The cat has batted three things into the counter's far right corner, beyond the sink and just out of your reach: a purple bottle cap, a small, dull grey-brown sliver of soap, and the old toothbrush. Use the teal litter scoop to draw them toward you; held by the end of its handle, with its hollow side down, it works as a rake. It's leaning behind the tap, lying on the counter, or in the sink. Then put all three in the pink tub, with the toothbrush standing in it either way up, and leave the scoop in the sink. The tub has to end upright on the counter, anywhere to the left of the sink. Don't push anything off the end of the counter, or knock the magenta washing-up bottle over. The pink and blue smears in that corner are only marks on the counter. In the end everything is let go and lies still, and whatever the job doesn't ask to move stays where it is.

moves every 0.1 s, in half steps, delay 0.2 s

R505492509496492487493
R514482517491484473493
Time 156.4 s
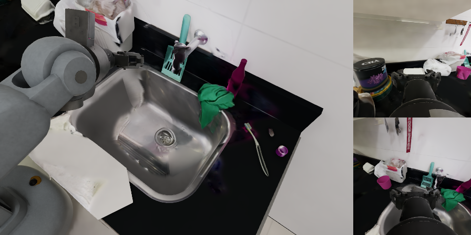C556 R467600373513556582599500485103e416559232 L304598474572525564567499425102e190608361

R517478523488482467488
R518480522489482469492
R517482520489480469488
R519482520486480469491
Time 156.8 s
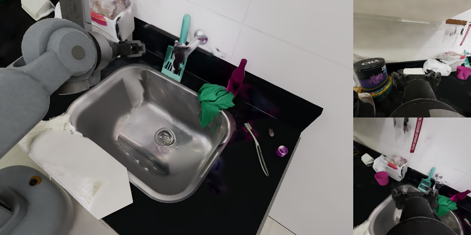C556 R470597377515559580598478498091e419553236 L304598474572525564567499425102e190608361

R519484520488480470488
R521484522488480470492
R522490517486480471488
R521488519485480470491
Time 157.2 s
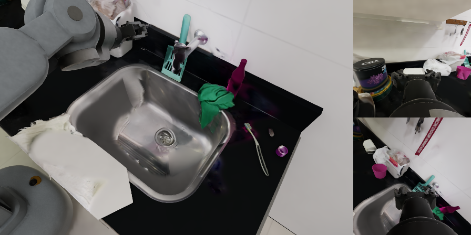C556 R473593380517561577591459512079e422545241 L304598474572525564567499425102e190608361

R524490519486480469488
R522490520486480471492
R524492519486480471488
R524492519485478470491
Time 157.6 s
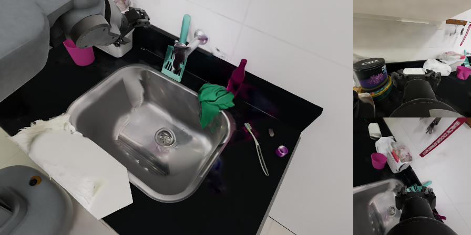C556 R478590385519565574574441532064e425536249 L304598474572525564567499425102e190608361

R524494519484478471488
R524494519485480473492
R525496517485478473495
R525498517485478473500
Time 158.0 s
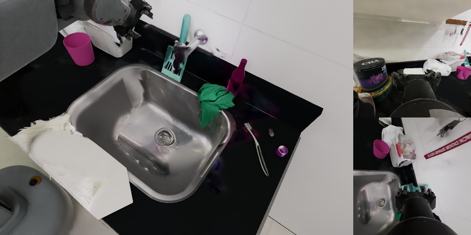C556 R483588389522567571554431549050e426529256 L304598474572525564567499425102e190608361

R528498518485478473500
R525498520485478473500
R527498519485478473500
R527500519484478474500
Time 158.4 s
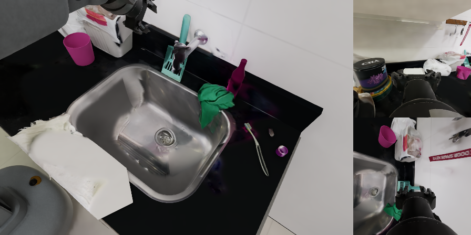C556 R488587392524570567530429564049e426523264 L304598474572525564567499425102e190608361

R528502518484478474500
R527502519484478474500
R525504517484476474500
R525504517484476474500
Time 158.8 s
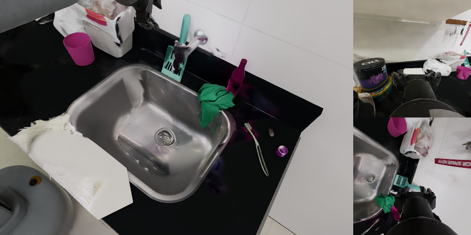C556 R493587396526573563505434575049e426518273 L304598474572525564567499425102e190608361

R527506516484478474500
R525508517484476474500
R524510519482476476500
R527510516481476477500
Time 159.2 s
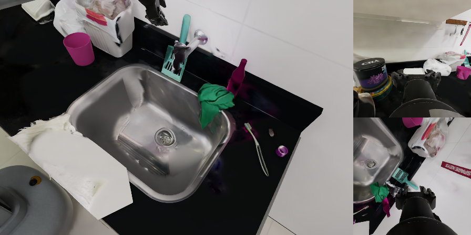C556 R497587400529575560482443580049e426516280 L304598474572525564567499425102e190608361

R525510517482476476500
R527512516483476477500
R521518516482476478500
R524516516482476478500
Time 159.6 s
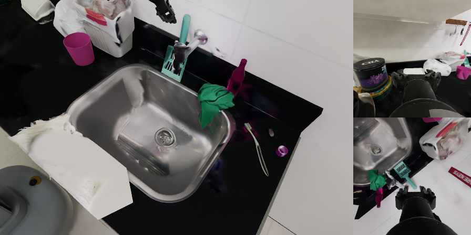C556 R503589404531577556455460580049e425514291 L304598474572525564567499425102e190608361

R521518516482474478500
R524518513481474477500
R521520513481478480500e488496554
R517518512485482484500e485494551
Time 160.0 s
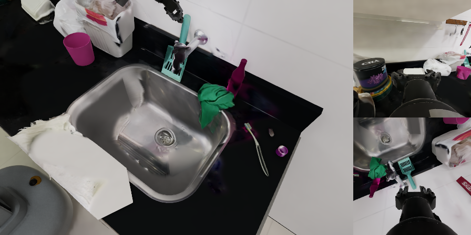C556 R507592407534579552435479574049e424514299 L304598474572525564567499425102e190608361

R515514507486484486500
R514512503489486488500
R511512506492488491500
R510512504492490491500
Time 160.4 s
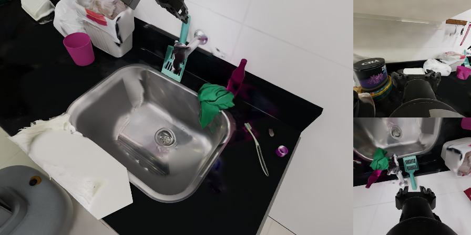C556 R510595410536580549425493566049e422514307 L304598474572525564567499425102e190608361

R510514504490490490500e488498534
R507510507493490493500e485494534
R506506500496494496500
R507500496
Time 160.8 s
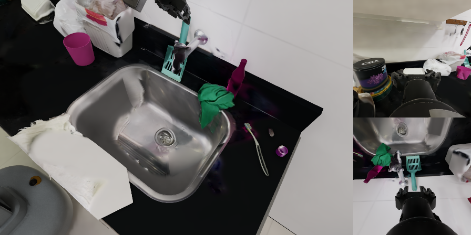C556 R511597412536580547420501560049e421515312 L304598474572525564567499425102e190608361

hold
hold
hold
R503510506499498499500
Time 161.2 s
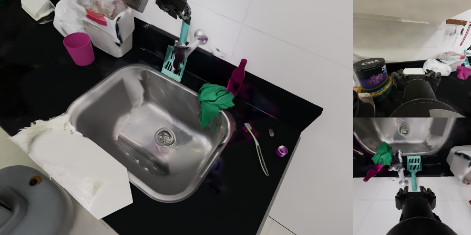C556 R512597411537580547420502560049e420515314 L304598474572525564567499425102e190608361

R505520511499496499500
R505526514
R510524513
R508520514500498500495e494518531
R507522516500498500495e492518532
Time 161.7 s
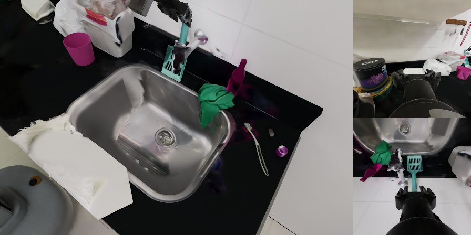C556 R513601413536581547419503558049e420518317 L304598474572525564567499425102e190608361

R508514506497500497460
R504506501499500499460
R501500501500500500466
R500500503500500500470
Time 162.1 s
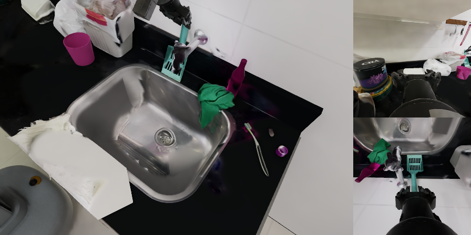C556 R514604415536581547418503558031e420520321 L304598474572525564567499425102e190608361

R500500503500500500470
R500500503500500500470
R479476484
R460450467
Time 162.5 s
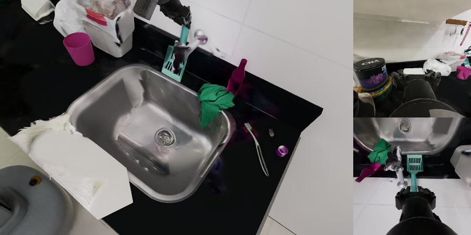C556 R514604415536581547418503558031e419518319 L304598474572525564567499425102e190608361

R447454459
R441476459
R437496455
R440492455501500501490e476442449
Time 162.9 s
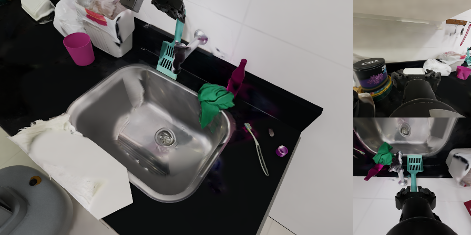C556 R508596409537580547419504558031e417509311 L304598474572525564567499425102e190608361

R446492452503500500490e474444447
R449496444501500499490
R453496442506500497490
R454498441506498497490
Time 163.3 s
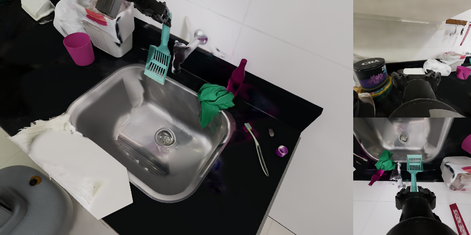C556 R496594399538579548419503558031e413497298 L304598474572525564567499425102e190608361

R457500438506500497490
R460498438507500496490
R464498437510502496490
R469498436510504496490
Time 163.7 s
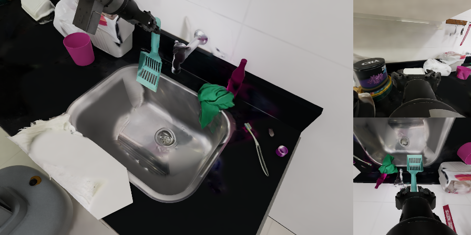C556 R489593387541575552419504558031e411493283 L304598474572525564567499425102e190608361

R476498437509506495490
R483498447507506496490
R487500457506506497490
R491500476
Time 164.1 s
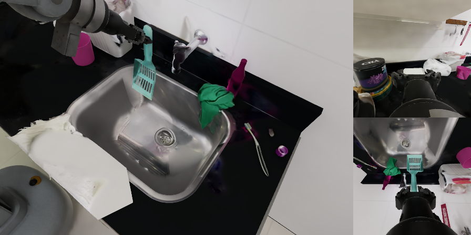C556 R485592376546569556421503562031e408491270 L304598474572525564567499425102e190608361

R492502480503502497490
R496498479504504496490
R493502476
R493500481503502500490
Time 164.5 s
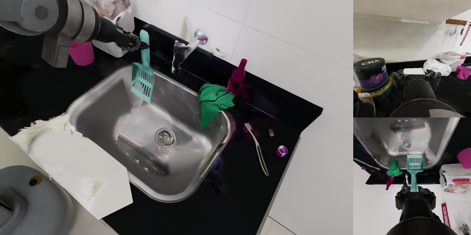C556 R484592371550566556423503564031e406491264 L304598474572525564567499425102e190608361

R496498484504502499490
R496500484
R496502484501502499490
R496500487
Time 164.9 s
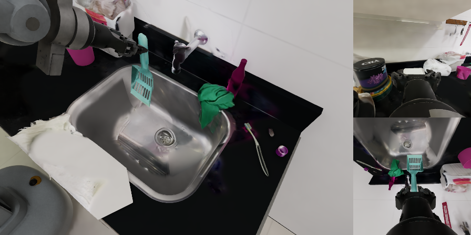C556 R483591367551565557424502565031e405491261 L304598474572525564567499425102e190608361

R496502493
hold
hold
hold
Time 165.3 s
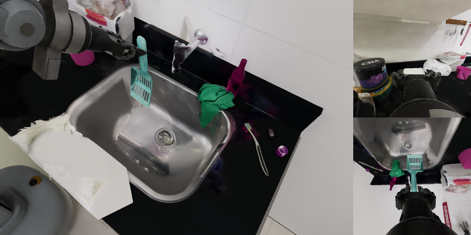C556 R483591366552564557425502566031e405492259 L304598474572525564567499425102e190608361

R511492492503502497490e500504492
R547474471507510493490e501514472
R594452442512518486490e502528448
R638432409517526481490e504546427
R661430376522534479490e505566412
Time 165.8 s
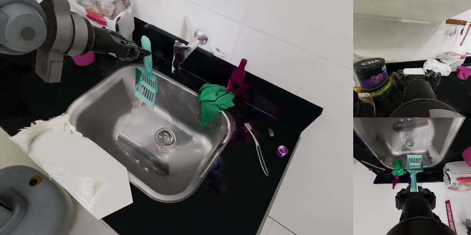C556 R492587360558559556429504570031e405495253 L304598474572525564567499425102e190608361

R670442351523538478490e509586408
R664464336523538478490e514604414
R653496336523538481490e518620427
R637528351519536485490e527632447
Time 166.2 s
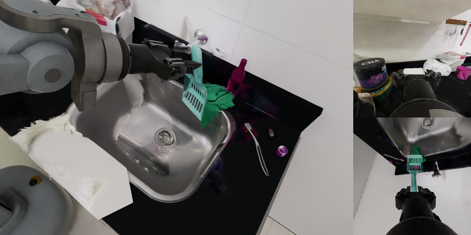C556 R525575332579540547448503586031e407511238 L304598474572525564567499425102e190608361

R617554385516532488490e533636471
R598564426513526488490e538632497
R580568470507520487490e542622521
R565560510504514487490e543606542
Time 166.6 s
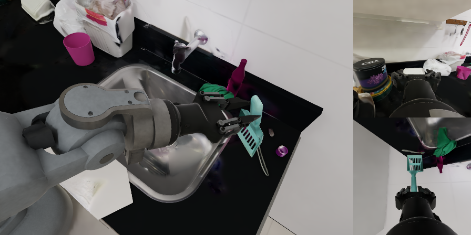C556 R549583308592526531468498595031e413536231 L304598474572525564567499425102e190608361

R553542541502508487490e540586553
R541522555500504489490e537566559
R533506557500502489490e530546554
R523498547500502489490e523530544
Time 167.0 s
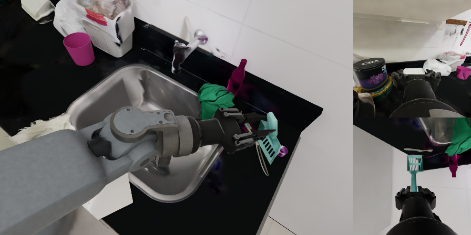C556 R559592314595517525474500597031e421554238 L304598474572525564567499425102e190608361

R514496531499502493490e515516530
R507496513e505504511
R504496499
R501500496
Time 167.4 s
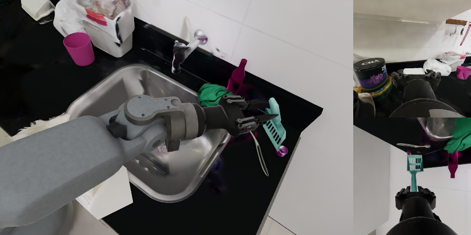C556 R562592321596512525475502597031e424559245 L304598474572525564567499425102e190608361

hold
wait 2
R495518491
R489534486
R489546488497500500490
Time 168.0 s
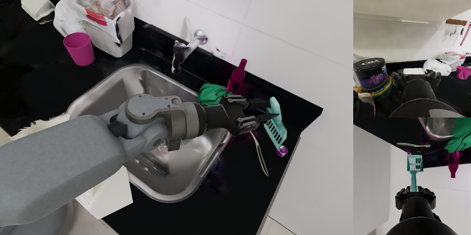C556 R562592320596511524475501597031e424559245 L304598474572525564567499425102e190608361

R492542494
R496538499
R499536499
R490520498499500504490
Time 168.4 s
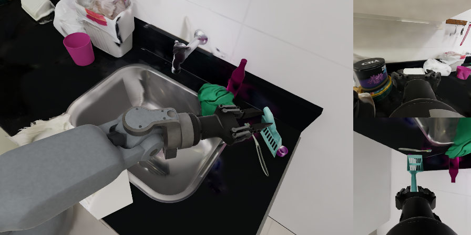C556 R561599319596511524476502597031e424559245 L304598474572525564567499425102e190608361

R480508497496500507490
R472496488497496506490
R469494485500492506490
R468498475499488504490
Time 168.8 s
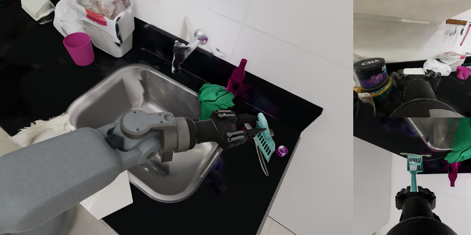C556 R558602318596514524475503597031e423558243 L304598474572525564567499425102e190608361

R468504472497482503490
R470506465497480503490
R471504461497482503490
R474502464497482503490
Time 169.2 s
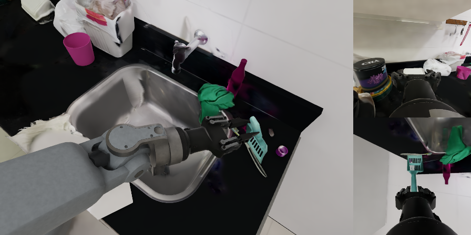C556 R552601313592517536463503593031e418551235 L304598474572525564567499425102e190608361

R475504466499482504490
R480504461497482503490
R482502461497482503490
R485502459497484503490
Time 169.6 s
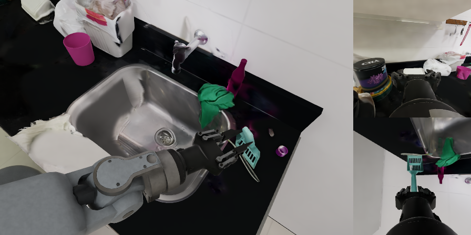C556 R546601307586519548451503587031e414544229 L304598474572525564567499425102e190608361

R487500457497484503490
R488502459497482503490
R490500457496482501490
R492500455496484501490
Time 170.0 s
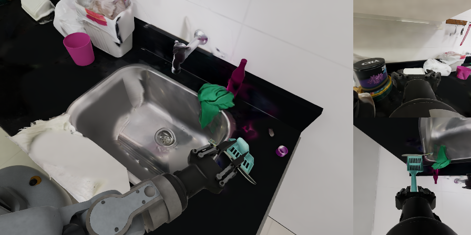C556 R543601301578522559439502579031e411540226 L304598474572525564567499425102e190608361

R494500456497484503490
R492500455497484503490
R491500450496486501490
R484500443494492503490
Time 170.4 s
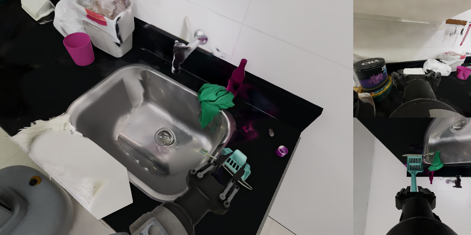C556 R540601294568524569429502570031e409538225 L304598474572525564567499425102e190608361

R477498439494496503490
R470500437496498504490
R469502439496500504490
R466504441
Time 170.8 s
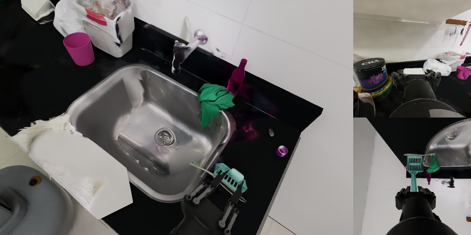C556 R536601282565527571426503567031e407535223 L304598474572525564567499425102e190608361

R463504444497500503490
R463504444496500504490
R464502443
R464502443497500503490
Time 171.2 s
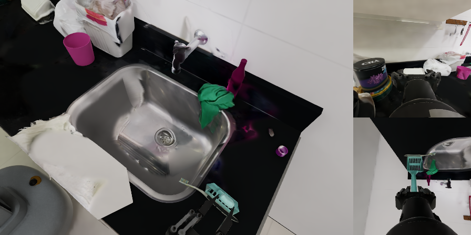C556 R529601271564530570426503567031e402531220 L304598474572525564567499425102e190608361

R464504443e469494477
R467502448497500503490e471498478
R471502456
R479502470
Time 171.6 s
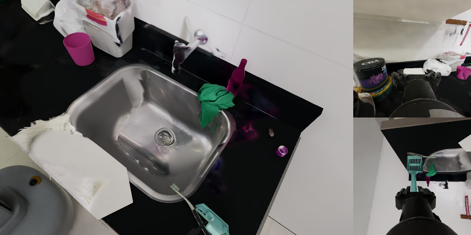C556 R522601259564532570426504567031e397528217 L304598474572525564567499425102e190608361

R486502480
R503490503
R515478519
R521450527
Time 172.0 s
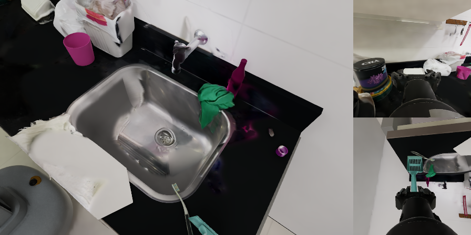C556 R520601255564533569426503567031e394527215 L304598474572525564567499425102e190608361

R519432529e485486495
R511450517e486492494
R504478507
R499500504
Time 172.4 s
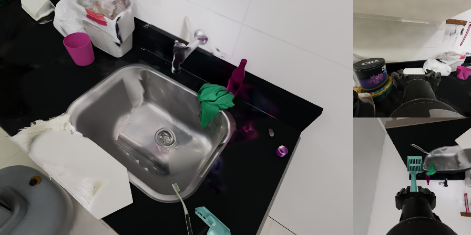C556 R523591259564533569426503567031e393526215 L304598474572525564567499425102e190608361

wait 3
R510504510e508506503
R542512529501502496490e529526510
R584520558503508492490e556552524
R614524593507510487490e578574541
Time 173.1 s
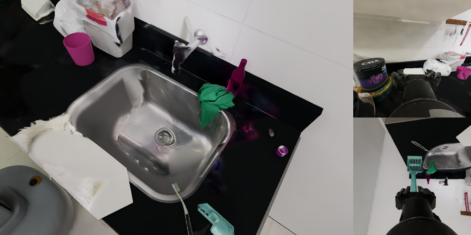C556 R527592261565532569426504568031e397529217 L304598474572525564567499425102e190608361

R631520624510512485490e592590561
R639516644514516483490e596596583
R633504658517516483490e591594601
R617498662516516485490e581586613
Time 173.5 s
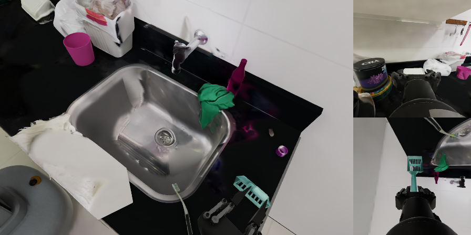C556 R552597283574521563434506575031e411544228 L304598474572525564567499425102e190608361

R596486652516518488490e566572614
R572482633516516490490e547556604
R549482603513512493490e534540584
R529488559507508496490e519524554
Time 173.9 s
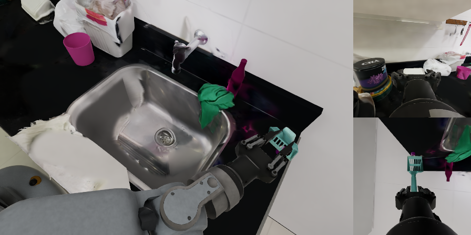C556 R572596314583508556444503583031e425558247 L304598474572525564567499425102e190608361

R515490519503504497490e507508521
R507494496
R503496494
hold
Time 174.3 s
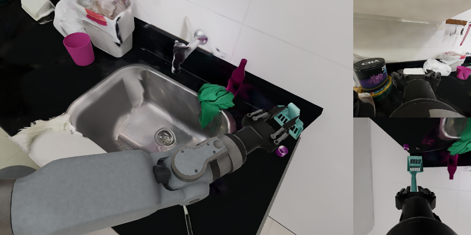C556 R575594322584505553446502584031e428563256 L304598474572525564567499425102e190608361

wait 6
R506518503500504500490
R511538506503508500490
R505550511500504503490
R503546509497502506490
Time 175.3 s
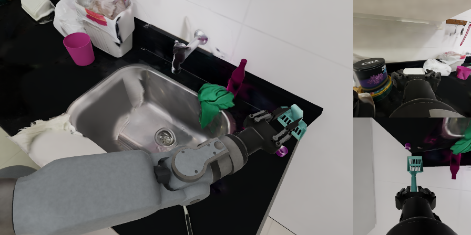C556 R577596322586504550449501586031e429564258 L304598474572525564567499425102e190608361

R504534496496502507490
R501534496496502507490
R492522494497500506490
R483510488497500506490
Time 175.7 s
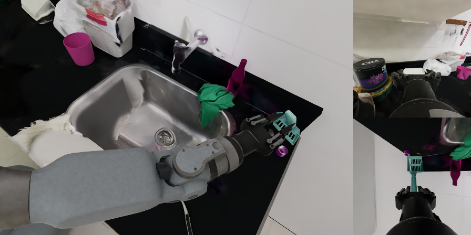C556 R577604322587508549450501587031e429565260 L304598474572525564567499425102e190608361

R472502477497500506490
R464502471494498506490
R453500468494498508490
R448500464494498508490
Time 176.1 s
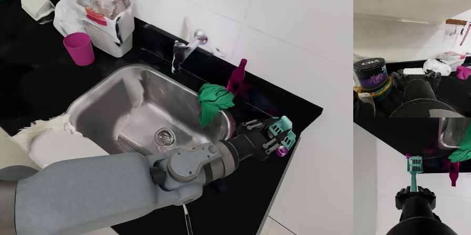C556 R573604318586512549451501587031e427562253 L304598474572525564567499425102e190608361

R447498468494494508490
R451498469493492510490
R454498464494488508490
R456498457496484507490
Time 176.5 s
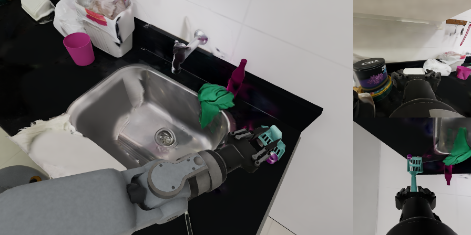C556 R563603310584519550448501586031e422555240 L304598474572525564567499425102e190608361

R460502450496482504490
R463504444496482504490
R467504446496484504490
R473502446496486504490
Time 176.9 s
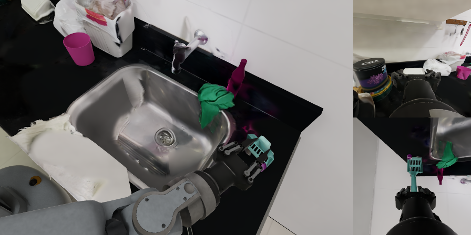C556 R555602304577523560439501579031e417550233 L304598474572525564567499425102e190608361

R470502446496488504490
R466502441493490504490
R463500438493492504490
R462500443496492504490
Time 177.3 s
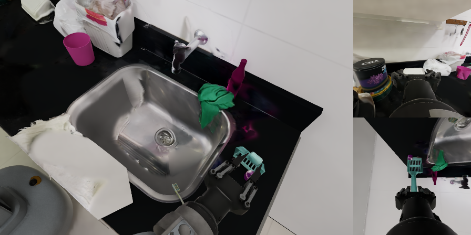C556 R549602294570526567431501572031e413546228 L304598474572525564567499425102e190608361

R463504450496494504490
R464504451496498504490
R461504451496498504490
R457504450
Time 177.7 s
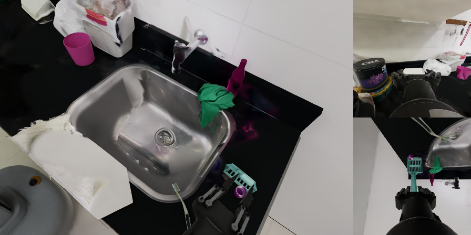C556 R541602282566531569427502569031e407541222 L304598474572525564567499425102e190608361

R457504447
R456504448497500503490
R463506455
R468504464
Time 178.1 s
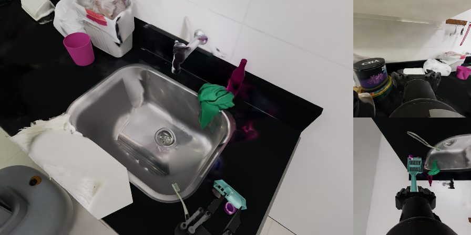C556 R532602271565532569427502568031e401537218 L304598474572525564567499425102e190608361

R478504477
R485504484497500503490
R500492506
R512478521
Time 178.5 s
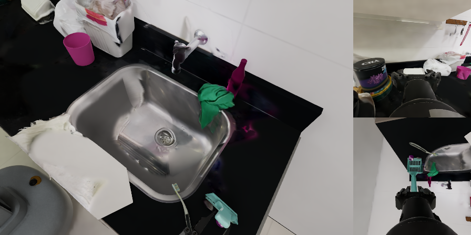C556 R528602266565533568427502568031e398534216 L304598474572525564567499425102e190608361

R518452530
R519434529
R512452516
R504480504
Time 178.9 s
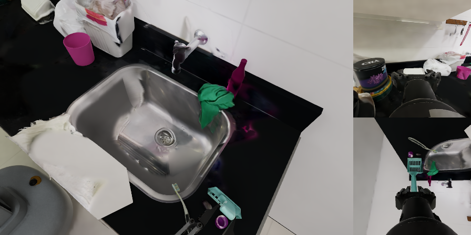C556 R531594270564535568427502568031e397533216 L304598474572525564567499425102e190608361

hold
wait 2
R490502521501510513490
R481500541501518527490
R469494563502518531490
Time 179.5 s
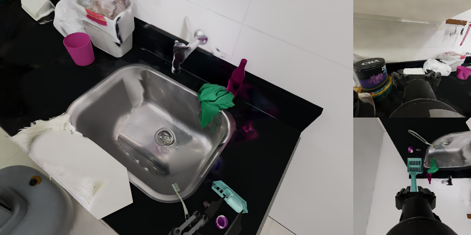C556 R531593270566537565430500572031e396531215 L304598474572525564567499425102e190608361

R470494564504520530490
R470496564504520530490
R470496564502518531490
R470498562502518528490
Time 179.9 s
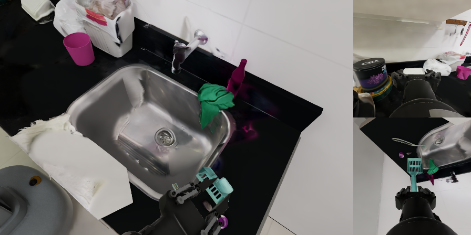C556 R526593280566551555445484582031e393527214 L304598474572525564567499425102e190608361

R472502560502520526490
R468516562499518525490
R469520560500516523490
R468528556498518521490
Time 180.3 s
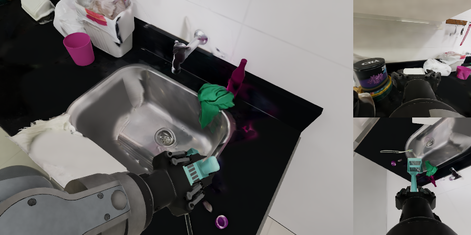C556 R521595290562564544463474589031e394527215 L304598474572525564567499425102e190608361

R468534553498518521490
R466540554498516518490
R468544550495516515490e535510525
R465550550495516515490e536516526
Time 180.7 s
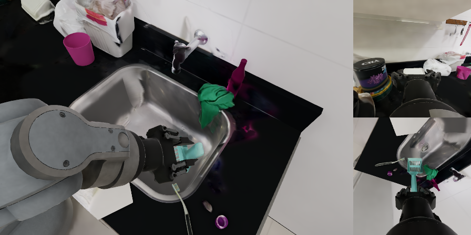C556 R515602299558574534481471594031e400530219 L304598474572525564567499425102e190608361

R464552549495516515490
R466552549495516515490
R466550549495516515490
R466550549497516517490
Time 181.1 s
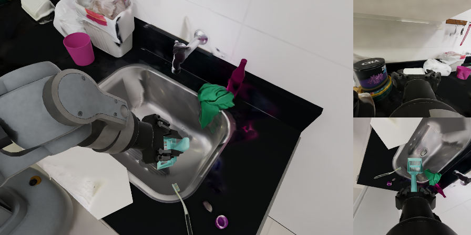C556 R508612306553581523497475597031e407536224 L304598474572525564567499425102e190608361

R466550549497518517490
R469550549495518515490
R468552550495518515490
R468550547498518516490
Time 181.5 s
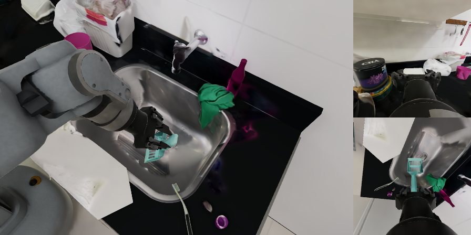C556 R501622314546588512513479597031e416546232 L304598474572525564567499425102e190608361

R469548549498518516490
R472548546497516514490
R472550549498516516490
R474550545498516516490
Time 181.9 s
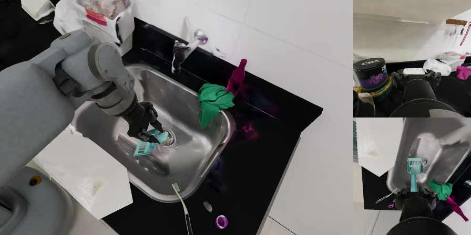C556 R494633322537593504528485595031e422559242 L304598474572525564567499425102e190608361

R475550546497514514490
R474552545497514514490
R474554545497514514490e516522557
R477552542498512513490e514514555
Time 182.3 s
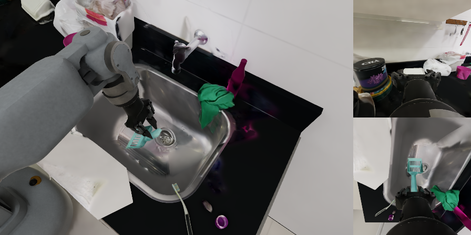C556 R488643331527596498539491592031e427568254 L304598474572525564567499425102e190608361

R478550541498512513490
R478554541498512513490
R477556542497512514490
R475554541497512514490e509508561
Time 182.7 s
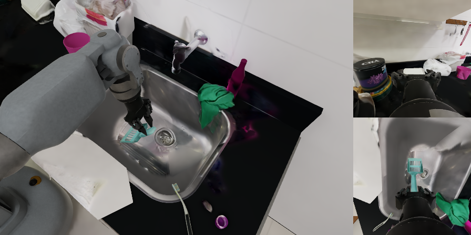C556 R483654339518598494548496588031e429573265 L304598474572525564567499425102e190608361

R477554542497512514490e509502561
R488550531496510510490
R491550525497510508490
R504546510499506504490
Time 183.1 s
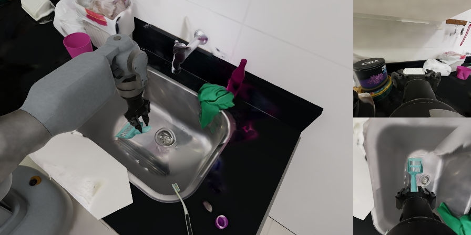C556 R478665347509599491554503584031e430576276 L304598474572525564567499425102e190608361

R514544497e502496523
R524544482497502500490e504490516
R533540474
R532540475
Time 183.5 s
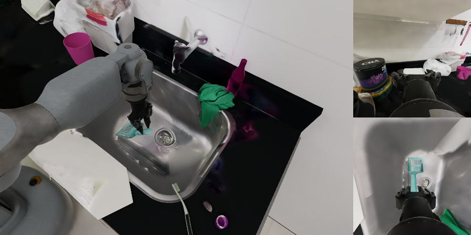C556 R480673347506599490556505583031e430578282 L304598474572525564567499425102e190608361

R530542477
R527546476501500501490
R526548478
R520546478497500500490e498504518
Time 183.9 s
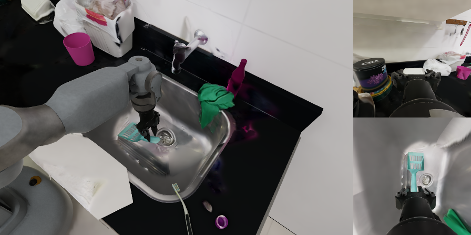C556 R486681344507599491556504583031e429579285 L304598474572525564567499425102e190608361

R513542485497500497490e500502520
R513532488496498496490
R507518493
R504518496
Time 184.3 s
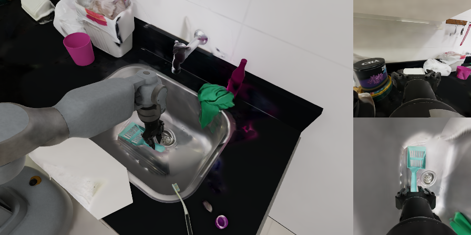C556 R490688340508599490556504583031e429580287 L304598474572525564567499425102e190608361

R506520494497500497490
R504520493
R503518494
R503518494499500499490
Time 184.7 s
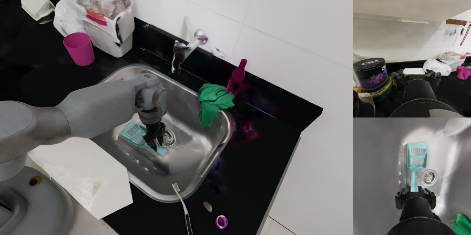C556 R491691340509599489556504583031e428581289 L304598474572525564567499425102e190608361

R504518493497498497490
R503516494
R501510496499500499516
R500506497499500499516
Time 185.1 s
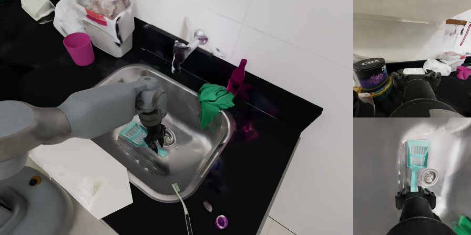C556 R492694339511599488555504583031e428582290 L304598474572525564567499425102e190608361

R500504497499500499514
R500502500500500500505
hold
hold
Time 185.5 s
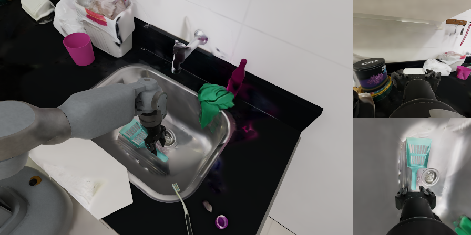C556 R492694339511599487555505583045e428582289 L304598474572525564567499425102e190608361

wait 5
R499456501
R499412501
R509394497
R510406490501498499500
R513428473499496499500
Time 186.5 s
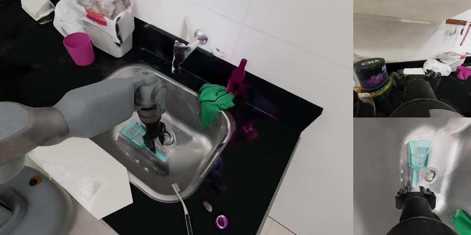C556 R492682337511599487555505583046e430577285 L304598474572525564567499425102e190608361

R518440466
R522446457499496499500
R522446454497496500500e506460466
R524450455497496497500e505460470
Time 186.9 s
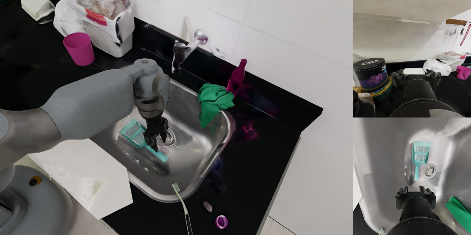C556 R495670330511598485553506584046e431571277 L304598474572525564567499425102e190608361

R526452452496496496500
R529458452494496494500
R532458453496496493500
R534462451497496491500
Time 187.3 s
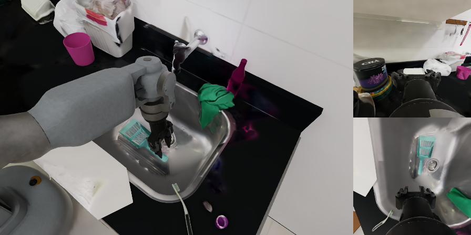C556 R500661321514598483551508586046e432565270 L304598474572525564567499425102e190608361

R538464450496496490500
R538466450496494490500
R538466453496494490500e496472470
R538464450496496490500e495472472
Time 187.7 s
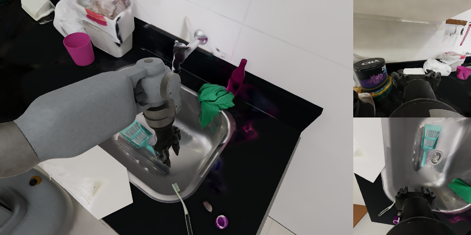C556 R507654311520596481548507588046e431561264 L304598474572525564567499425102e190608361

R538464450496496490500
R539464451496496490500
R538466450496496490500
R536468451497496489500
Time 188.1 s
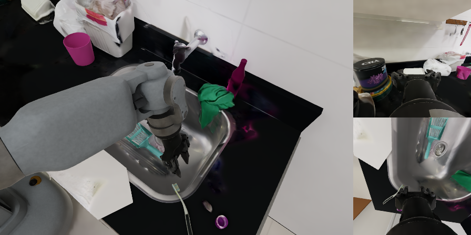C556 R515648301527594478545507589046e430558259 L304598474572525564567499425102e190608361

R536468448497496491500
R536472448499496493500
R539474448500498494500
R538478441501500496500
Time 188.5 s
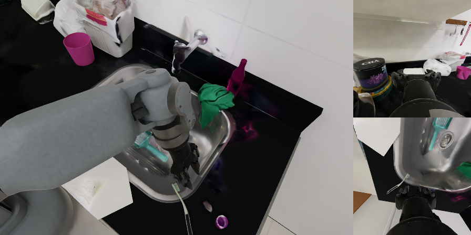C556 R521643292533592478543506590046e428556254 L304598474572525564567499425102e190608361

R538480441
R535484444504502499500
R531488454506502500500
R526490458
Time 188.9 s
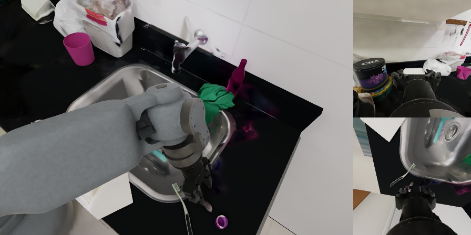C556 R529640281535591480541504591046e427555251 L304598474572525564567499425102e190608361

R517492475
R513492482503502500500
R513492485
R514492483504502499500
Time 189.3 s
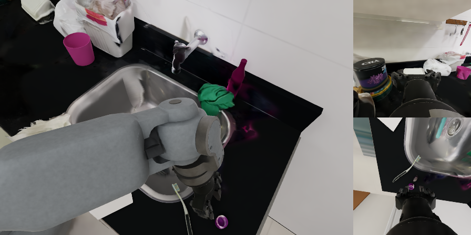C556 R532639275534592481542503591046e427555250 L304598474572525564567499425102e190608361

R512494486
R512494486
R510494485
R510494487503500500500
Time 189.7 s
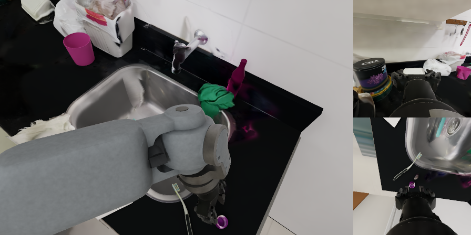C556 R534638272534592482542502591046e427555250 L304598474572525564567499425102e190608361

R510494490
R507494493
R504494499
R503496503
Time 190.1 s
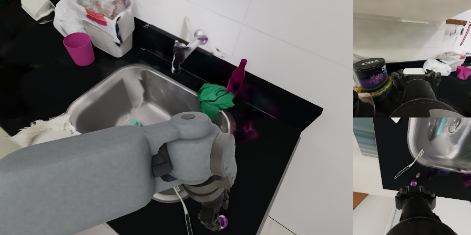C556 R535638269534593483542501591046e427555251 L304598474572525564567499425102e190608361

R503496503
R501496501
R501496501
hold
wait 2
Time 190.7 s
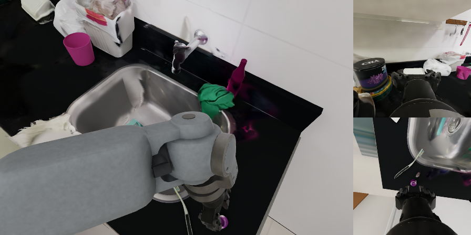C556 R536638270534593483542501591046e427555251 L304598474572525564567499425102e190608361

hold
R506512494
R513526490
R509534489
R503534492
R500532494
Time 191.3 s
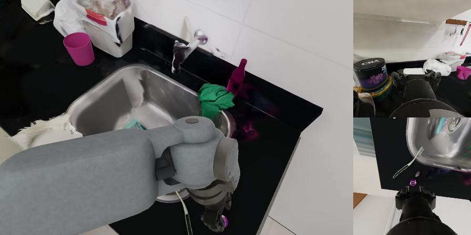C556 R538641269535592484542500591046e428556252 L304598474572525564567499425102e190608361

R499532496
R497522497499500501460
R499512499499500501460
R499504501500500500465
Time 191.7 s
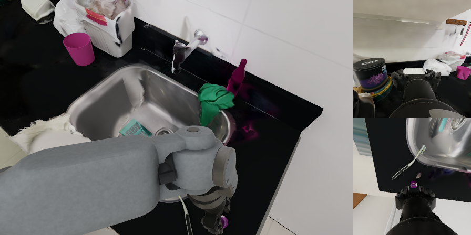C556 R538646268535592483542500591035e428557254 L304598474572525564567499425102e190608361

R497504500500500500473
R497504500500500500473
R499504499499500501473
R486462500
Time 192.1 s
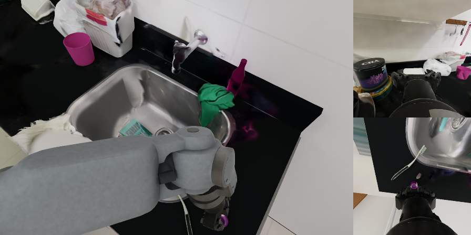C556 R538646269535592483542500591028e428557253 L304598474572525564567499425102e190608361

R476418501
R476390509
R476388515
R487432515
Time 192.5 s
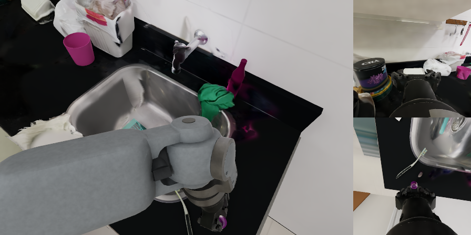C556 R534633267533592481543503590028e426555249 L304598474572525564567499425102e190608361

R498476513
R499498504
hold
hold
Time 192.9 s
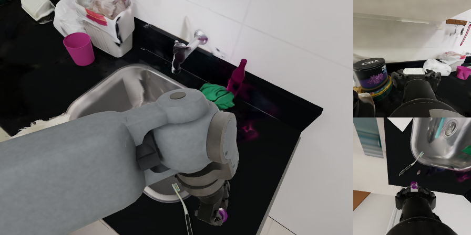C556 R532625269534592483542501591029e425553246 L304598474572525564567499425102e190608361

hold
R496500537506496500490e504500507
R482502640513482502490e515498530
R446496773521464505490e528492564
R455494716514470503490e523492553
R414482754515462505490e524484568
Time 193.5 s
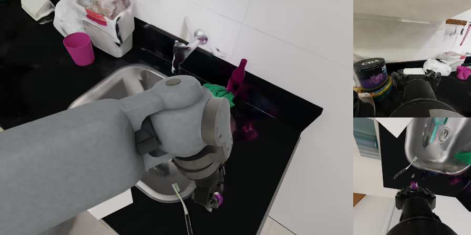C556 R528626294533594495533494594029e427552250 L304598474572525564567499425102e190608361

R339468826521452510490e526468591
R365470769514456506490e522474581
R320460745510454507490e517462587
R246460735505450514490e509440599
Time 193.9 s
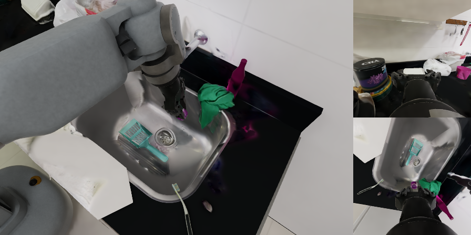C556 R503620351528595516504483598029e431547266 L304598474572525564567499425102e190608361

R291462695504454507490e507452585
R291468629496458504490e496444576
R263484586489462508490e487428579
R310482574493464504490e489444566
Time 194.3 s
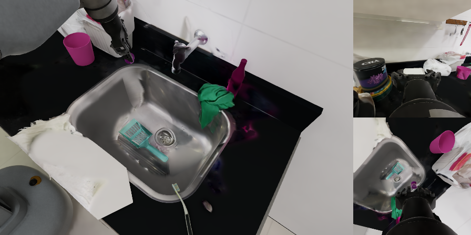C556 R465615384515596522483480597029e432538282 L304598474572525564567499425102e190608361

R354492524490474501490e485450548
R366504499486480503490e482448542
R377500502489478500490e482454542
R455500496494492497490e493480515
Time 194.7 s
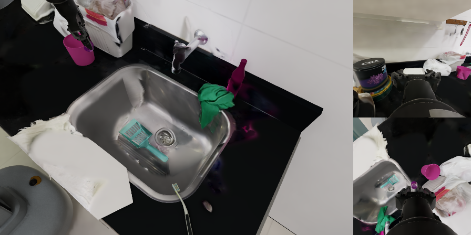C556 R426612394506598518462486591029e430528291 L304598474572525564567499425102e190608361

R494502497
hold
hold
hold
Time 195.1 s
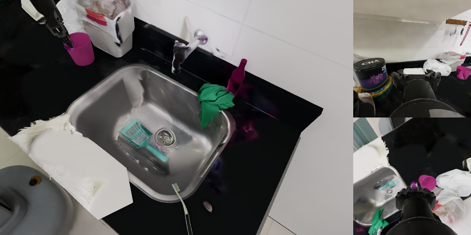C556 R420613394506599515459489590029e428524298 L304598474572525564567499425102e190608361

R490504527
R478508552
R469510566
R469510566e476482570
R470512564e473482567
R478514560
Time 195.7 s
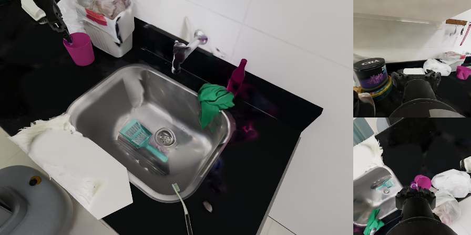C556 R415614405506599515458488590029e425523307 L304598474572525564567499425102e190608361

R488532548
R494552534
R501564521
R503568514
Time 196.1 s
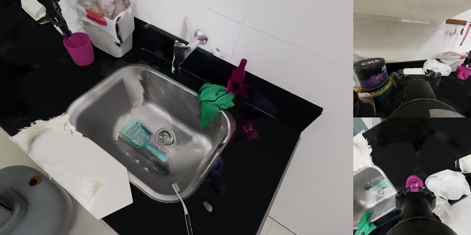C556 R411620415507599516458488590029e422523318 L304598474572525564567499425102e190608361

R504566510
R505564509
R505562509
R505564509
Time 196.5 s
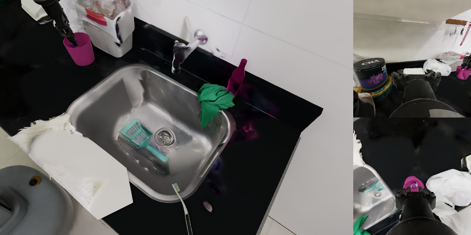C556 R412633418507599516458488590029e421529323 L304598474572525564567499425102e190608361

R504540504499500501514
R501516499499500501510
R501500501501500501508
hold
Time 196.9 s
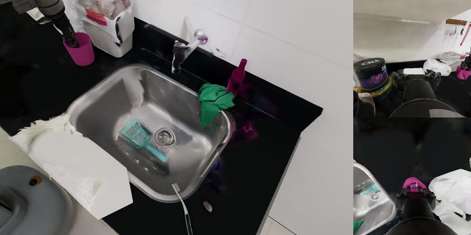C556 R413641419506599515458489590036e421533326 L304598474572525564567499425102e190608361

Re499492501
Re497492503
hold
R496460493
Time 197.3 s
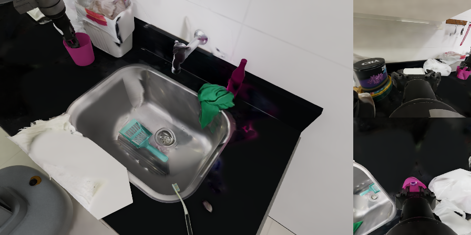C556 R413641419506599516458488590037e421532325 L304598474572525564567499425102e190608361

R495420486
R496394487
R496396484
R502422473
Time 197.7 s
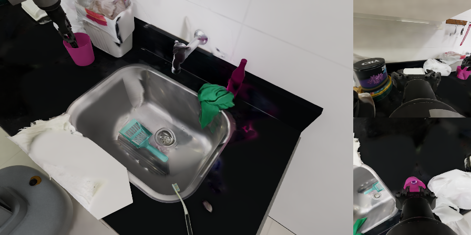C556 R412628416506599515458489590037e422527321 L304598474572525564567499425102e190608361

R512442466
R519468454
R524480450
R525488448
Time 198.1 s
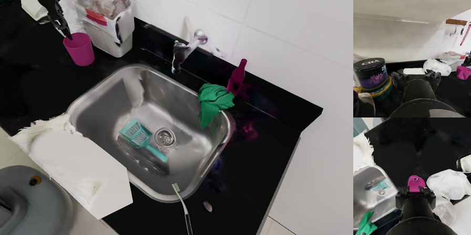C556 R413617411506599516458488590037e423521314 L304598474572525564567499425102e190608361

R524490455e505480456
R519492465e501480466
R510496479
R507498485
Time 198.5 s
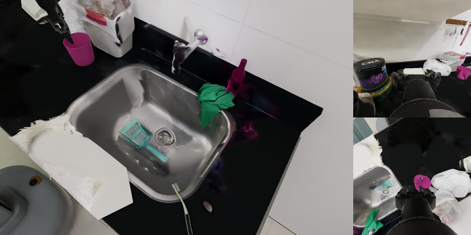C556 R418614401506599516458488590037e425519304 L304598474572525564567499425102e190608361

R506498483
R510496482
R509496483
R509498486e496486487
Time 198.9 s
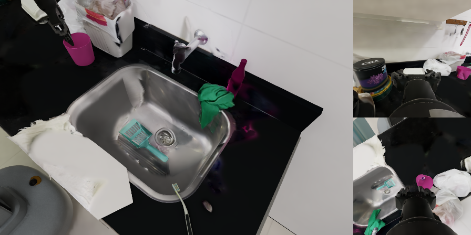C556 R420613398505599516458488590037e425518300 L304598474572525564567499425102e190608361

R509498486e495484489
R507498485
R504498490
R503500494
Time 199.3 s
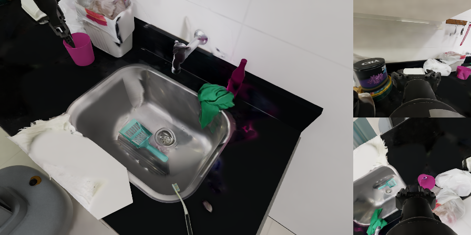C556 R421613395506599516458488590037e425517298 L304598474572525564567499425102e190608361

hold
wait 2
R509502497500504500500e500498500
R535512494499510501500e503506497
R574524484497522506500e509516492
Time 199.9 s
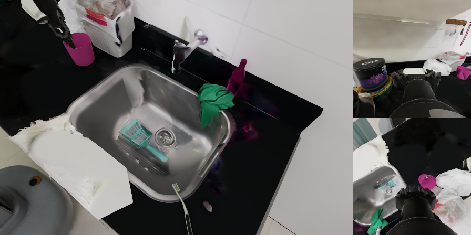C556 R422613394506599515458488590037e426517297 L304598474572525564567499425102e190608361

R614540468496534510500e513526485
R647554448494542511500e516534479
R673564423494550511500e517540475
R693572392493556510500e518542469
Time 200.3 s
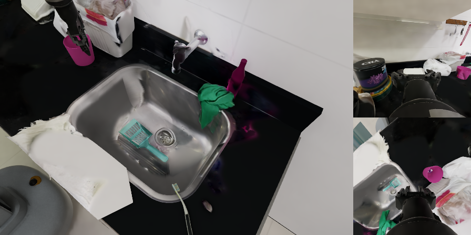C556 R441619389503599512477489597037e428521294 L304598474572525564567499425102e190608361

R704576360491558505500e516546468
R707576329491560503500e516546465
R698570302492562500500e513546462
R687558276487560496500e511544462
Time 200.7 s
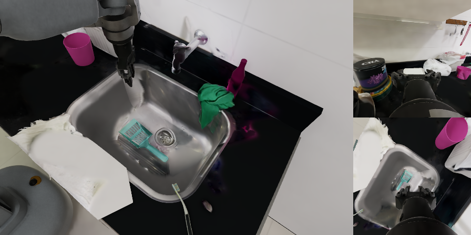C556 R479634363501600506516494599037e431530288 L304598474572525564567499425102e190608361

R666542263487556493500e508542462
R643526260487550490500e505536462
R621510268488544487500e502532465
R593498291488538487500e502528470
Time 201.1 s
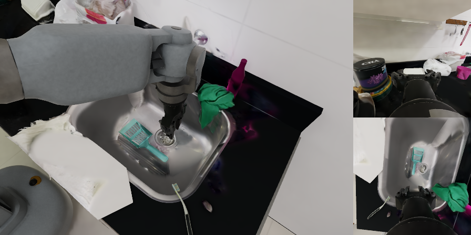C556 R511643317505600497552500586037e433537281 L304598474572525564567499425102e190608361

R569488326489530488500e502522476
R548486368492522491500e500518483
R528490423494514494500e500510492
R511496468497506497500e500504497
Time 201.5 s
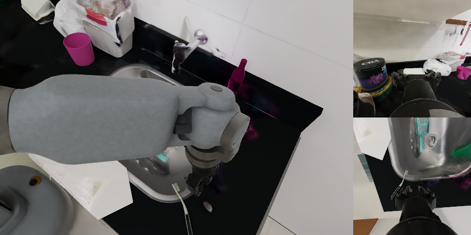C556 R526641282511599488569501572037e433542276 L304598474572525564567499425102e190608361

R503498494
hold
hold
hold
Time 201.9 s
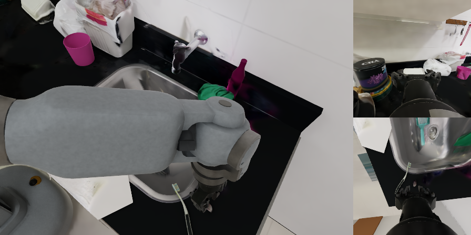C556 R527641278512598487571501571037e433543275 L304598474572525564567499425102e190608361

hold
R501506501
R501512501
R501512501
R503512503
R504514504501502499500
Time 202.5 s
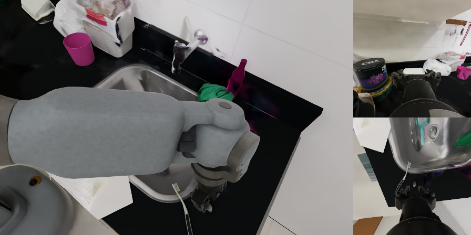C556 R527643278512598486571501571037e433544276 L304598474572525564567499425102e190608361

R501512501
R500512500
R501514501
R500514500
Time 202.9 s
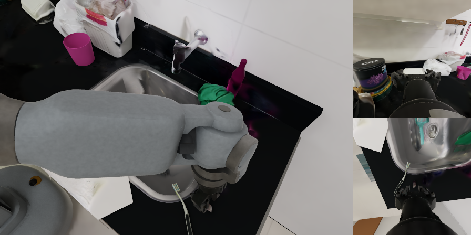C556 R528644278513598487571500570037e433545276 L304598474572525564567499425102e190608361

R501510501
R501510501
R500512503
R500512503
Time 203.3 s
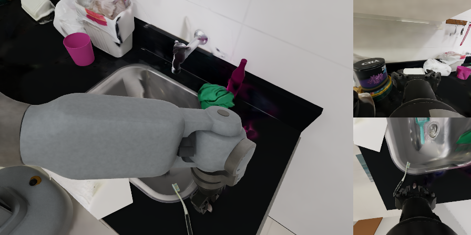C556 R528647278512598487571500570037e433547277 L304598474572525564567499425102e190608361

R500512503
R501510501
R500500500
R500500500
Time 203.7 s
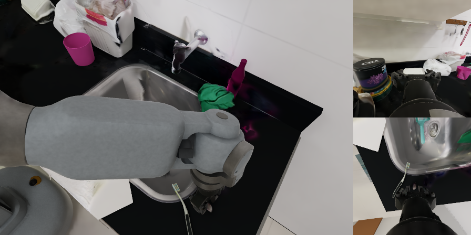C556 R528649278513598487571500570037e433548278 L304598474572525564567499425102e190608361

hold
hold
R499500501500500500463
R499500501500500500463
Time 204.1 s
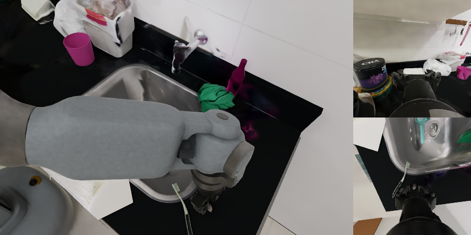C556 R528649278513598487571500570038e433548278 L304598474572525564567499425102e190608361

R501500501500500500474
R501500499500500500486
R500500500500500500486
R499500501500500500486
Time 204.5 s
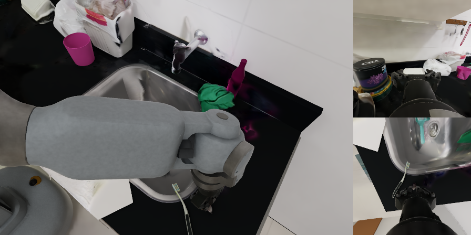C556 R528649278513598487571500570016e433548278 L304598474572525564567499425102e190608361

R490458501
R479414501
R473392509
R469396514
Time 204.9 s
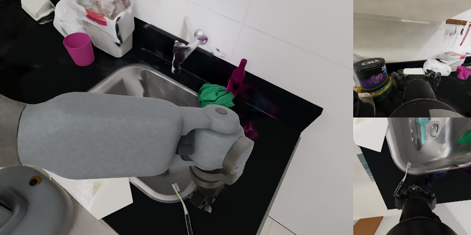C556 R526640277513598485572501570016e432543273 L304598474572525564567499425102e190608361

R481438512
R494480508
R496502499
R499502496
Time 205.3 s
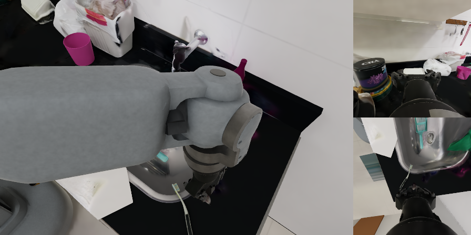C556 R523627279513598487571500570016e430534265 L304598474572525564567499425102e190608361

hold
hold
R498498518500496500490e501496504
R490492573504486499490e501488516
R477482652510472499490e501474533
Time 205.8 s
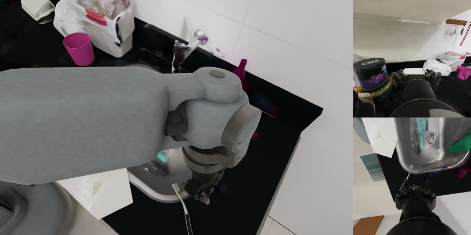C556 R522627279513598487571500570016e430532266 L304598474572525564567499425102e190608361

R455470721513458499490e500462550
R420462769513446499490e496452562
R377456790513438499490e490444568
R410472681508460500490e492464541
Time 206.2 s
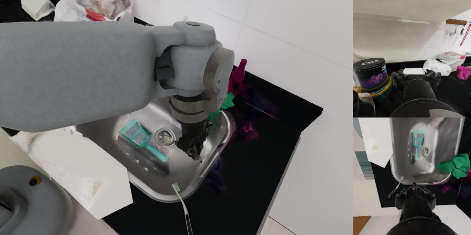C556 R514623317516599497551494586016e429527272 L304598474572525564567499425102e190608361

R386472673508456500490e488460542
R332470703508444500490e481448555
R360472663506456500490e483458549
R343474637503456500490e479460545
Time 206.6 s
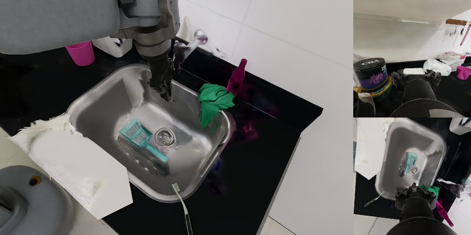C556 R490617359515598509518488598016e427519282 L304598474572525564567499425102e190608361

R304482630503448500490e474452550
R242480648501432501490e461438566
R266490594497442500490e462446556
R305502551496454501490e467458543
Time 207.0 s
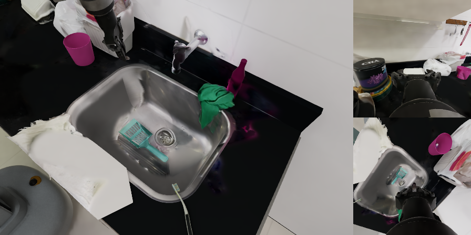C556 R452612387510598516483486597016e422509293 L304598474572525564567499425102e190608361

R351504527496464501490e472468532
R412502510497478500490e483482519
R462500503500492500490e493492507
R491498503
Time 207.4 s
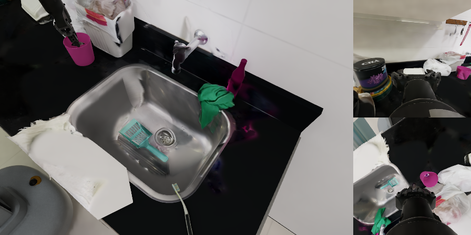C556 R423613394506599515459489590016e417502300 L304598474572525564567499425102e190608361

R497498503
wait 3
R492502527
R485506551
R480508563
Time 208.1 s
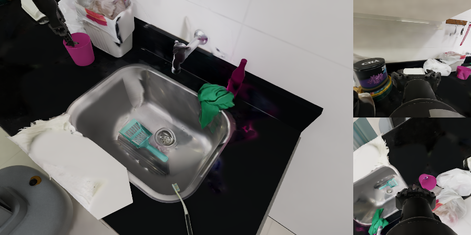C556 R421613395506599516459488590016e415501304 L304598474572525564567499425102e190608361

R480510563
R482510562
R482510562
R488520554
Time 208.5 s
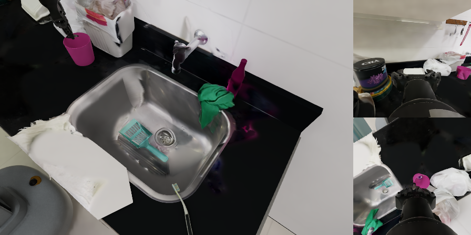C556 R417614408506599516458488590016e413503314 L304598474572525564567499425102e190608361

R491530545
R495546530
R497556523
R503562514
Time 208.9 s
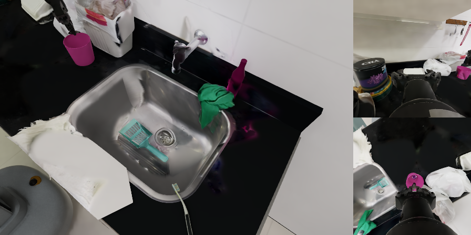C556 R415618416506599516458488590016e410506323 L304598474572525564567499425102e190608361

R504562510
R505560509
R504558507
R506558506
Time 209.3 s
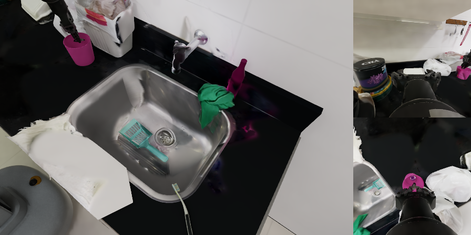C556 R415631420506599516458488590016e411513329 L304598474572525564567499425102e190608361

R506558506
R503536503497500500514
R503514500499500499510e506516503
R501500501500500500508e507508496
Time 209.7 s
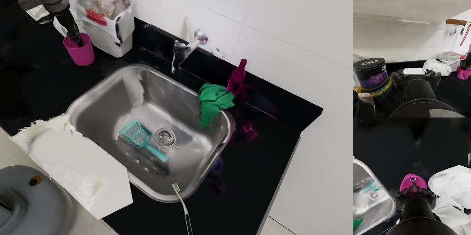C556 R416641421506599515458489590016e411518333 L304598474572525564567499425102e190608361

hold
R499504499
hold
hold
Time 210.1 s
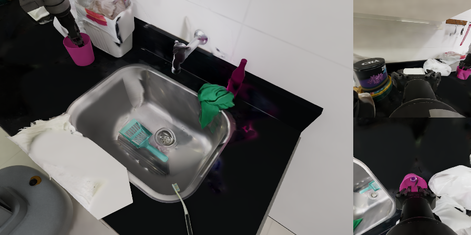C556 R416641421506599516458488590024e412519333 L304598474572525564567499425102e190608361

R497460491
R495420486
R495392489503500500508
R493394484503500500508
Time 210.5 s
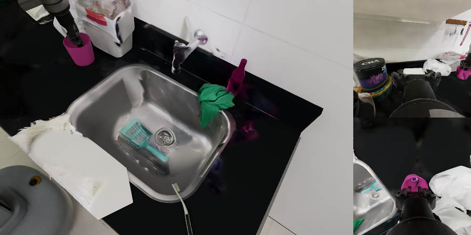C556 R416634419506599514459489590024e412516330 L304598474572525564567499425102e190608361

R499420470501498499510
R505440462501498499506
R511466448
R517480442
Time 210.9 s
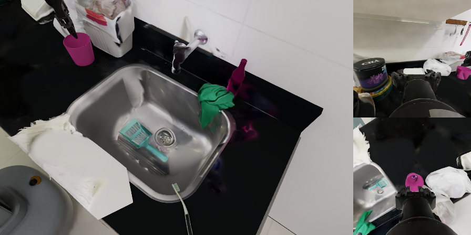C556 R416617414506599516458488590035e412507320 L304598474572525564567499425102e190608361

R517490442
R512490452
R511492462
R507496479
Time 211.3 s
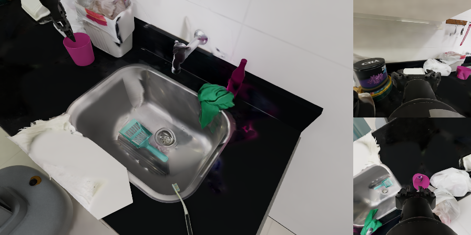C556 R418615405506599516458488590036e415504311 L304598474572525564567499425102e190608361

R507496482
R506494480
R507494479
R506496483
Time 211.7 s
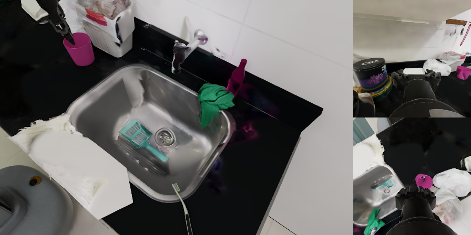C556 R420613399506599516458488590036e416503306 L304598474572525564567499425102e190608361

R506498483
R506498483
R506496483
R506496489
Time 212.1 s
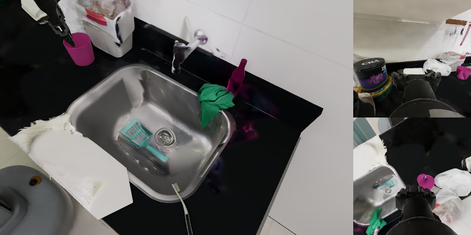C556 R421613396506599516458488590036e417503303 L304598474572525564567499425102e190608361

R503498494
hold
hold
hold
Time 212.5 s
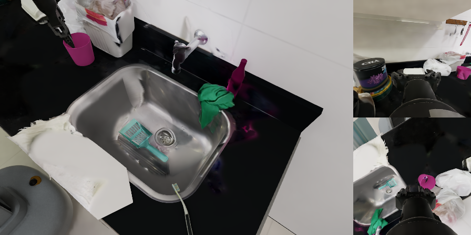C556 R421613395506599516458488590036e417503301 L304598474572525564567499425102e190608361

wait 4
R524504496500508500500e504506499
R585516485500530497500e516520490
R668536455499558493500e529540481
R734558403495582489500e540558470
R773576337489600486500e545570457
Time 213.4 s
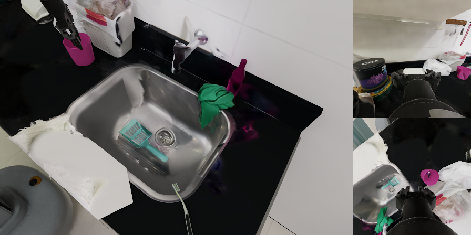C556 R438615391512598514477489597036e420507298 L304598474572525564567499425102e190608361

R671552383492564491500e527546474
R666556338487570490500e525548468
R694566255482596484500e529562455
R645558296485570490500e522550459
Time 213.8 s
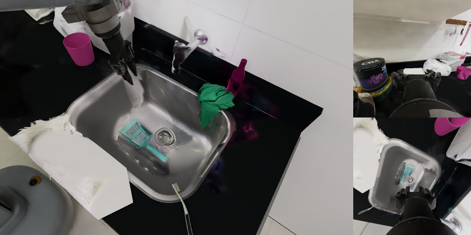C556 R478626364524597497530496595036e426517292 L304598474572525564567499425102e190608361

R609548281482566490500e516548462
R606536238476582481500e516552459
R575532286480562488500e512542463
R542522316483550491500e508534470
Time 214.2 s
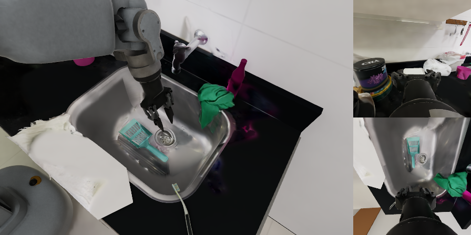C556 R506636313524592468579501562036e430526285 L304598474572525564567499425102e190608361

R533506330485550487500e505528473
R523508339485542490500e505526470
R507504432493516496500e502514487
R504498493
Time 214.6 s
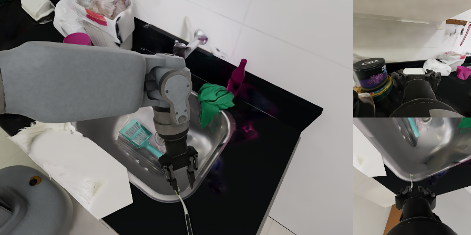C556 R512639282518586453593501536036e431532278 L304598474572525564567499425102e190608361

hold
hold
R501500504
R501500504
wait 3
R500512500
R501524499
R500530497
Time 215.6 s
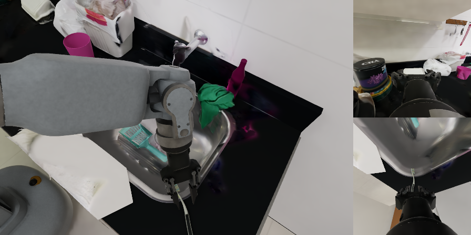C556 R513640278517585451595500533036e432534277 L304598474572525564567499425102e190608361

R500530497
R501530499
R500530497e504512521
R500516500499500501464e502506517
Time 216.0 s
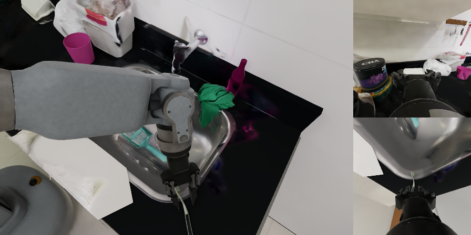C556 R513646277517585451595500533036e432537279 L304598474572525564567499425102e190608361

R501502496497500500464
R501500496500500500475
R500500497500500500495
R499500499500500500494
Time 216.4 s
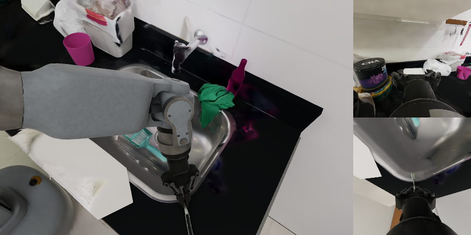C556 R513648277517585451595500533007e433537280 L304598474572525564567499425102e190608361

R499500499500500500494
R489458500
R479414501
R474392508
R472394508
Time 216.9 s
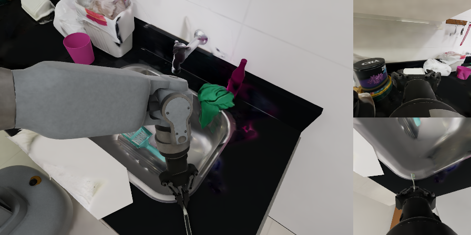C556 R511640277517585450595500532007e431533277 L304598474572525564567499425102e190608361

R482438504e483452488
R494480503e493476507
R497498494
hold
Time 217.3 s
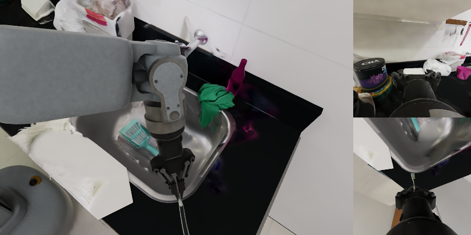C556 R507627278517585451595500533007e428523271 L304598474572525564567499425102e190608361

hold
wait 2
R495506527506496503494e500500506
R474518600521486507494e500496511
R442526700539472515494e498490516
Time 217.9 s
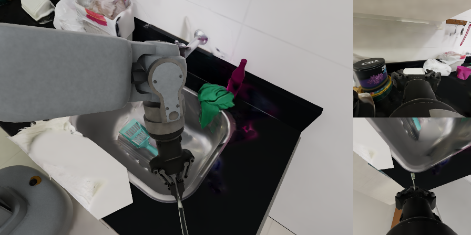C556 R507627279517586452594500533007e428522273 L304598474572525564567499425102e190608361

R397520788558458522494e497486523
R425506694538472513494e498490516
R388486713542468515494e495488515
R319458799565456527494e495484518
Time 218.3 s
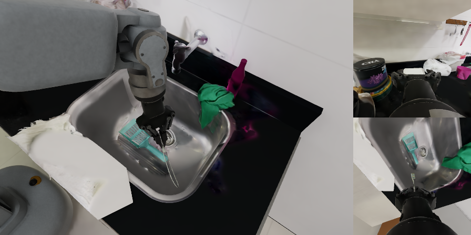C556 R492631322513598483585497552007e428520276 L304598474572525564567499425102e190608361

R354456723546464519494e497486520
R333432702545466518494e495486518
R261400736560460531494e495486518
R313414669541466522494e495486521
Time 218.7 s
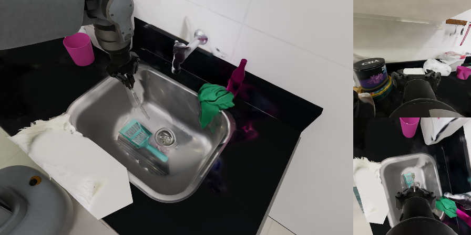C556 R463624368498598521573487567007e427518279 L304598474572525564567499425102e190608361

R324408625535470519494e494488517
R292390625542470526494e495490515
R277380612538466525494e494486520
R365424555522480515494e497492511
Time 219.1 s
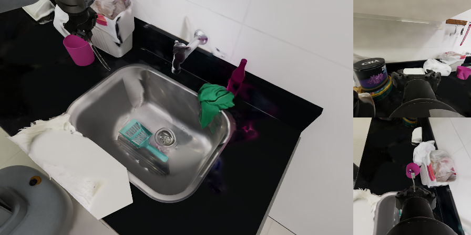C556 R420602403472583549559475577007e426516282 L304598474572525564567499425102e190608361

R447470520508492506494e499498504
R487494501
hold
hold
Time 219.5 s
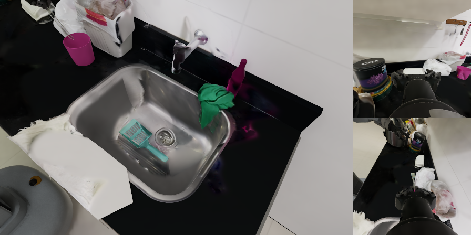C556 R403592410463576553554471579007e425514285 L304598474572525564567499425102e190608361

hold
R491510525
R482520551
R488540545
R499550531
R512562513
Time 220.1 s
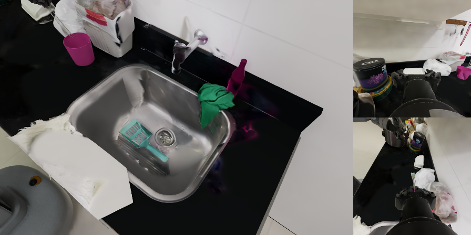C556 R400596417463576553553471579007e425515290 L304598474572525564567499425102e190608361

R518568505
R521568499
R516560499
R508538500
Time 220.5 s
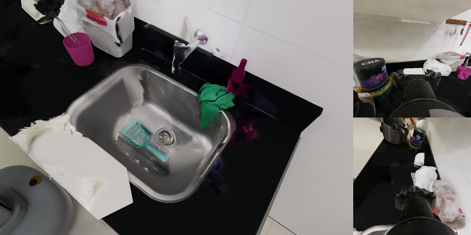C556 R403608419462576553554471579007e426518295 L304598474572525564567499425102e190608361

R504532499
R506530500
R504534499
R504522499
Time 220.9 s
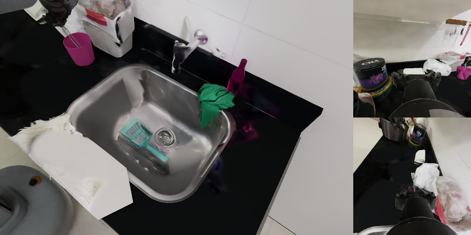C556 R404615419462576553554471579007e427521297 L304598474572525564567499425102e190608361

R503518500
R503516500
R501520499
R501518499
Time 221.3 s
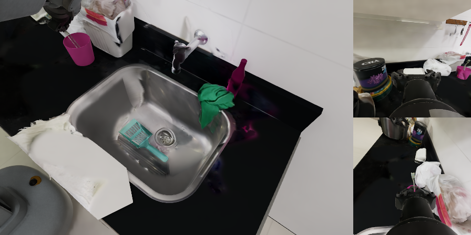C556 R404618419462576553554471579007e428523298 L304598474572525564567499425102e190608361

R501518499
R503516500
R503512500
R503506500
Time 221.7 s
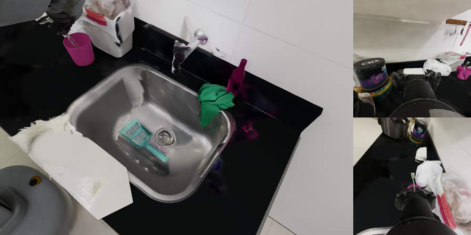C556 R404621419462576553554471579007e428524299 L304598474572525564567499425102e190608361

hold
hold
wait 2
R500500500500500500526
R500500500500500500526
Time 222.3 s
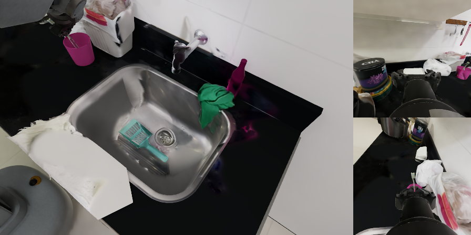C556 R405622419463576553554471579007e428524299 L304598474572525564567499425102e190608361

R500500500500500500521
R500500500500500500507
hold
hold
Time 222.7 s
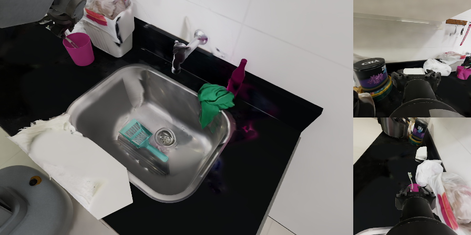C556 R405622419463576553554471579031e428524299 L304598474572525564567499425102e190608361

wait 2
R513472479
R528444460
R536426454
R533426454
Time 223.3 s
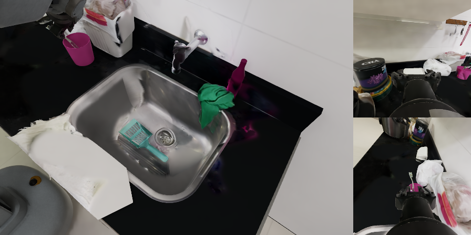C556 R407617415462576553554472580032e428523294 L304598474572525564567499425102e190608361

R532428453
R535426453
R520454472
R507482493
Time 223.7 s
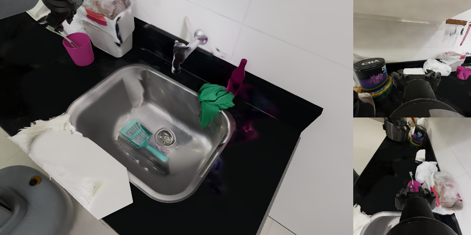C556 R414603405462576553553472580032e428520283 L304598474572525564567499425102e190608361

hold
hold
hold
hold
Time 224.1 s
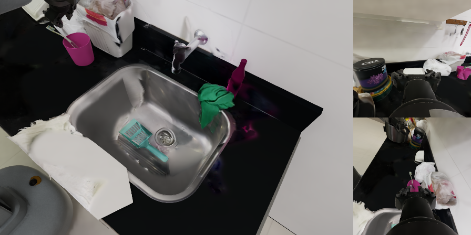C556 R415601405463576553554471579032e427519280 L304598474572525564567499425102e190608361

hold
hold
hold
hold
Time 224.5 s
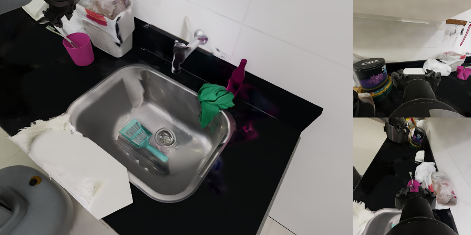C556 R415601405463576553554471579032e427519280 L304598474572525564567499425102e190608361

hold
hold
hold
hold
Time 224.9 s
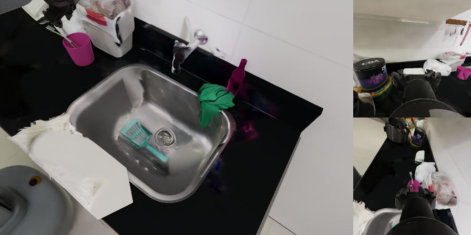C556 R415601405463576553554471579032e427519280 L304598474572525564567499425102e190608361

hold
hold
hold
hold
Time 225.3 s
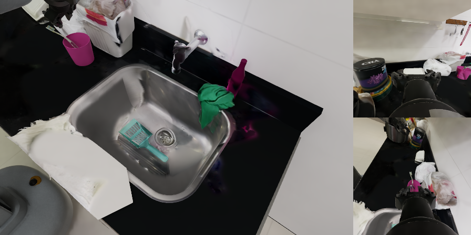C556 R415601405463576553554471579032e427519280 L304598474572525564567499425102e190608361

done
